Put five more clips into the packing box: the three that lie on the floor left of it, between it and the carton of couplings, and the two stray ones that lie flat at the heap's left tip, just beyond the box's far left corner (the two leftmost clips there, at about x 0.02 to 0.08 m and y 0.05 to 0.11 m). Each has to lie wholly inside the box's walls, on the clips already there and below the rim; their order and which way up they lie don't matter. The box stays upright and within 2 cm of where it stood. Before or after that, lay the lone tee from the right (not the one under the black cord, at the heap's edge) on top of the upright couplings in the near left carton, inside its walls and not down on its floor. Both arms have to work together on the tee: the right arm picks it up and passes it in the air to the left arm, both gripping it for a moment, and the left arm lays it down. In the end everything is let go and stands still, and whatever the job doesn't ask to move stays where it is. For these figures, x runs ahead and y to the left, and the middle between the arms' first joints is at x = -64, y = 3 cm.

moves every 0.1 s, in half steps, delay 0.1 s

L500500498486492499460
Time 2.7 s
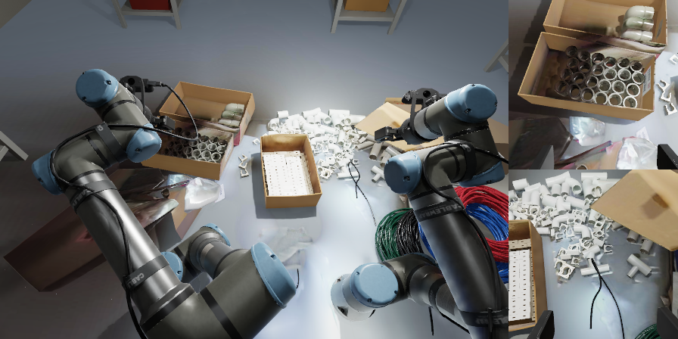C555 R603656387502588547600501495088 L422655397503588548600499496088

L500502498472484495460
L500500500476486497460
L500500500490494499473
L500500500500500500489
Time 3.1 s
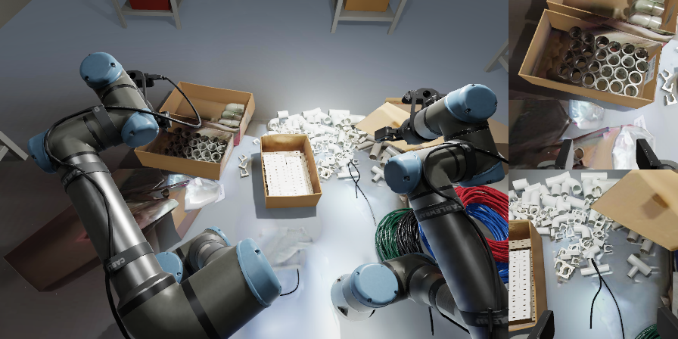C555 R603656387502588547600501495088 L422655397501593537600497503047

hold
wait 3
L504504504498498498500
L513514515494496496500
L528530533490494493500
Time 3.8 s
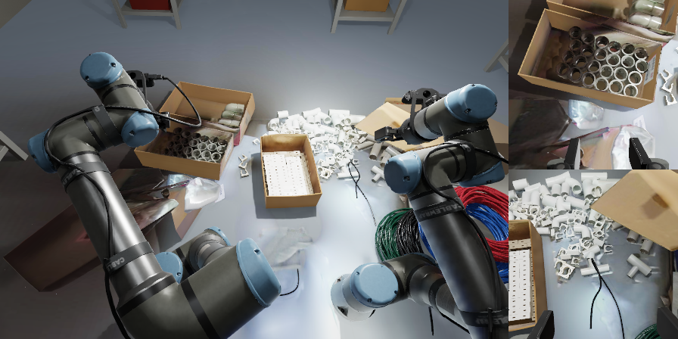C555 R603656387502588547600501495088 L423656398502593536600496504046

L545546550483492489500
L563562561479488489500
L580576566475486489500
L596586567474486493500
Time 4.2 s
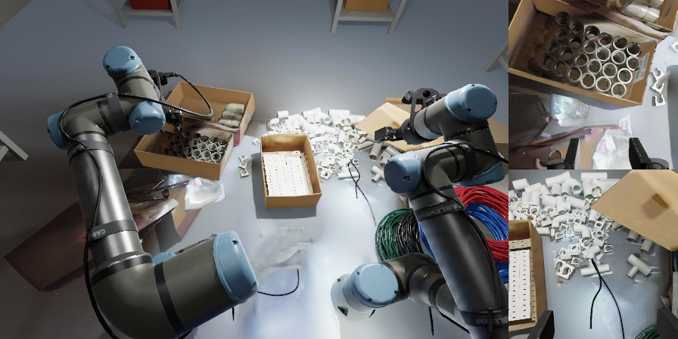C555 R603656387502588547600501495088 L433667408507597524599490512046

L607594562472486497500
L615596552474486501500
L612592540476486505500
L602582529480488507500
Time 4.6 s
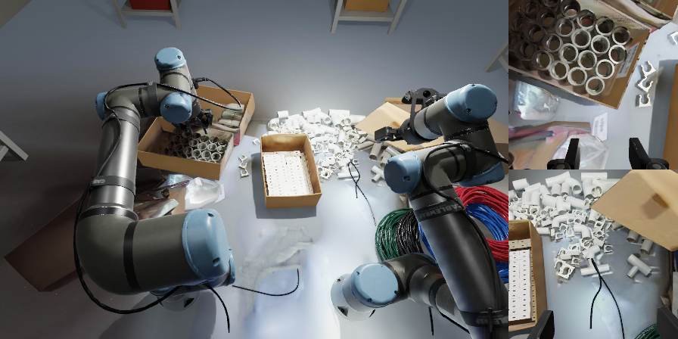C555 R603656387502588547600501495088 L454684418506599508597492522046

L581564520486492507500
L553542509492496504500
L524516505
L506502502
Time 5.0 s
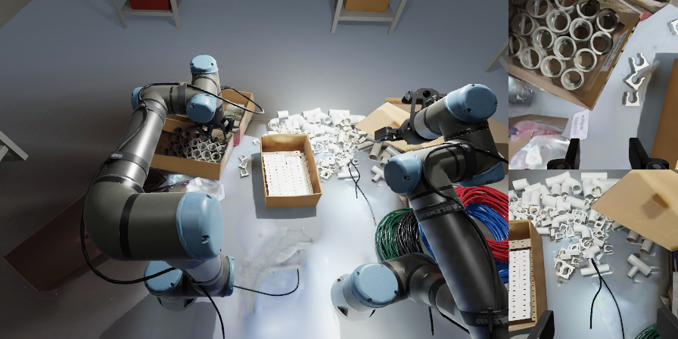C555 R603656387502588547600501495088 L465693420503600501596497526046

hold
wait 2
L513528509498498500500
L543604526492494496500
L582698534482488495500
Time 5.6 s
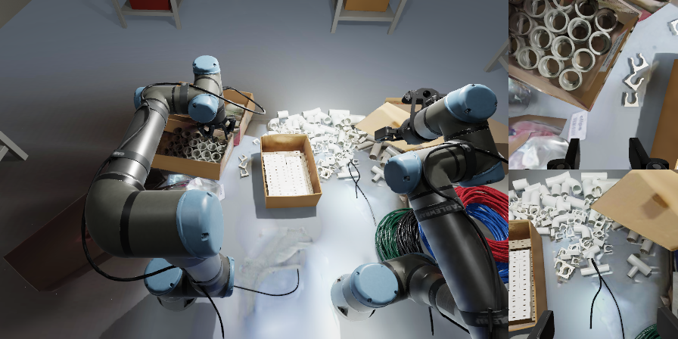C555 R603656387502588547600501495088 L467699423503600500596497528046

L605758519476486495500
L604752493478486499500
L573680478484490499500
L535586484492494500500
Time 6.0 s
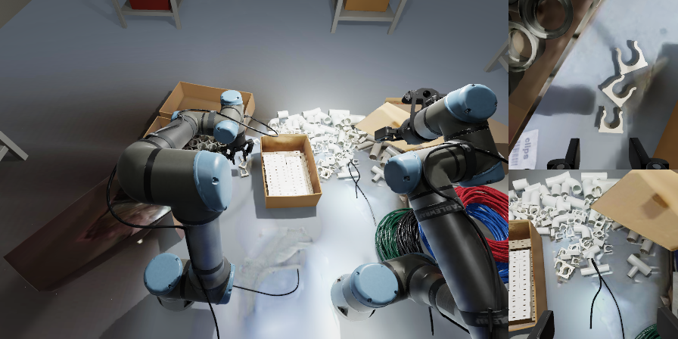C555 R603656387502588547600501495088 L485742423505599487593500536046

L508522496
hold
hold
hold
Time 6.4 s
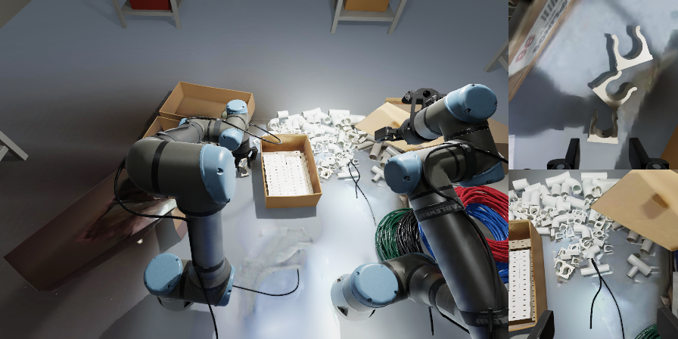C555 R603656387502588547600501495088 L486745423505599486593500537046

L500510500
L500520500
L500526498
L500528496
L500528494
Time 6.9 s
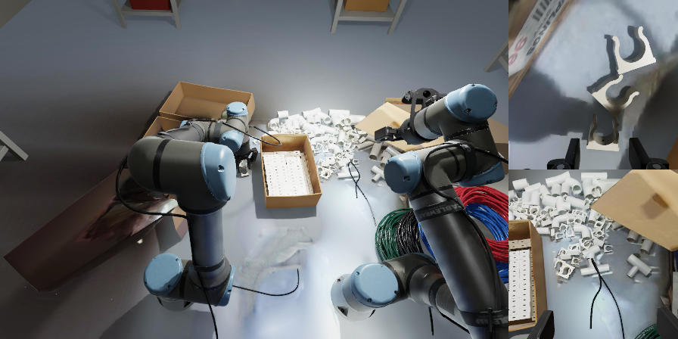C555 R603656387502588547600501495088 L486748423505599486593500537046

L502528494
L502526494
L502526494
L500518496500498500460
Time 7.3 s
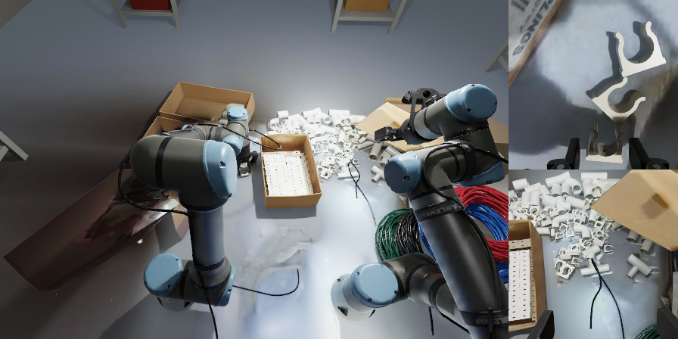C555 R603656387502588547600501495088 L486753422505599486593500537046

L502510498500498500460
L502502498500500500460
L500502498500500500468
L498462502500500500469
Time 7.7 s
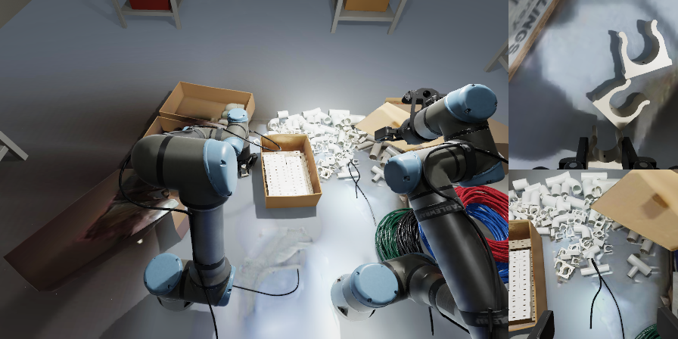C555 R603656387502588547600501495088 L486754422505599486593500537031

L496424508500500500469
L497384514
L497376516
L521376513500496500490
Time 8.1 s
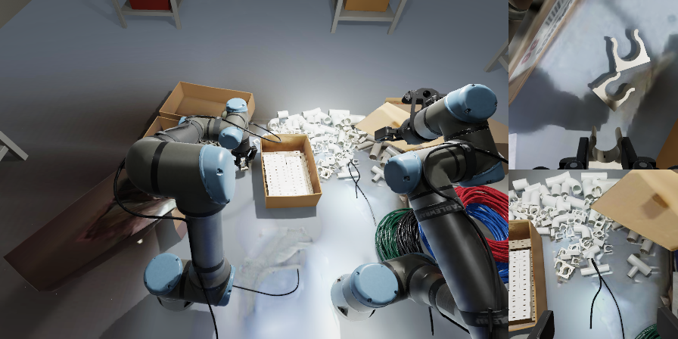C555 R603656387502588547600501495088 L486737424505599486593500537031

L546382508500492500490
L582402498500488498490
L598414493500486498490
L602430491500486500490
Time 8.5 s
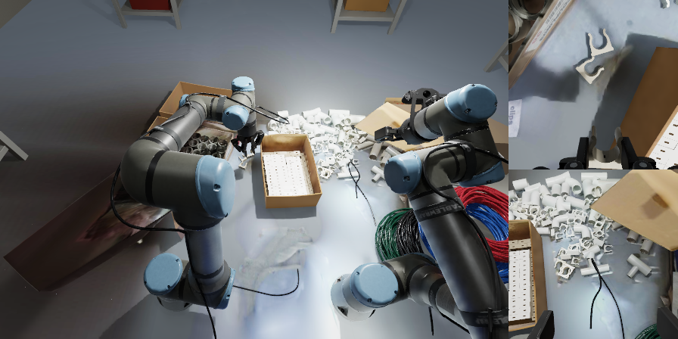C555 R603656387502588547600501495088 L498718425507599486590500543030

L594436491500488500490
L556464493500492500490
L524486497
hold
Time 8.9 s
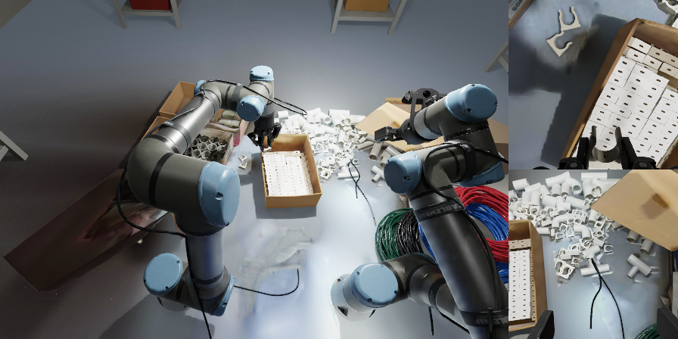C555 R603656387502588547600501495088 L509710424507599487587500549030

hold
hold
L524534499500498500490
L574608490500492500490
L617672472498486500490
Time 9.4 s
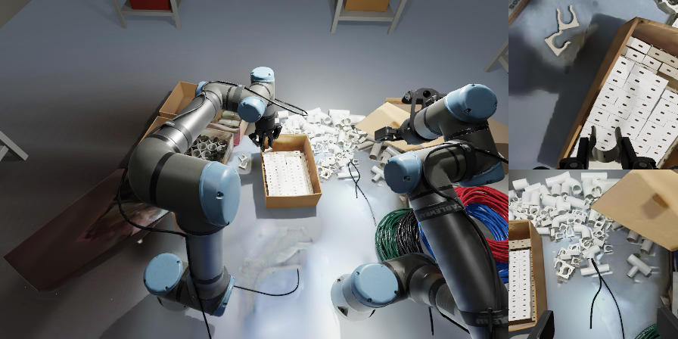C555 R603656387502588547600501495088 L514717424508599488587500550030

L606658464498486500490
L555584475500492500490
L514522491
hold
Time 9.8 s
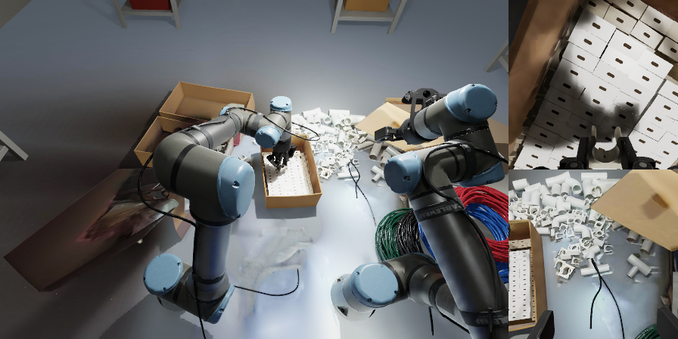C555 R603656387502588547600501495088 L527737419508599488583500555030

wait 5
L500508500
L500518500
L500528500
L500530500
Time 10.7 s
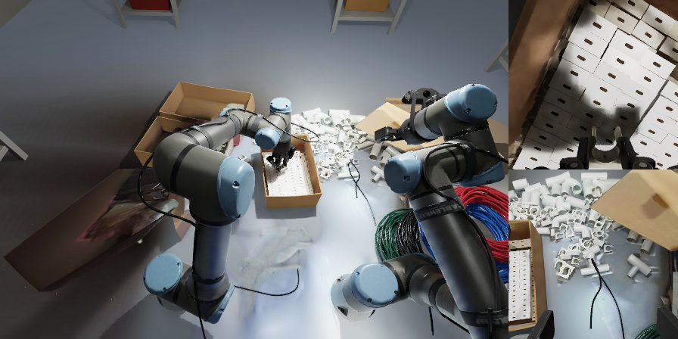C555 R603656387502588547600501495088 L527739419508599488583500555030

L500520500498500500517
L500510500498500500517
L494470506498500500516
L489434513500500500512
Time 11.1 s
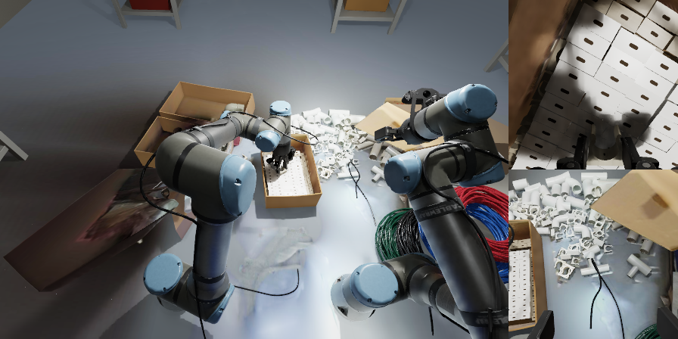C555 R603656387502588547600501495088 L527741419508599487583500555046

L467404526506496506500
L448402533513490509500
L426410542517484515500
L416420544519480515500
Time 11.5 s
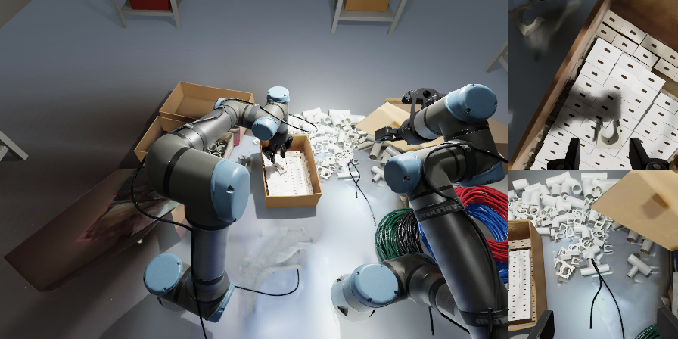C555 R603656387502588547600501495088 L519723424504600493580501560046

L412426547521480517500
L410426547521480515500
L418432542519482515500
L424436540517484513500
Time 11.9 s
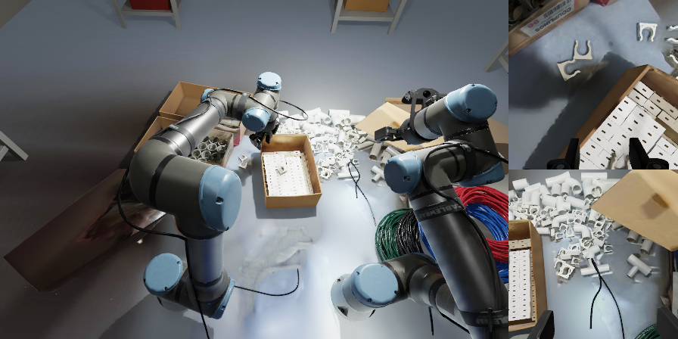C555 R603656387502588547600501495088 L503710433494600506572500569046

L455462524511490509500
L481484511504496504500
hold
hold
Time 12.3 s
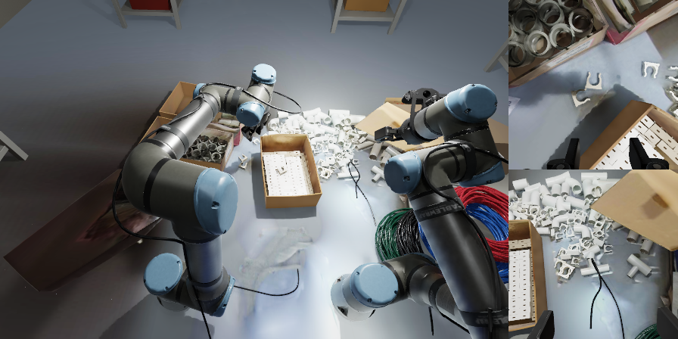C555 R603656387502588547600501495088 L497705435489599510569500572046

hold
L495522510
L477582529
L452654547
L434698546
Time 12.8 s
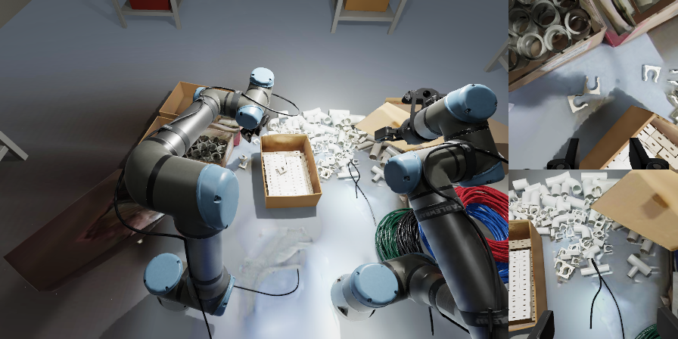C555 R603656387502588547600501495088 L494718440489599511569500572046

L433688530
L451634513
L476562503
L492516500
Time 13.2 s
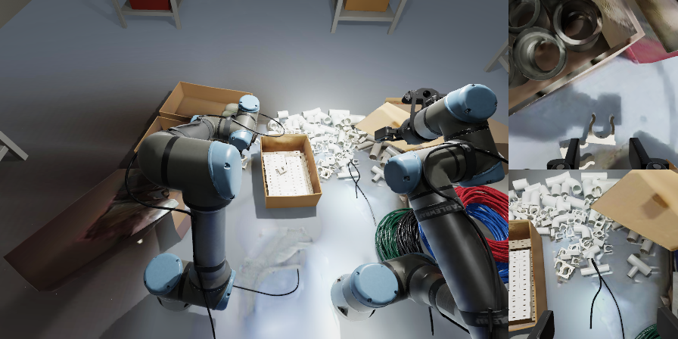C555 R603656387502588547600501495088 L484744444489599510569500572046

hold
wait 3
L500512500
L498522500
L498528502
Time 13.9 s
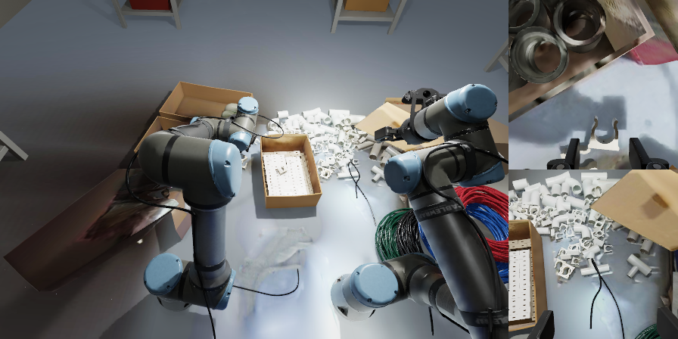C555 R603656387502588547600501495088 L484746444489599510569500572046

L498528502
L498528504
L496528504
L496528504
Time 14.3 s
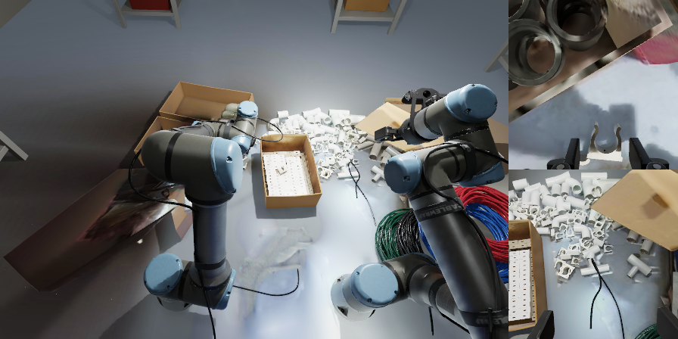C555 R603656387502588547600501495088 L483751445489599510569500572046

L498528502
L500520502500500500460
L500510502500500500460
L500502502500500500460
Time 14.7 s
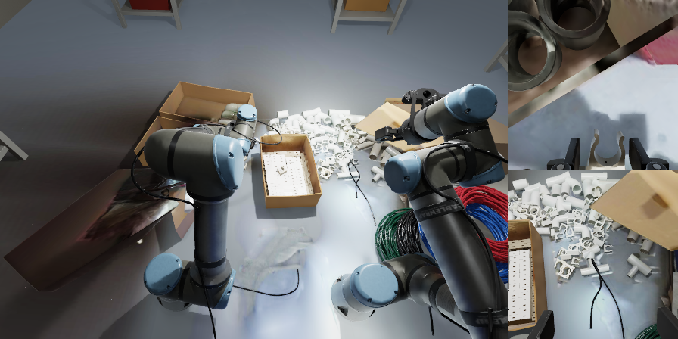C555 R603656387502588547600501495088 L483754445489599510569500572032

L500498502500500500468
L504466498500500500470
L506434494500500500470
L512398491502500500470
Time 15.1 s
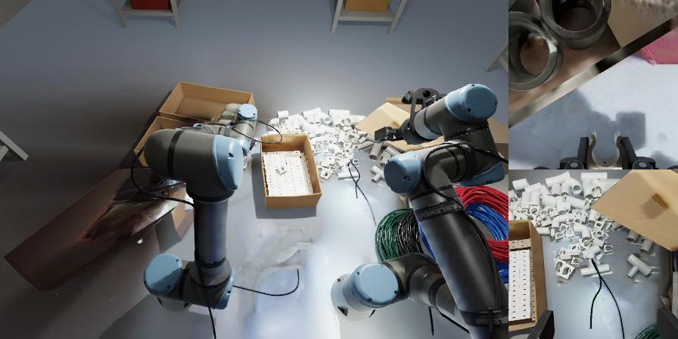C555 R603656387502588547600501495088 L483750444489599509569501572030

L514388491
L525384487
L533388486
L553400481500494500490
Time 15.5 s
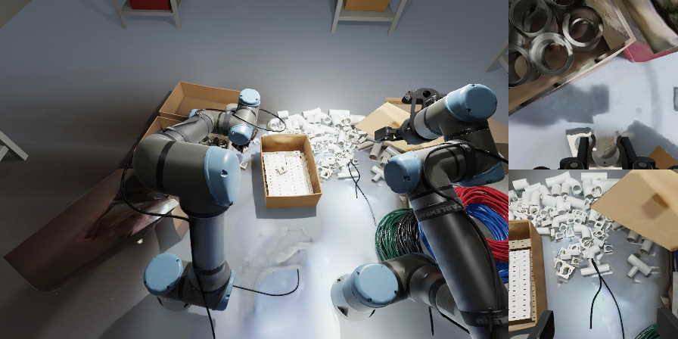C555 R603656387502588547600501495088 L487730442489599510569500572030

L565408479500490500490
L579416476500488500490
L581418476502490500490
L577426478502492500490
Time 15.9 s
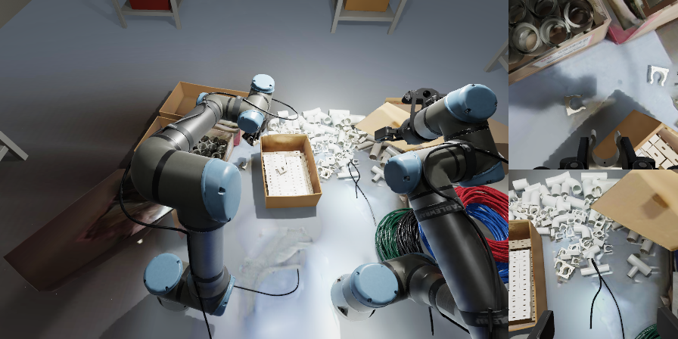C555 R603656387502588547600501495088 L500714438489599509564501577030

L569432478502492500490
L541458488
L518480495
hold
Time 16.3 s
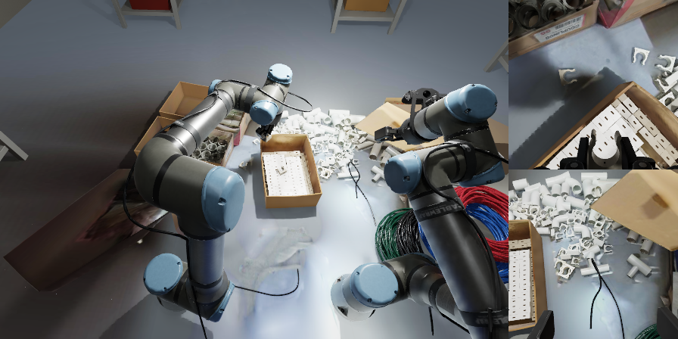C555 R603656387502588547600501495088 L509705435488599509562500579030

hold
L520538501
L562624499
L597702485
L589690475
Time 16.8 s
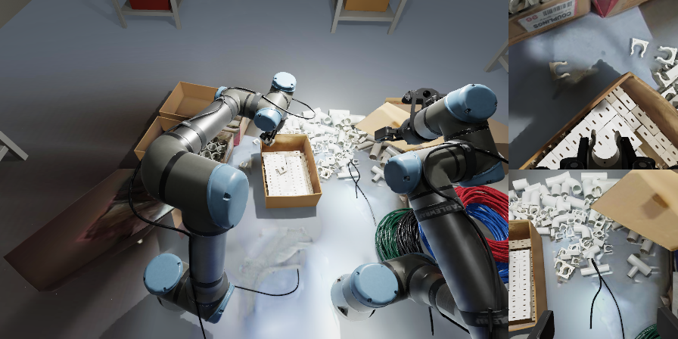C555 R603656387502588547600501495088 L518724435488599510562500579030

L547602480
L512528493
hold
hold
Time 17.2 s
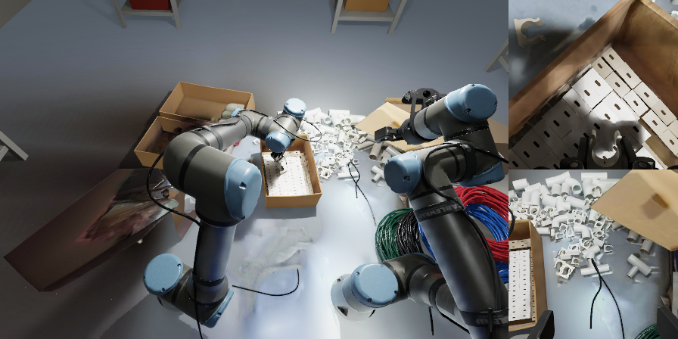C555 R603656387502588547600501495088 L524737432488599509562500579030

hold
L500510498
L500520500
L500528500
L500528500
L500518500500500500516
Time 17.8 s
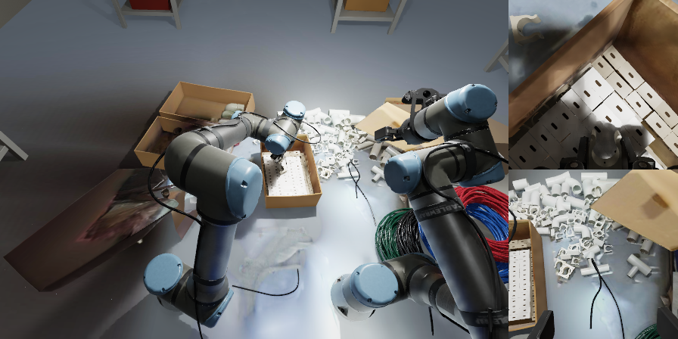C555 R603656387502588547600501495088 L524741432488599509562500579030

L500510500500500500516
L502468498500500500518
L502434496500500500514
L480402497
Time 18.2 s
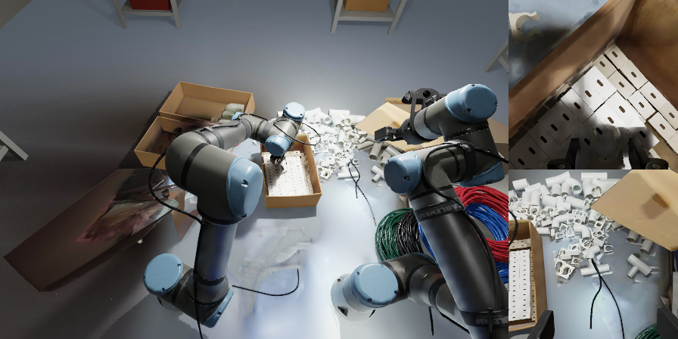C555 R603656387502588547600501495088 L524737432488599509562500579047

L458398498
L428406504
L418416506
L408426509
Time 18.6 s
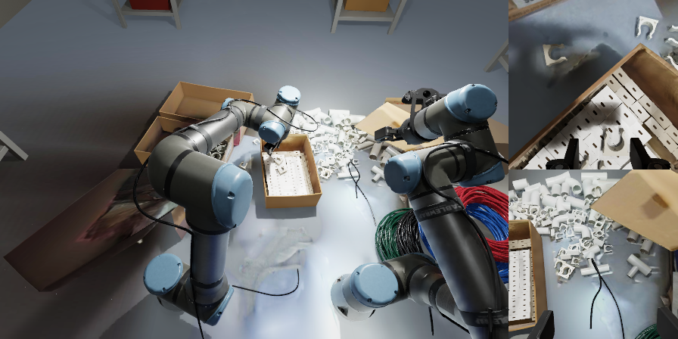C555 R603656387502588547600501495088 L513720432488599509562500579048

L408426507
L414432507
L422436504
L456462502
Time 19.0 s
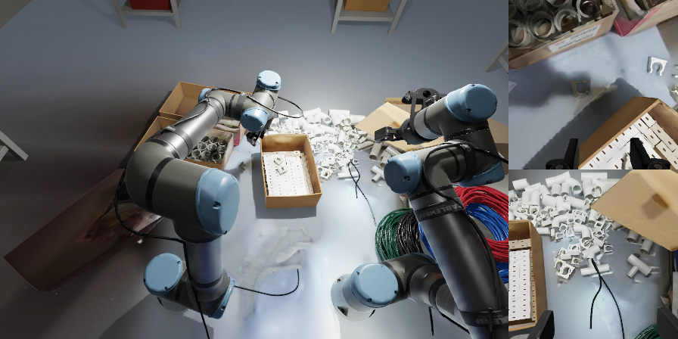C555 R603656387502588547600501495088 L497707433488599509562500579048

L482482501
hold
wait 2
L496524504498498498500
L483584513494496492500
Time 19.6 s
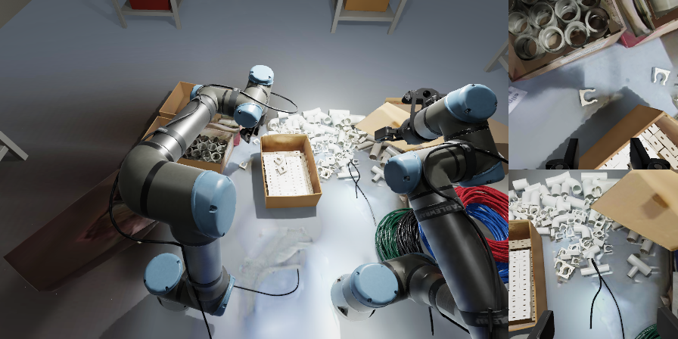C555 R603656387502588547600501495088 L495706433488599509561500579048

L465658514489492487500
L452698507487490483500
L452688493487490485500
L463632488491494488500
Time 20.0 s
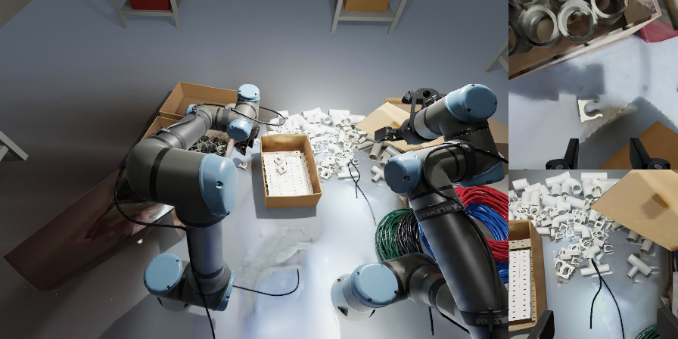C555 R603656387502588547600501495088 L487737435497600502557500582048

L483562491496498494500
L496516498
hold
hold
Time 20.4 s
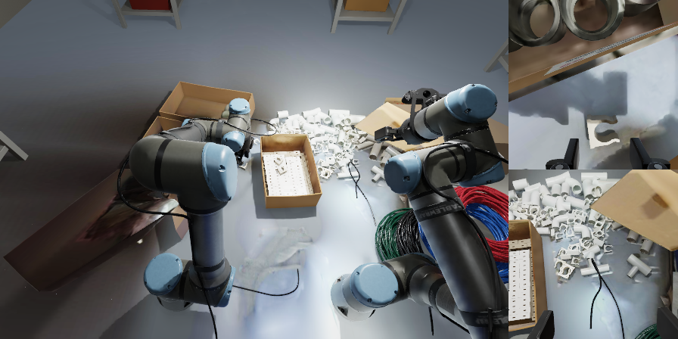C555 R603656387502588547600501495088 L485745434500600500556500583048

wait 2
L500510500
L500520500
L500528500
L500530500
L500530500
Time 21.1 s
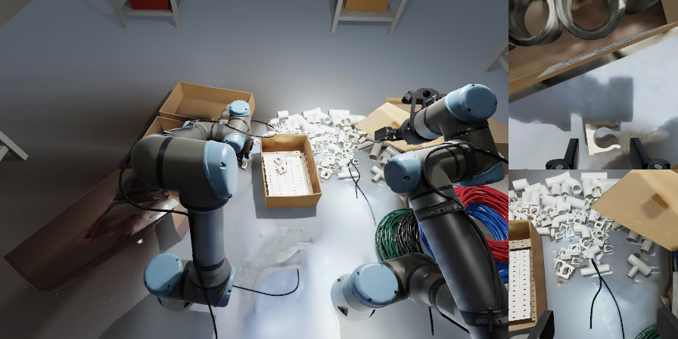C555 R603656387502588547600501495088 L485748434500600500556500583048

L500530498
L500528498
L500528498
L500518500500498500460
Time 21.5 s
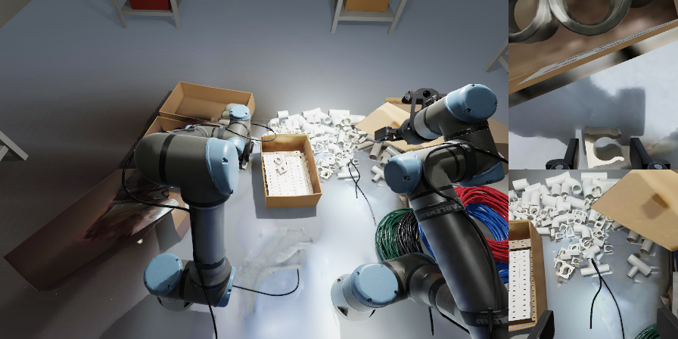C555 R603656387502588547600501495088 L485753434500600500556500583048

L500510498500498500460
L500502498500500500460
L500502498500500500467
L500466498500500500470
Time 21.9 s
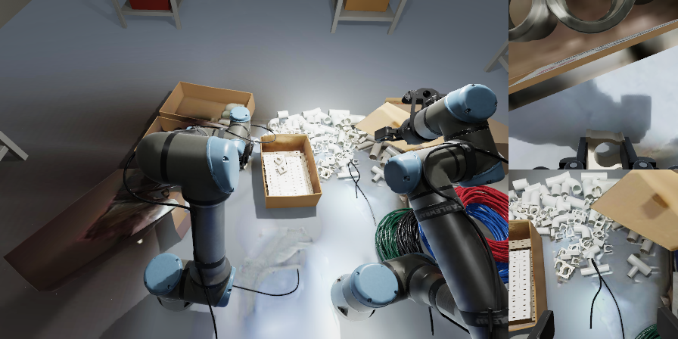C555 R603656387502588547600501495088 L485755434500600500556500583031

L500432498500500500470
L500396500500500500470
L500388502
L512382501
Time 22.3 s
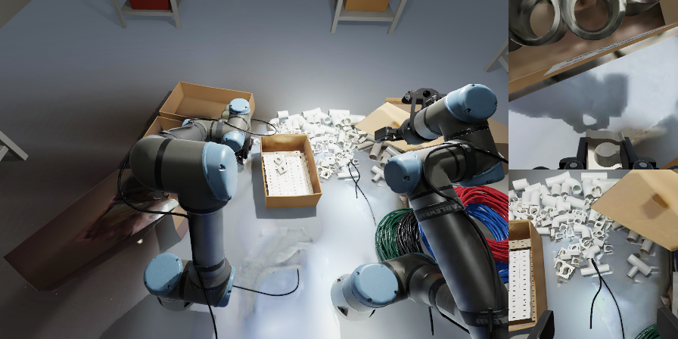C555 R603656387502588547600501495088 L485740434500600499556501583031

L524384501
L550394497
L564400497
L570416496
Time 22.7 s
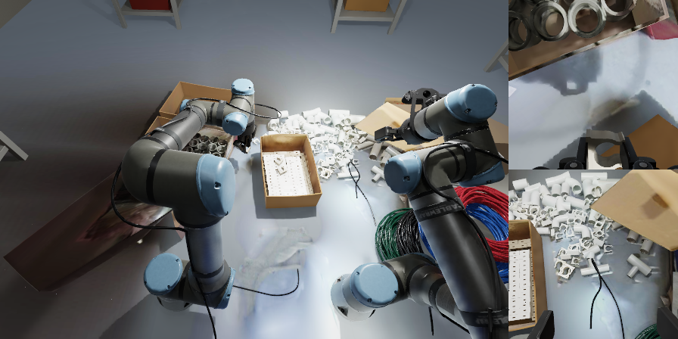C555 R603656387502588547600501495088 L492720434500600499556501583031

L566424497
L542456496
L518480497
hold
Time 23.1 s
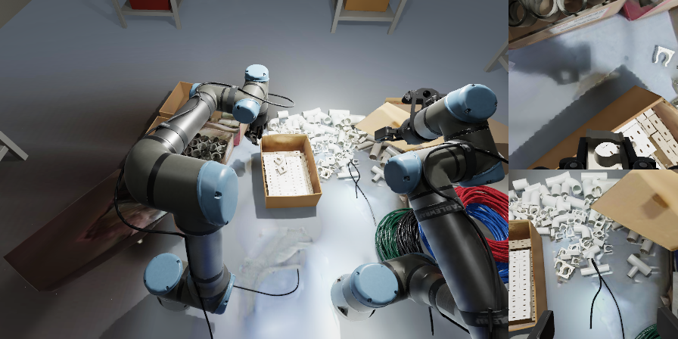C555 R603656387502588547600501495088 L501710433500600500556500583031

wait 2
L544530506500506500490
L643602509500518500490
L734670496500530500490
L674630487500522500490
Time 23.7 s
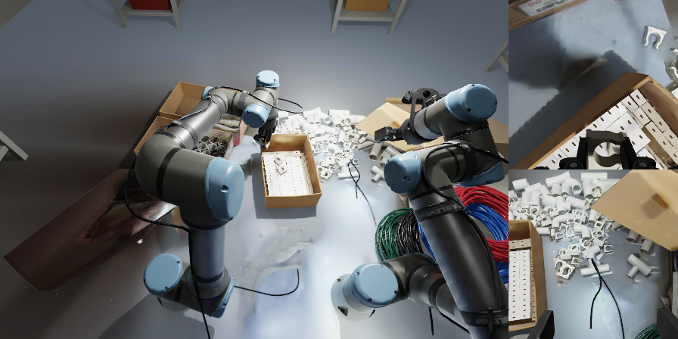C555 R603656387502588547600501495088 L522726434500600500563500577031

L619592480500514500490
L544534492
L536526492
hold
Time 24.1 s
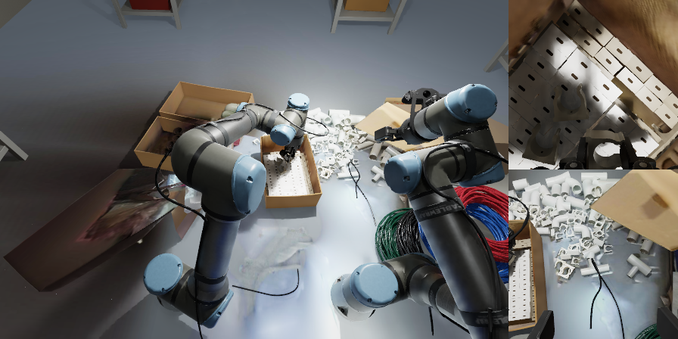C555 R603656387502588547600501495088 L537737431500600499568501573031

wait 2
L500508500
L500518500
L500528500
L500532500
L500522500500500500518
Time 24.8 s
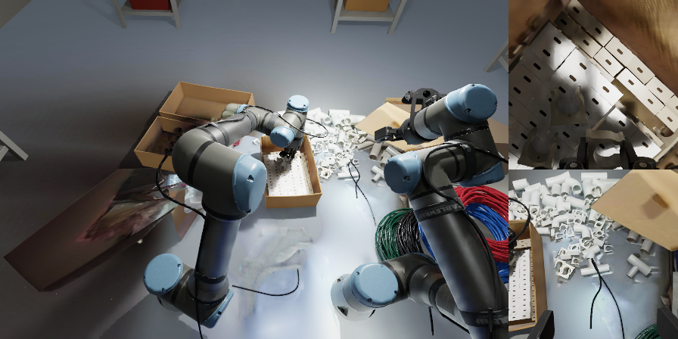C555 R603656387502588547600501495088 L537741432500600500568500573031

L500512498500500500518
L492470506502502502513
L483436515502504502509
L462410540504508504500
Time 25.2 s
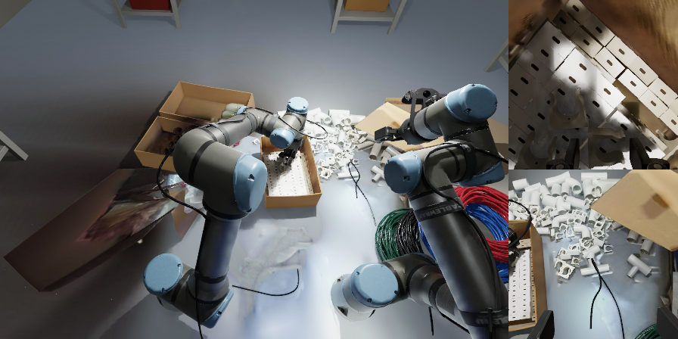C555 R603656387502588547600501495088 L536737433499600500569500573044

L445414555506510506500
L433416568508512508500
L433418566510514507500
L433418568508514508500
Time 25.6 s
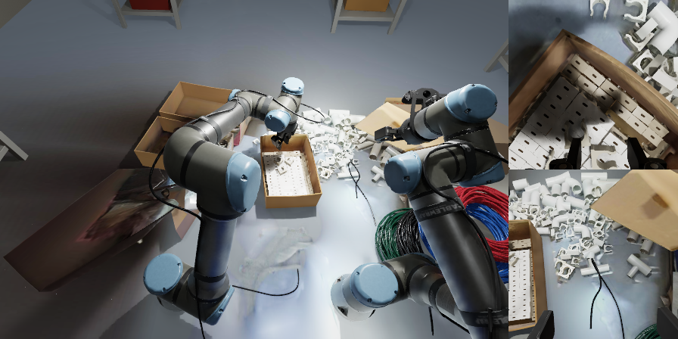C555 R603656387502588547600501495088 L525721443496600505574500567044

L433418568508514508500
L437422563508512508500
L441430557508512508500
L466458534504506504500
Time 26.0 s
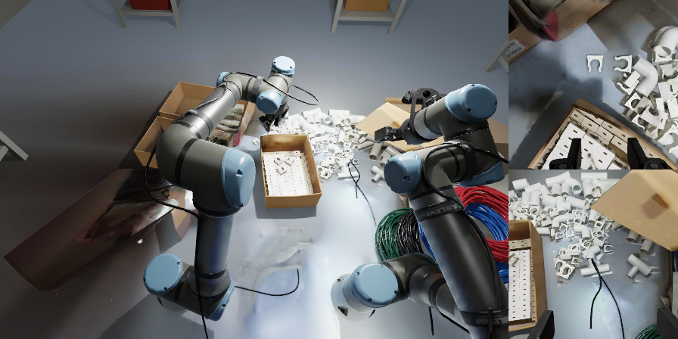C555 R603656387502588547600501495088 L513708455491599511579500561044

L485482515
hold
hold
hold
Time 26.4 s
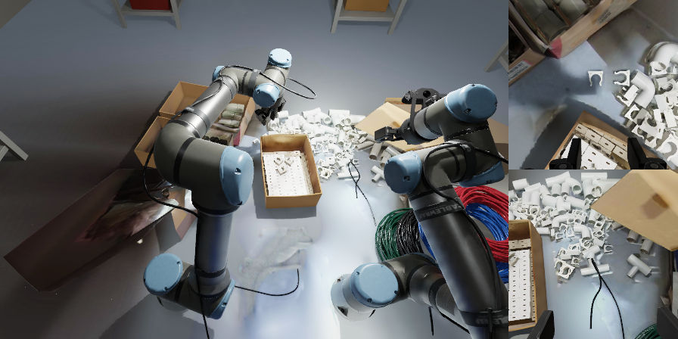C555 R603656387502588547600501495088 L512705457491599512580500560044

L495524510
L480582535
L459652560
L442696569
L439690555
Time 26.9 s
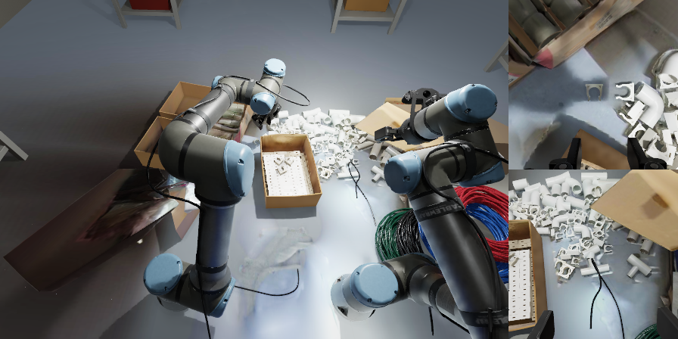C555 R603656387502588547600501495088 L506727466491599512580500560044

L454638532500498500500
L479566511
L494518502
hold
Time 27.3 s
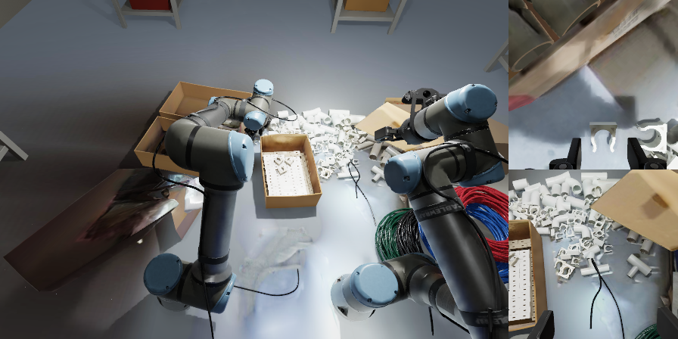C555 R603656387502588547600501495088 L500744470491599512579500561044

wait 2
L500512502
L500522502
L500528504
L498528504
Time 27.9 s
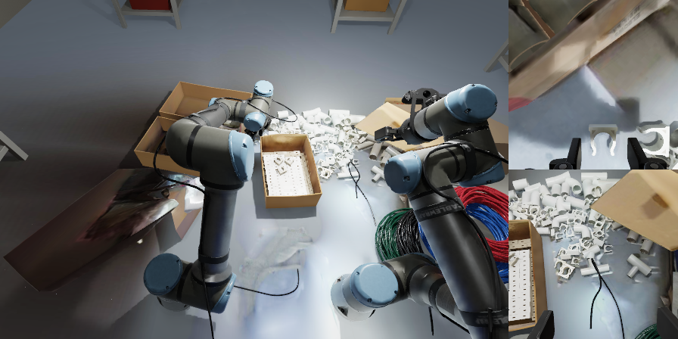C555 R603656387502588547600501495088 L500747470491599512579500561044

L498528504
L496530502
L498530502
L498528504
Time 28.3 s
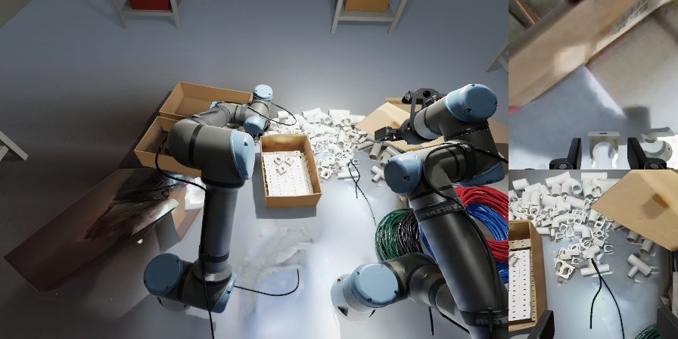C555 R603656387502588547600501495088 L499752471491599512579500561044

L500518502500502500460
L498508500500502500460
L500502500500502500460
L500498502500500500471
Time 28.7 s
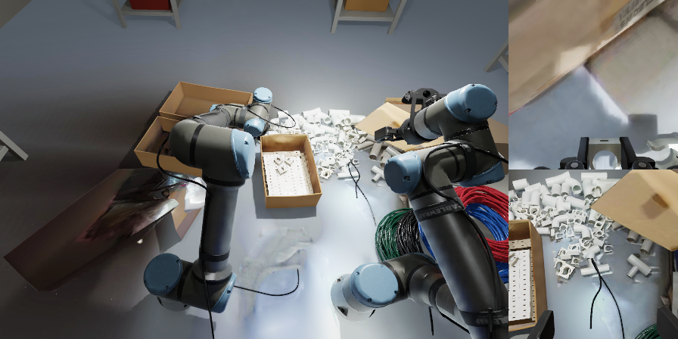C555 R603656387502588547600501495088 L499755471491599512580500560029

L502460498500504500471
L506420494500506500471
L508378492502516500490
L510368491502522500490
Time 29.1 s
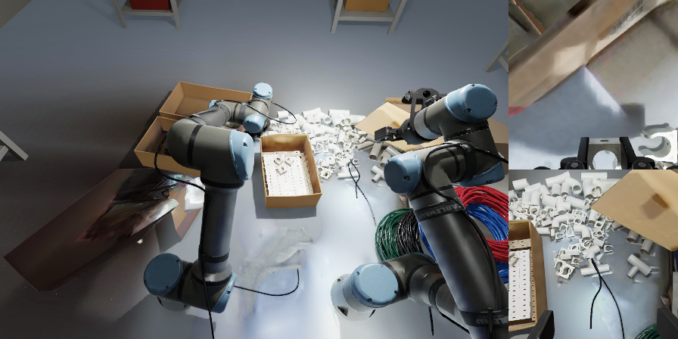C555 R603656387502588547600501495088 L500743470491599512582500557029

L510364491502528500490
L510364493500528500490
L510372493500528500490
L508380494500526500490
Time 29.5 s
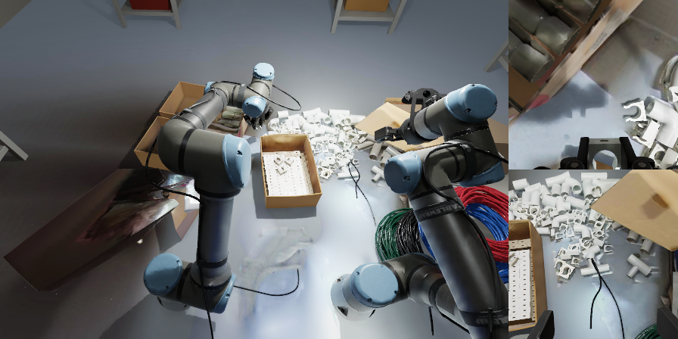C555 R603656387502588547600501495088 L501719468494599513591501542029

L506428496502514500490
L504466500
hold
hold
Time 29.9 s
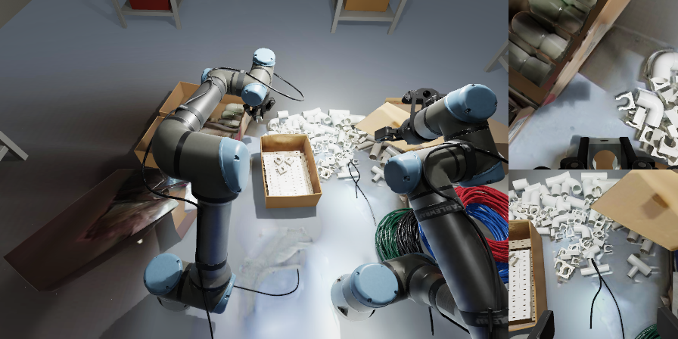C555 R603656387502588547600501495088 L501711468494599514593500536029

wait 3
L511504487500502500490
L541526450500506500490
L579554398500512500490
L604578346500516500490
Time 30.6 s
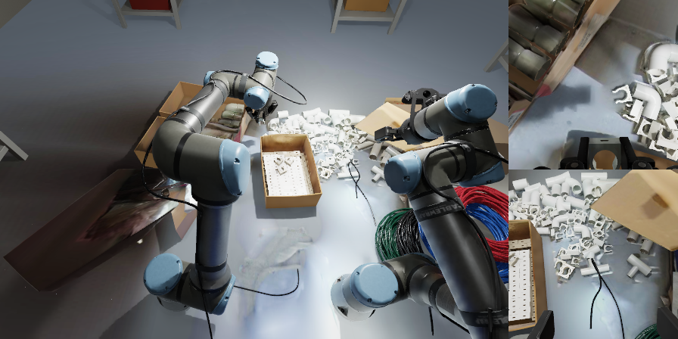C555 R603656387502588547600501495088 L508715460495599514594500533029

L608590312500518500490
L595592295500518500490
L572584302500518500490
L547568331500514500490
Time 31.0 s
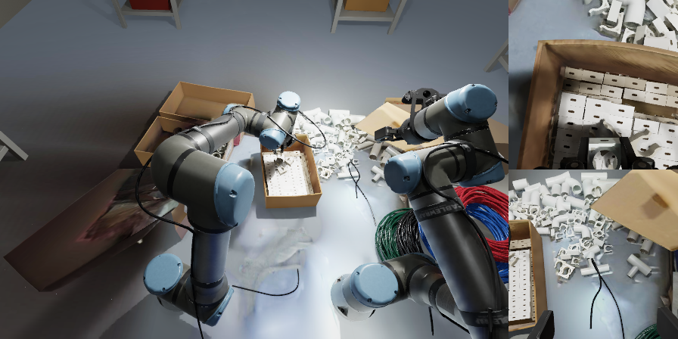C555 R603656387502588547600501495088 L526731424497599515598500522029

L524546389500510500490
L509522449
L501506488
hold
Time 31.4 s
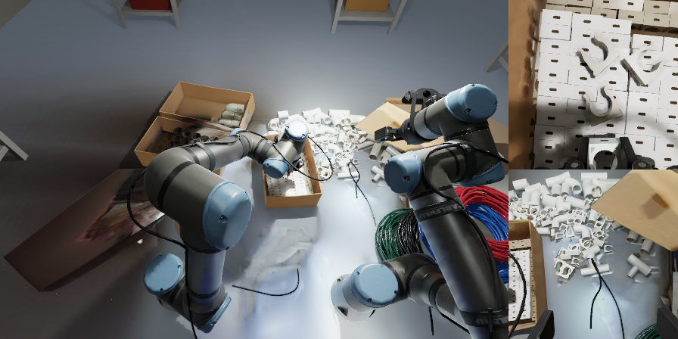C555 R603656387502588547600501495088 L529737411497599515598500518029

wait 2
L500510500
L500520500
L500528500
L498530498
L500520498500500500514
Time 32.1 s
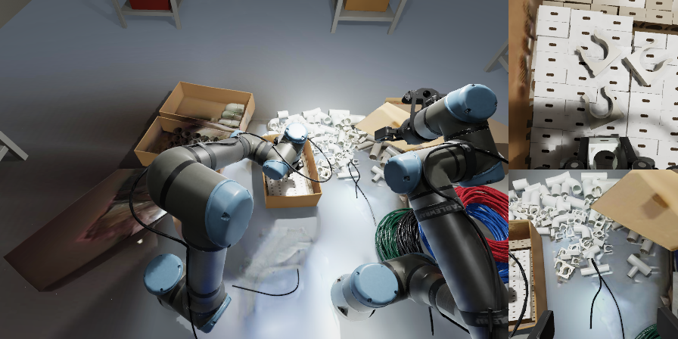C555 R603656387502588547600501495088 L529740411497599515598500518029

L500512500500500500514
L496474506498504500513
L491442513498508500510
L478422541500522500500
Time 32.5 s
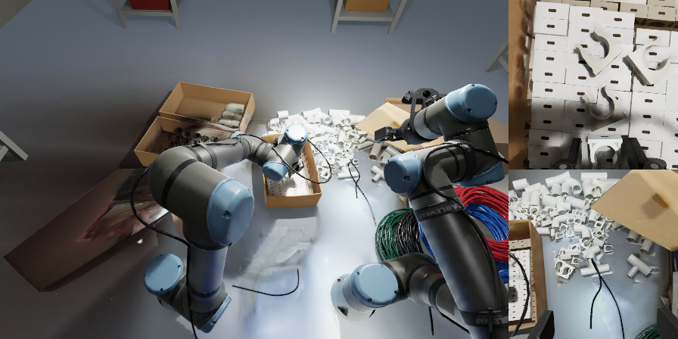C555 R603656387502588547600501495088 L529737411498599514599500515043

L469426566502532500500
L460432584500540500500
L460432584500540500500
L460432584500542500500
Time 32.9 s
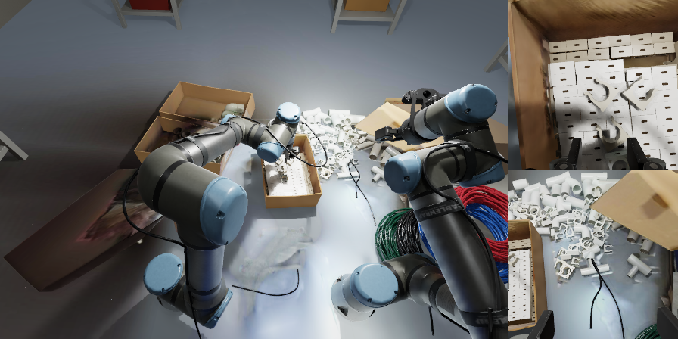C555 R603656387502588547600501495088 L523724424501599515600500493043

L460432584500542500500
L460434584500540500500
L460436584500540500500
L460436584500540500500
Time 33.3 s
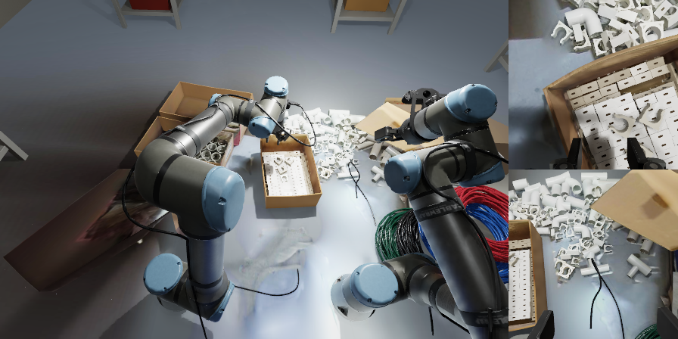C555 R603656387502588547600501495088 L515711440505599515594500467043

L460436584498542500500
L462440580498538500500
L464444574500536500500
L478468543500520500500
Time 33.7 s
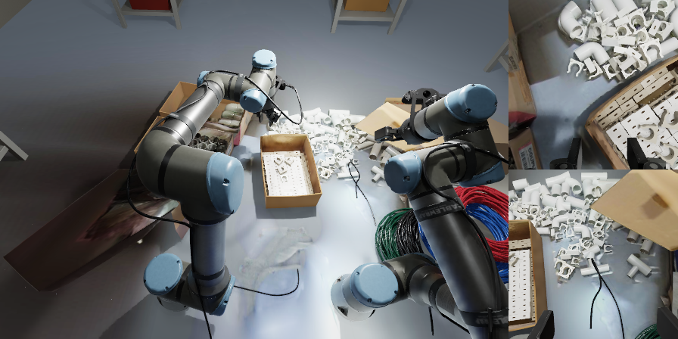C555 R603656387502588547600501495088 L509699454508599512583500444043

L491490518500508500500
L500504500
hold
hold
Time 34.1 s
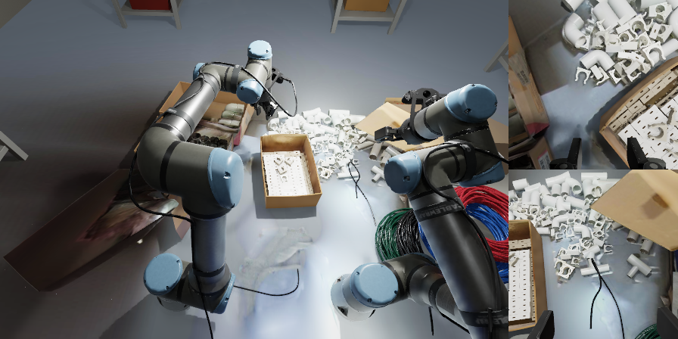C555 R603656387502588547600501495088 L507698457508599512581500441043

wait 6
L500512508500504500500
L501546526500516500500
L501590548498532500500
L499630564498544500500
L498652570498552500500
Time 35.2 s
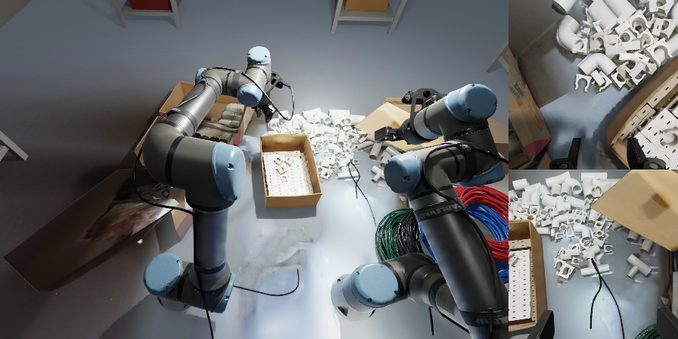C555 R603656387502588547600501495088 L507712464510599510570500429043

L495660566500554500500
L493654554502552500500
L492628540502542498500
L495584524500528498500
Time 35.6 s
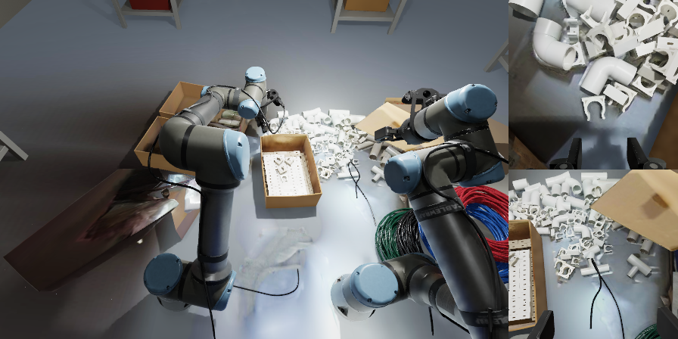C555 R603656387502588547600501495088 L506740474513599507544500410043

L497538510500512500500
L500506504
hold
L502496500
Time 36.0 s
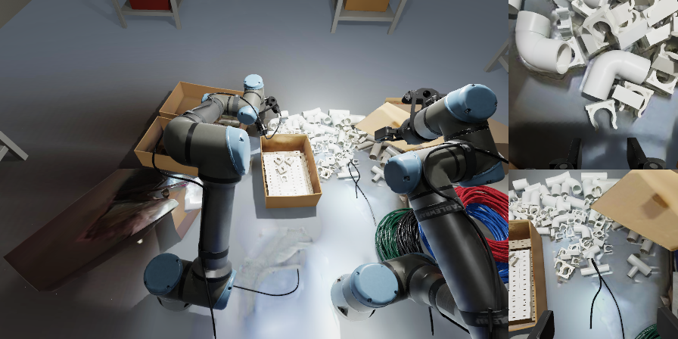C555 R603656387502588547600501495088 L506745475514599506539500408043

L500496502
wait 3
L502508500
L504518500
L504528500
L504532500
L504532500
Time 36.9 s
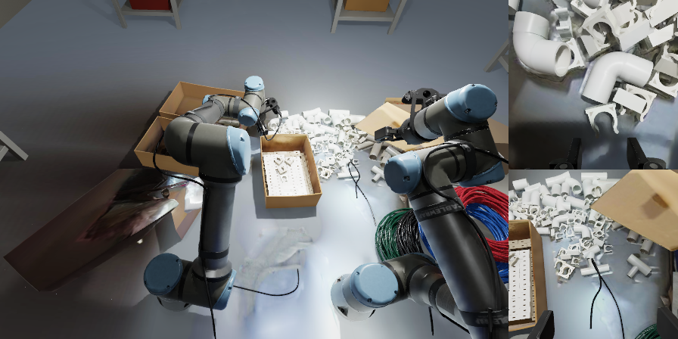C555 R603656387502588547600501495088 L507748476514599506539501408043

L504532500
L504532500
L504532500
L504522498498502500460
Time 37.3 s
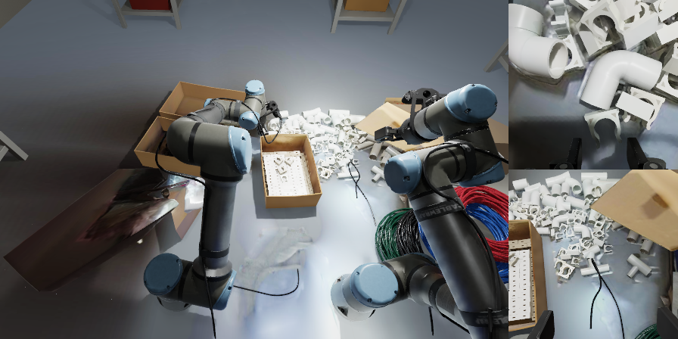C555 R603656387502588547600501495088 L507753476514599506539501408043

L502514498498502500460
L500506498498500500460
L500504500500500500472
L496464496500500500474
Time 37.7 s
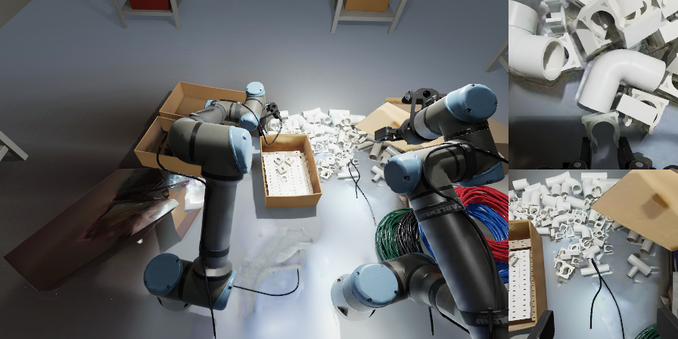C555 R603656387502588547600501495088 L508754476514599506539500408026

L490424495500500500474
L483384491500500500474
L483374491
L498376470
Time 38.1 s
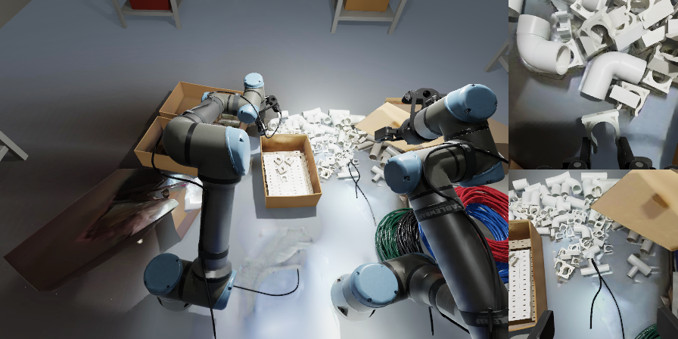C555 R603656387502588547600501495088 L505737474514599506538500408026

L513384451
L534404424
L543418410
L547432407
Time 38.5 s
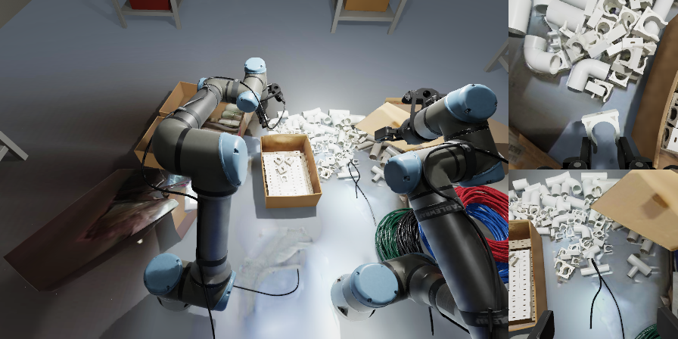C555 R603656387502588547600501495088 L510718463514599506538500408026

L544436416
L525464451
L509486480
hold
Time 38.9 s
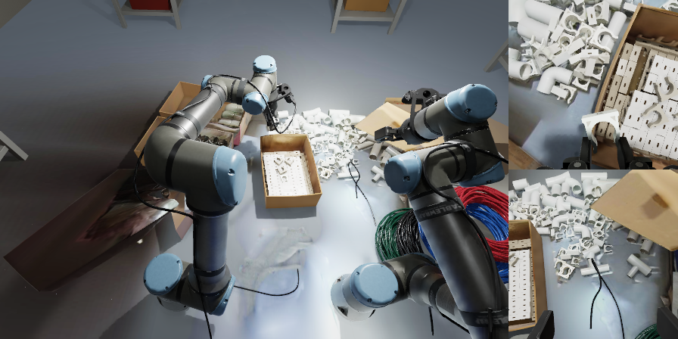C555 R603656387502588547600501495088 L515710452514599506538500408026

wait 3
L517518481500504500490
L561560433500512500490
L605604368500524500490
L623628321500530500490
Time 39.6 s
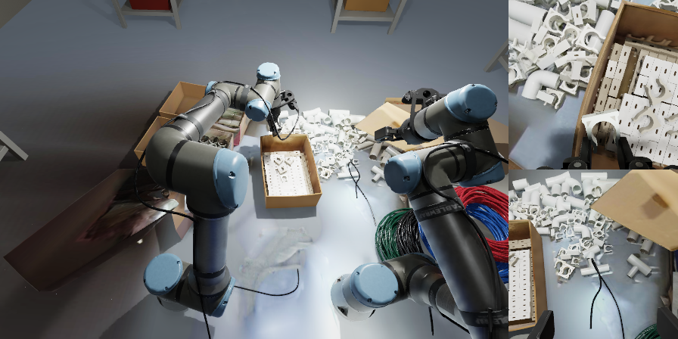C555 R603656387502588547600501495088 L524720442514599505532500405026

L605620316500530500490
L567582364500520500490
L529536434500510500490
L507506486
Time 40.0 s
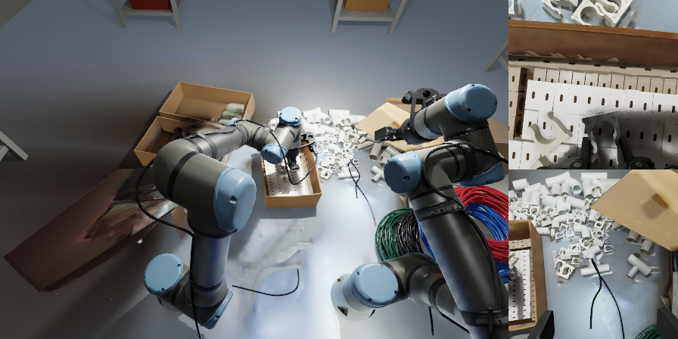C555 R603656387502588547600501495088 L538737415514599502518499402026

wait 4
L502508500
L502518500
L500526500
L500528498
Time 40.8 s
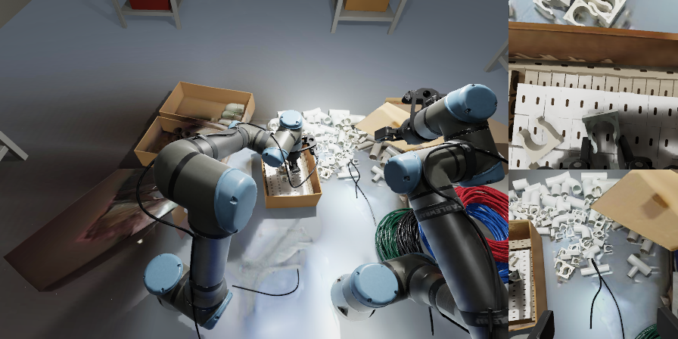C555 R603656387502588547600501495088 L539739416514599502518500402026

L500520498500500500517
L500512498500500500517
L502466500500500500517
L504426500500500500513
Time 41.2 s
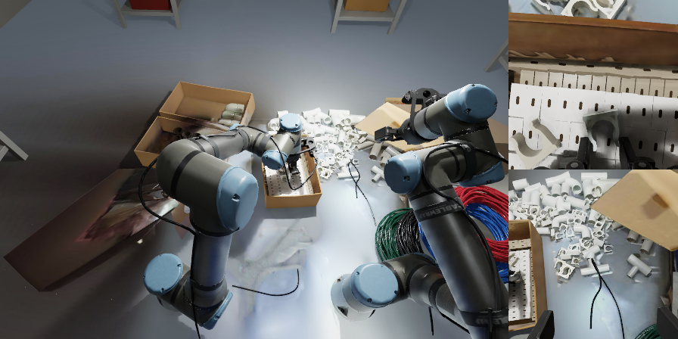C555 R603656387502588547600501495088 L539740416514599502518500402042

L516386499500506496518
L526380499500514492518
L540376500499522488518
L546378500499524488506
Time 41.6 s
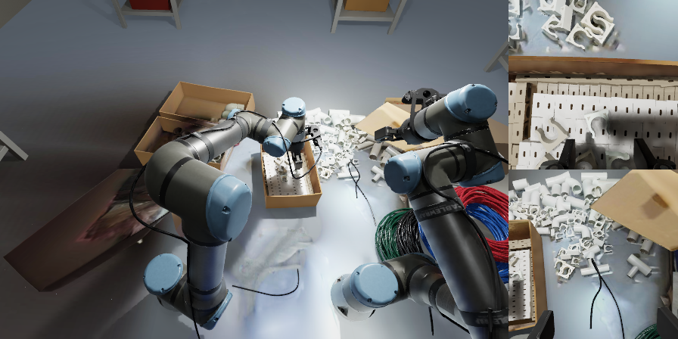C555 R603656387502588547600501495088 L543719416518598501511499401060

L550376499499526488500
L550378499499526488500
L550378499499526488500
L550380499499526488500
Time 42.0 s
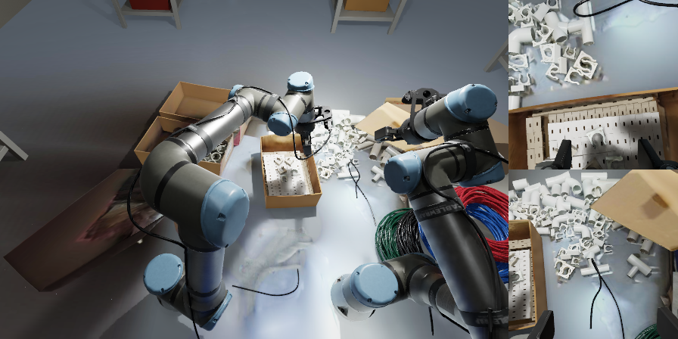C555 R603656387502588547600501495088 L552696416526597497494498400060

L550380499497526488500
L550382499497526488500
L550382499497526488500
L550382499499526488500
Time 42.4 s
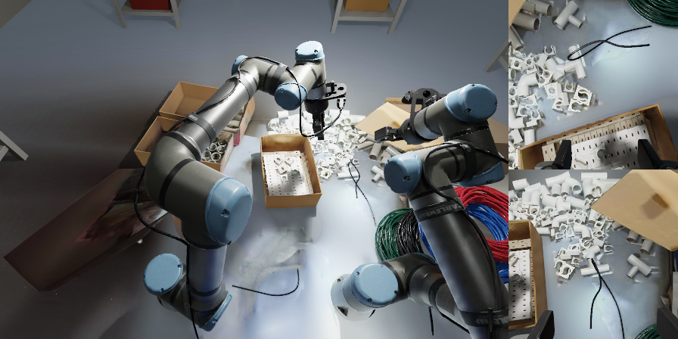C555 R603656387502588547600501495088 L561674416532594491477498403060

L546392500499524490500
L544400500499522490500
L526442499500512494500
L512476499500506498500
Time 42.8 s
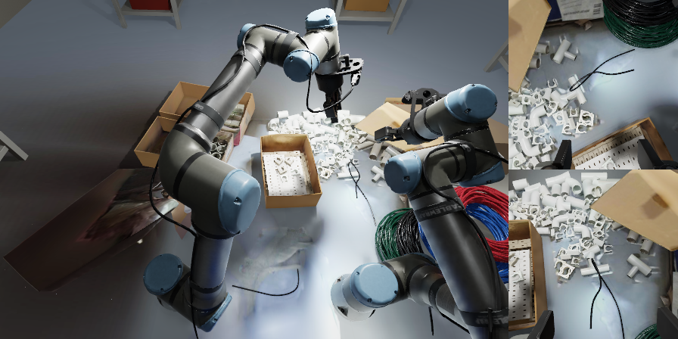C555 R603656387502588547600501495088 L568655416537592486464501407060

L500504498
hold
hold
hold
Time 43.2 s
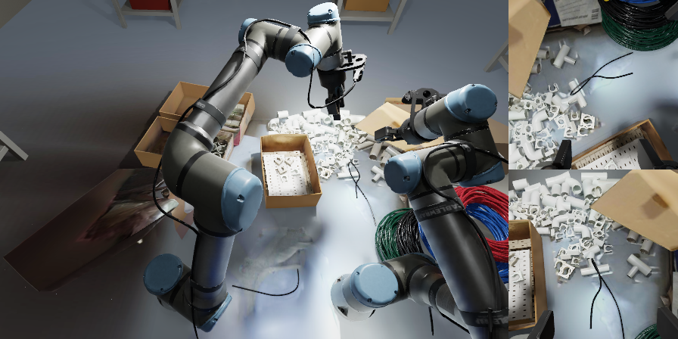C555 R603656387502588547600501495088 L568655416536592486464500407060

hold
R500502502500502502500
R502508506498508504500
R505518514497518510500
R509530520495526514500
R511540525495536520500
R516550529495542522500
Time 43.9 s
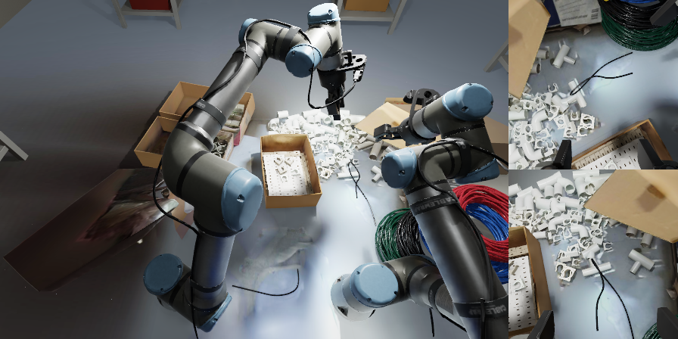C555 R604661390501589545598509480088 L568655416536592486464500407060

R520558533493550526500
R526564533491556528500
R530572534490562533500
R536578532490566535500
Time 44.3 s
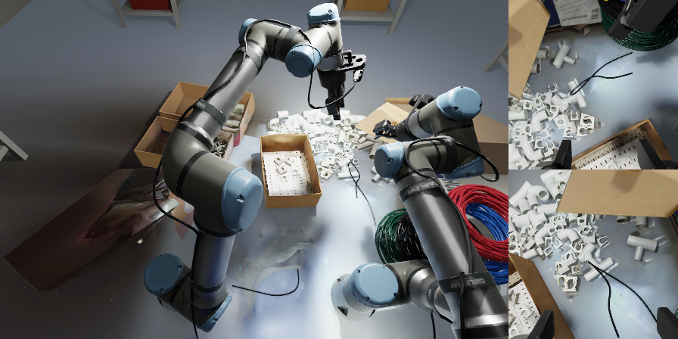C555 R609672397500591540582523448088 L568656416536592486464500407060

R540584530490570537500
R543586526490572537500
R547588522488574537500
R551590517488574537500
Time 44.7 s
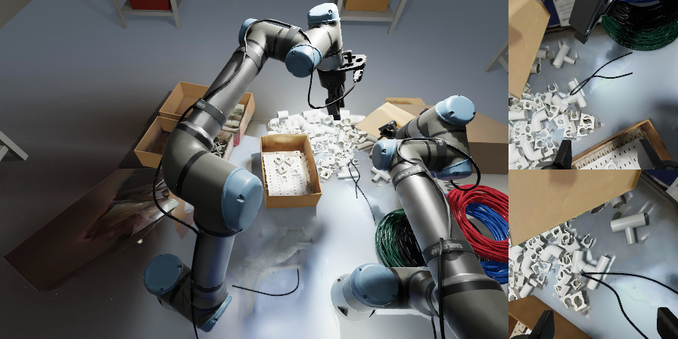C555 R616688402495593535543534416088 L568656416536592486464500407060

R551590511488576537500
R550590505488574535500
R550586499488570535500
R548582495488566533500
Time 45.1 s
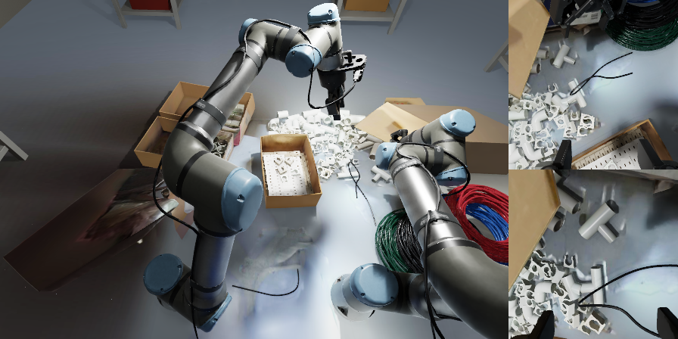C555 R626704403490594531492531405088 L568656416536592486464500407060

R544576492490562531500
R540568490489558527500
R535560488491552524500
R529552488493544520500
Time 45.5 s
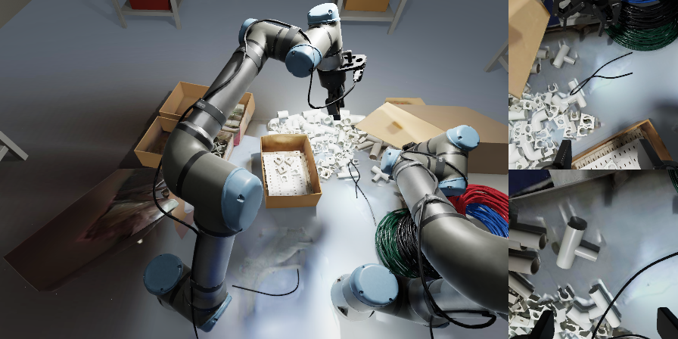C555 R633716402484594530453520414088 L568656416536592486464500407060

R523542489495536518500
R518532491495526512500
R512518493496516508500
R504510498498506504500
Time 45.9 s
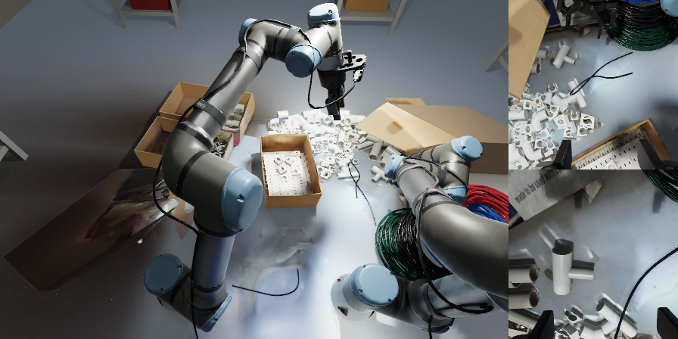C555 R637723400482593531436512424088 L568656416536592486464500407060

hold
hold
hold
hold
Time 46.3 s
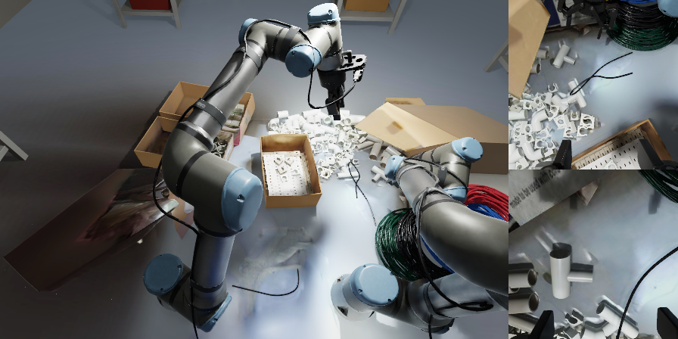C555 R637723400481593531436512424088 L568656416536592486464500407060

R515520517
R545568552
R570618576
R566618567
R534566532
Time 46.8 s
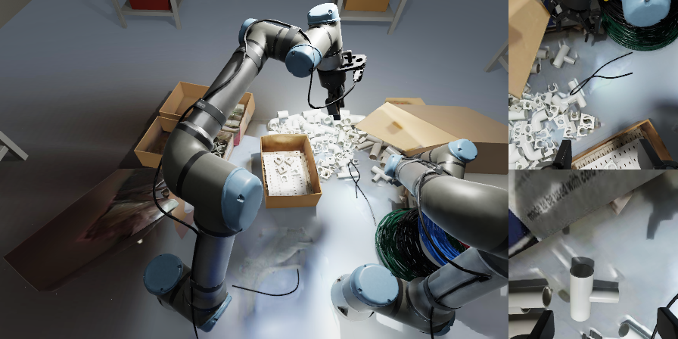C555 R647740410481593531436512424088 L568656416536592486464500407060

R510518507
hold
hold
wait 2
R498506506500500500463
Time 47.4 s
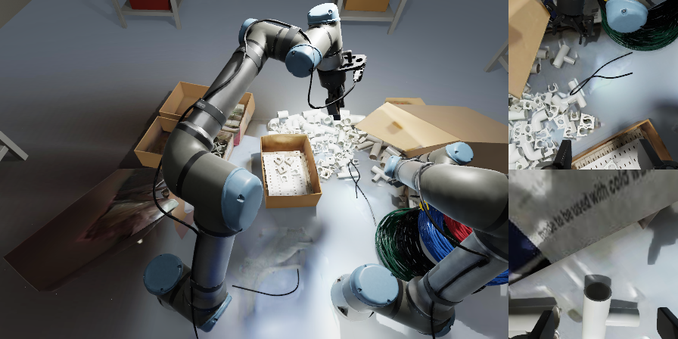C555 R648742412481593531436512424088 L568656416536592486464500407060

R497514510500498500463
R495522516500496500463
R495524516500496500478
R495524516500496500494
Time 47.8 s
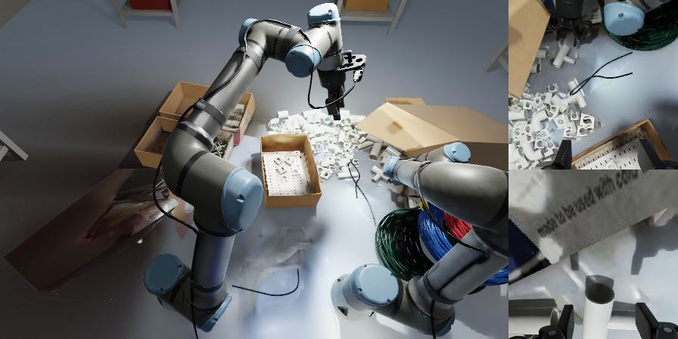C555 R647745414480593530437512423051 L568656416536592486464500407060

R497526514
R495526512
R495526512
R493526510
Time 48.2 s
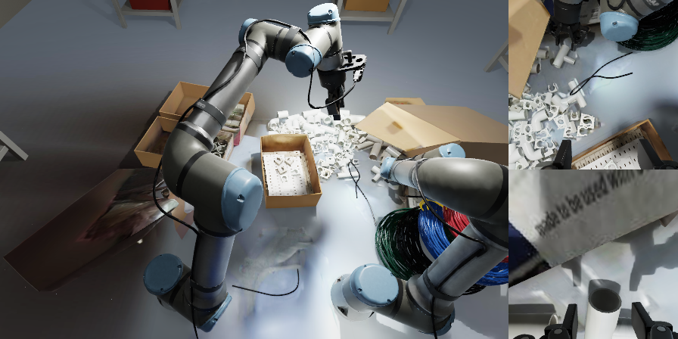C555 R647749416480593530438512423051 L568656416536592486464500407060

R494528508
R496520506500500500460
R498512502500500500460
R498504500500500500460
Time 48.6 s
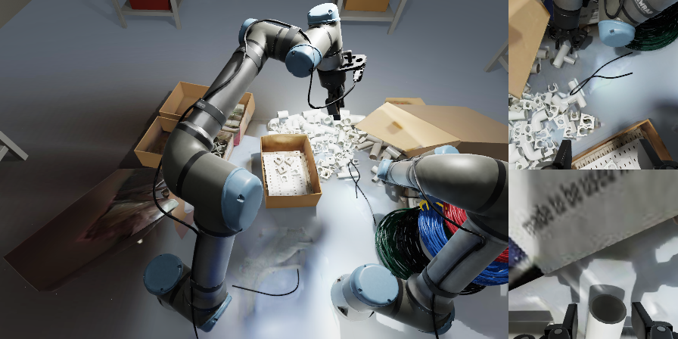C555 R646753417480593531438512423035 L568656416536592486464500407060

R498504500498500500465
R493472482498500500468
R490440466498500500468
R485404451500500500468
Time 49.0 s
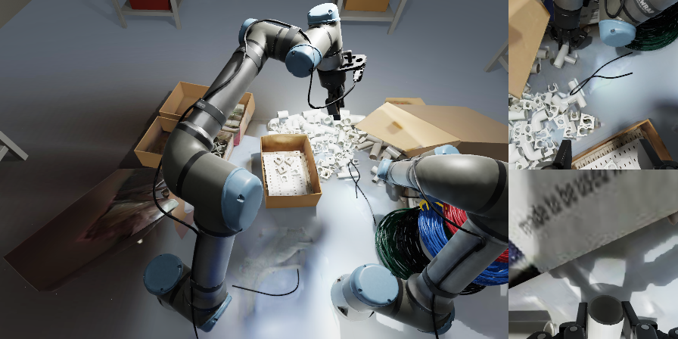C555 R645748414480593530438511422032 L568656416536592486464500407060

R487396447
R479388447
R475390449
R456392466502494500490
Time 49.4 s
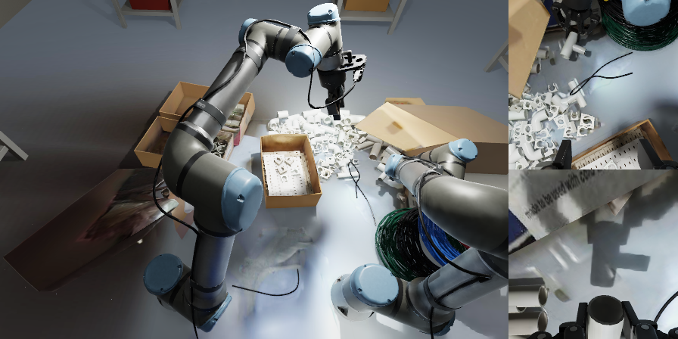C555 R642728405480593530438511422032 L568656416536592486464500407060

R443398479500490500490
R424402498500484500490
R416408506500484498490
R411412513502482498490
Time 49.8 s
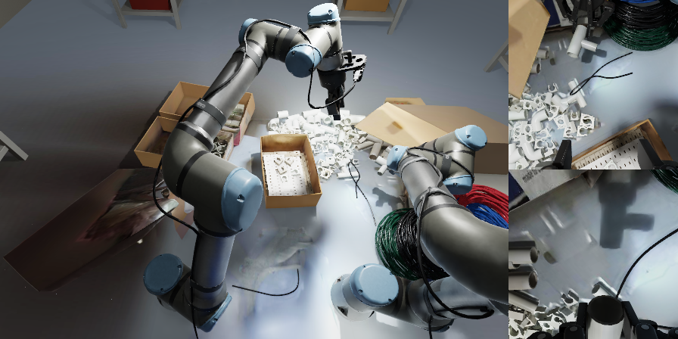C555 R629710402478593528445511418032 L568656416536592486464500407060

R411412515502482500490
R413412515500482500490
R411412515500482500490
R413414513500484500490
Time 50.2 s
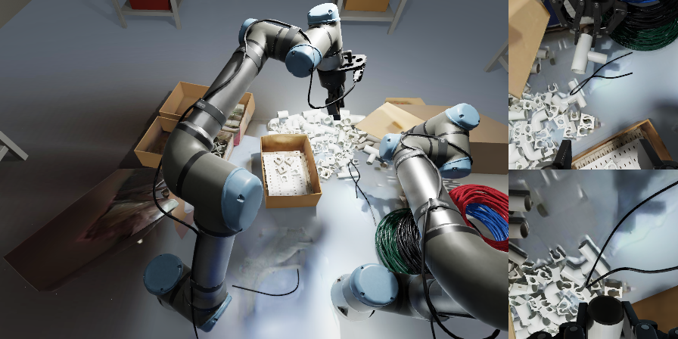C555 R613694405475593526454512412032 L568656416536592486464500407060

R413414513500484500490
R413414513500484500490
R411412515500482500490
R417418512500484500490
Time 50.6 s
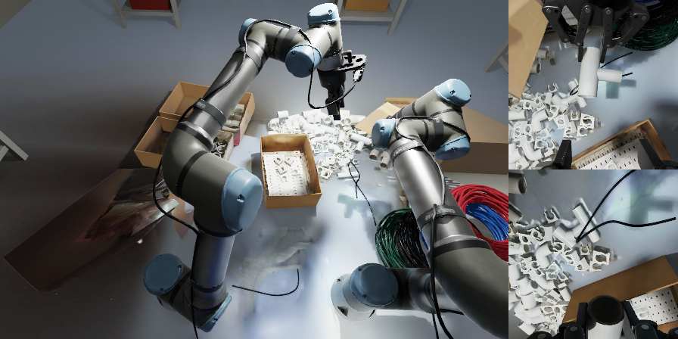C555 R597679407472593523464512407032 L568656416536592486464500407060

R425426512500484500490
R454456506500492500490
R482482503
hold
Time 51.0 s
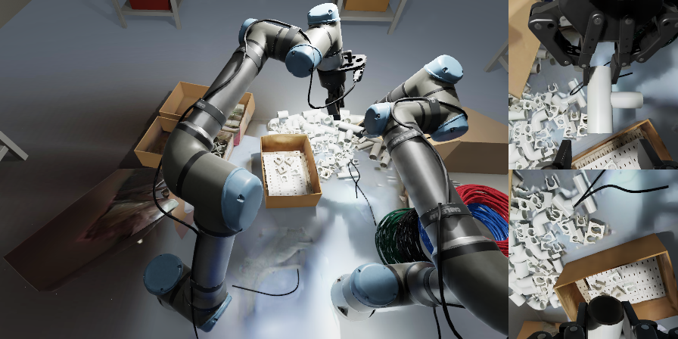C555 R587669409471593521470512405032 L568656416536592486464500407060

hold
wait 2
L512528499
L534582492498502500500
L539606488
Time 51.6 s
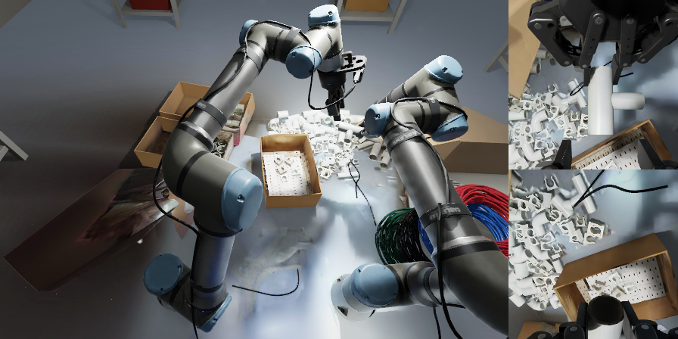C555 R587669409471593521470512405032 L571661416536592486464500407060

L526570491
L506520498
hold
hold
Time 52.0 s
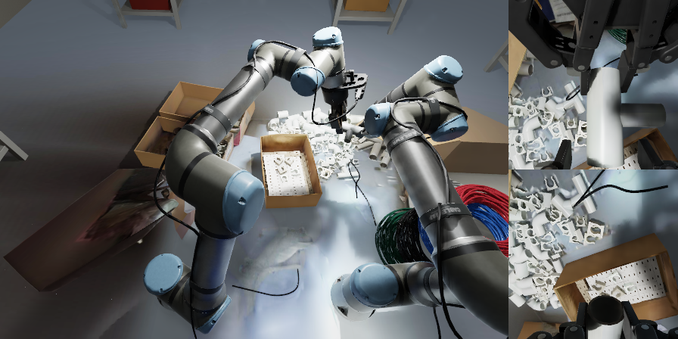C555 R587669409471593521470512405032 L574670414536592485463499407060

hold
L500498500500502500460
L500500500500502500460
L500500500500502500460
L500502500500500500460
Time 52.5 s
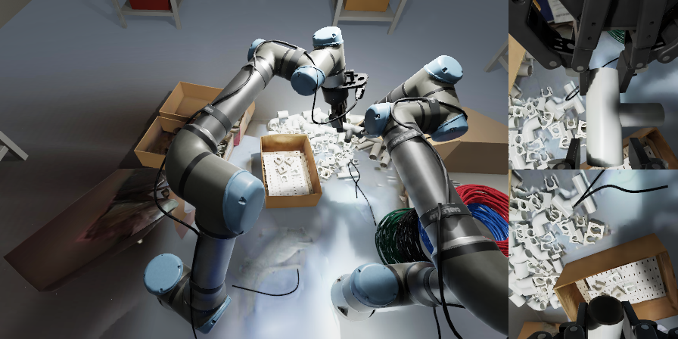C555 R587669409471593521470512405032 L574670414536592485462499407031

L500502500500500500469
L500502500500500500469
L500502502500500500469
hold
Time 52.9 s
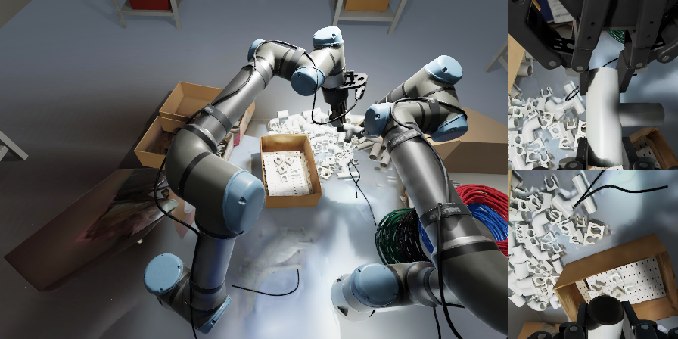C555 R587669409471593521470512405032 L574670414536592485462499407031

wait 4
R500498500500500500529 L500500500
R500498500500500500529
R500498500500500500529
R500498500500500500523 L500498502
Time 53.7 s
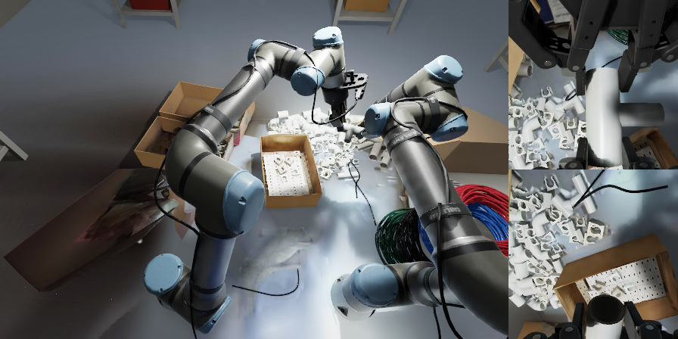C555 R587669409471593521470512405051 L574670414536592485462499407031

R514472495500500500537 L480470509
R527444489500500500527 L459440514
R543418484500500500527 L427420524
R547410482500500500515 L411418525
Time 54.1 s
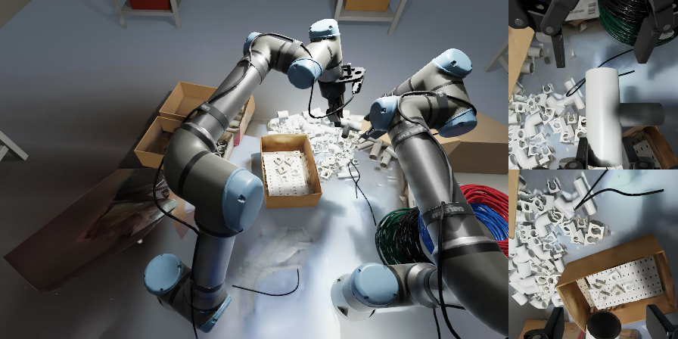C555 R591661407471593521470511405086 L567662417535592484462499407031

R547412484 L407426527
R543420484 L415432524
R526454491 L451458515
R512482495 L478480505
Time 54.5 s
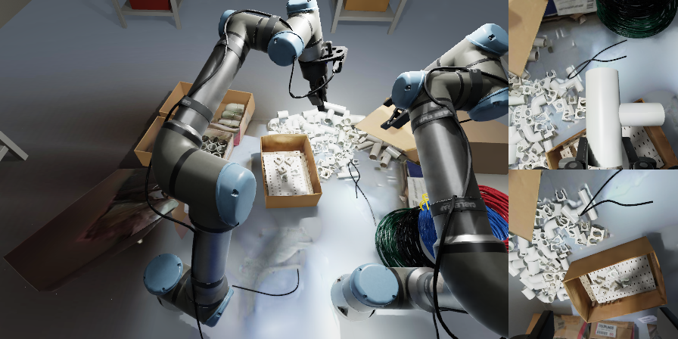C555 R599646404471593521470512405088 L552650421535592485462499407031

L500496498
L500496498
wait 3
L487510513
L451544551502498500490
L393590604502498502490
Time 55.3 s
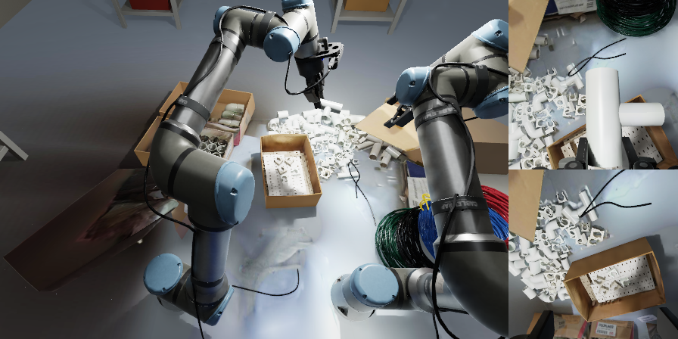C555 R599647404471593521470511405088 L549652424536592485462499407031

L331636643
L274670656502500504490
L341620598
L316630584
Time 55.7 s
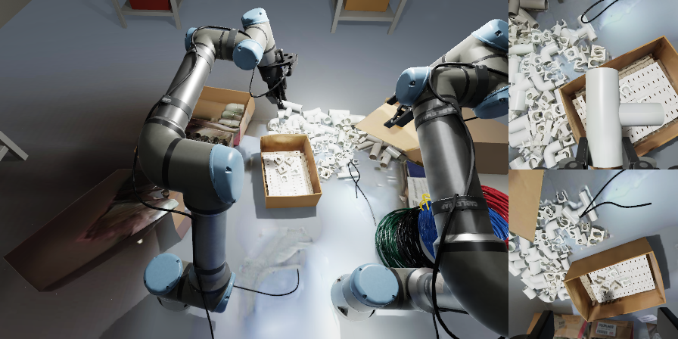C555 R599647404471593521470512405088 L515678449534593487463500407031

L271658572
L295640561
L301634528498500502490
L284646507498500500490
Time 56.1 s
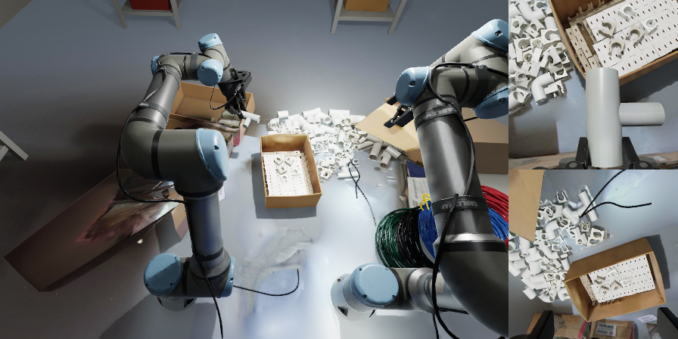C555 R599647404471593521470511405088 L484700458534593487463500407031

L310626502
L339608480498500498490
L348604468498502498490
L325618455498500496490
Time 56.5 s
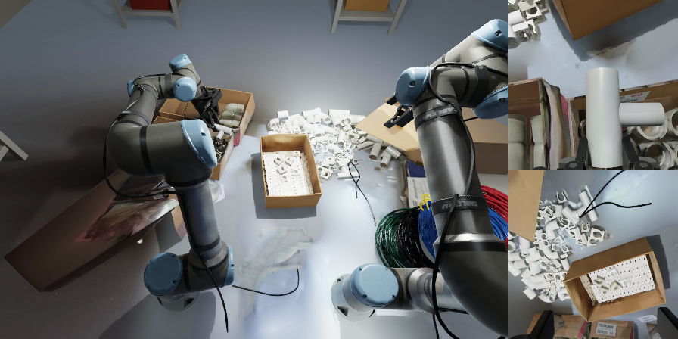C555 R599647404471593521470511405088 L446724456535593485463499407031

L398574465
L457534482
L490510495
hold
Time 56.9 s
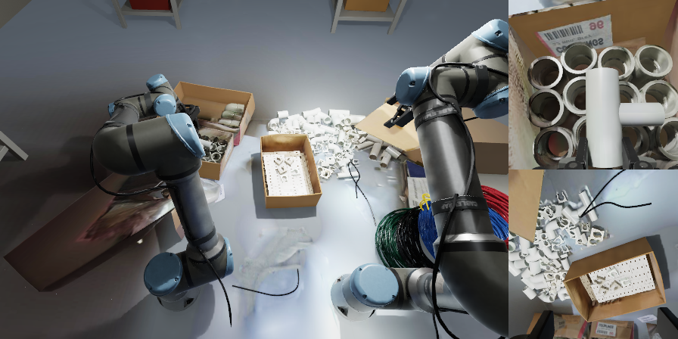C555 R599647404471593521470511405088 L434733452536592485463500407031

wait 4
L500510500
L500516500
L500520500
L500520500
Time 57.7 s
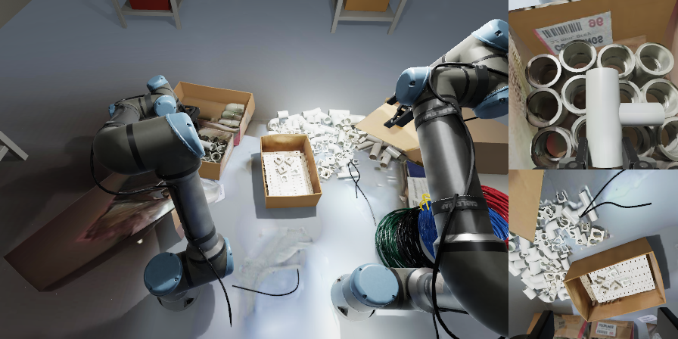C555 R599647404471593521470511405088 L434735451536592485463499407031

L500520500
L498520502
L498512500500500500519
L500508500500500500519
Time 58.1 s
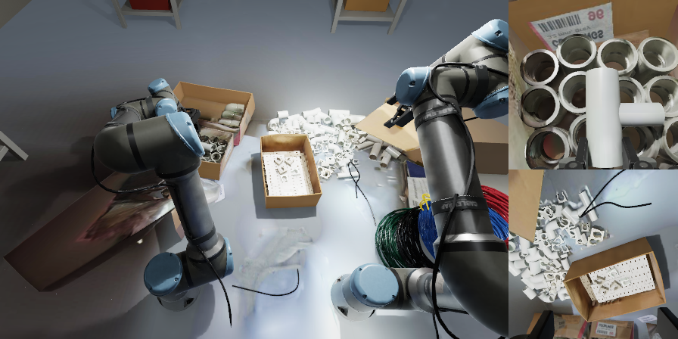C555 R599647404471593521470511405088 L433739451536592485463499407031

L500502500500500500519
L500502502502500500515
L494468504500500500540
L488434507500500500538
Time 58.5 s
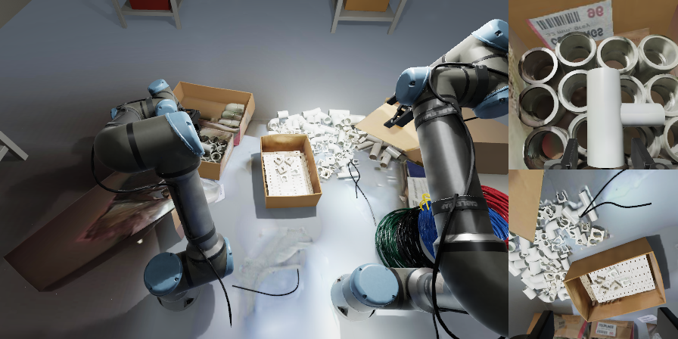C555 R599647404471593521470511405088 L433738451536592485463499407050

L480398509500500500537
L478390509502500500526
L481392511502500500514
L482400509
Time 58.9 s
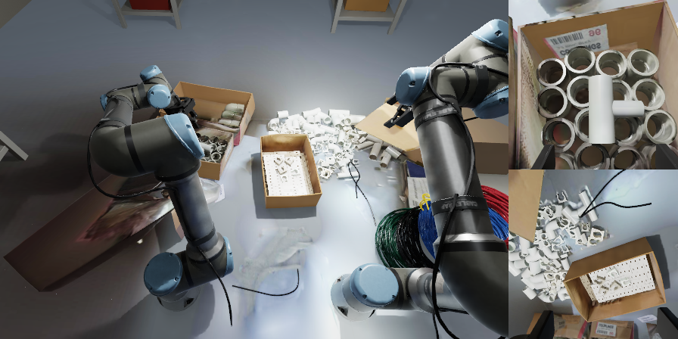C555 R599647404471593521470511405088 L430719453536592485463499407087

L488440507
L494474502
hold
hold
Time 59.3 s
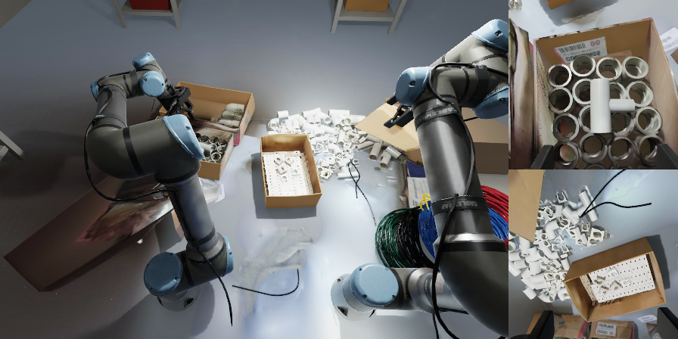C555 R599647404471593521470511405088 L428712453536592485463500407087

hold
hold
hold
hold
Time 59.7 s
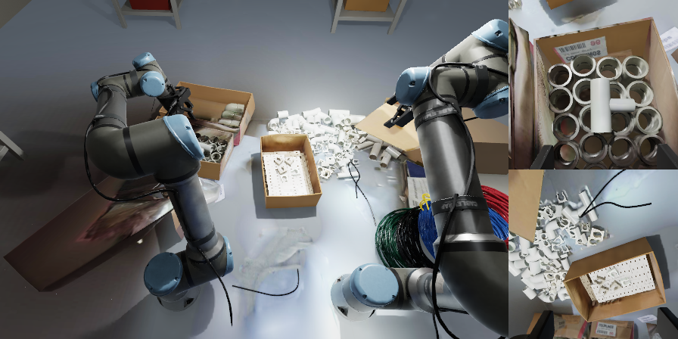C555 R599647404471593521470511405088 L428712453536592485463500407087

hold
hold
hold
hold
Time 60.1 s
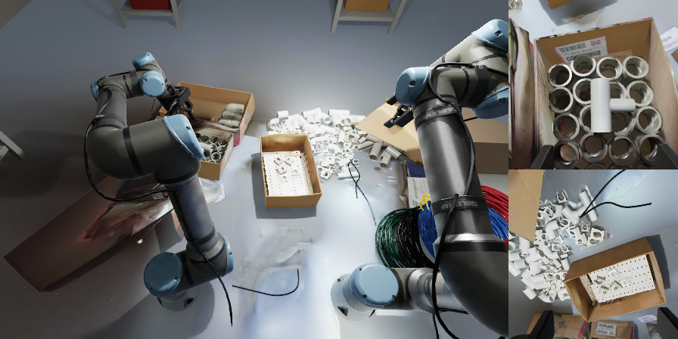C555 R599647404471593521470512405088 L428712453536592485463500407087

hold
hold
hold
hold
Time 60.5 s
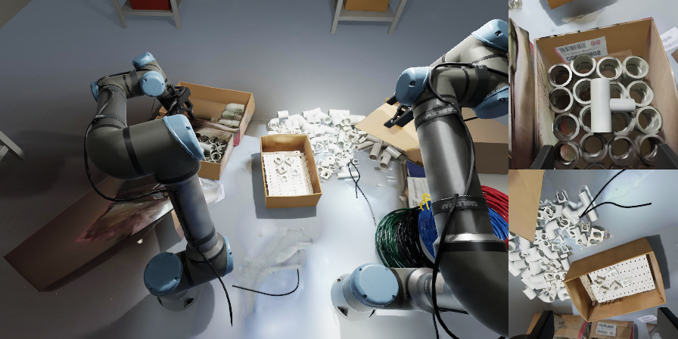C555 R599647404471593521470511405088 L428712453536592485463500407087

done
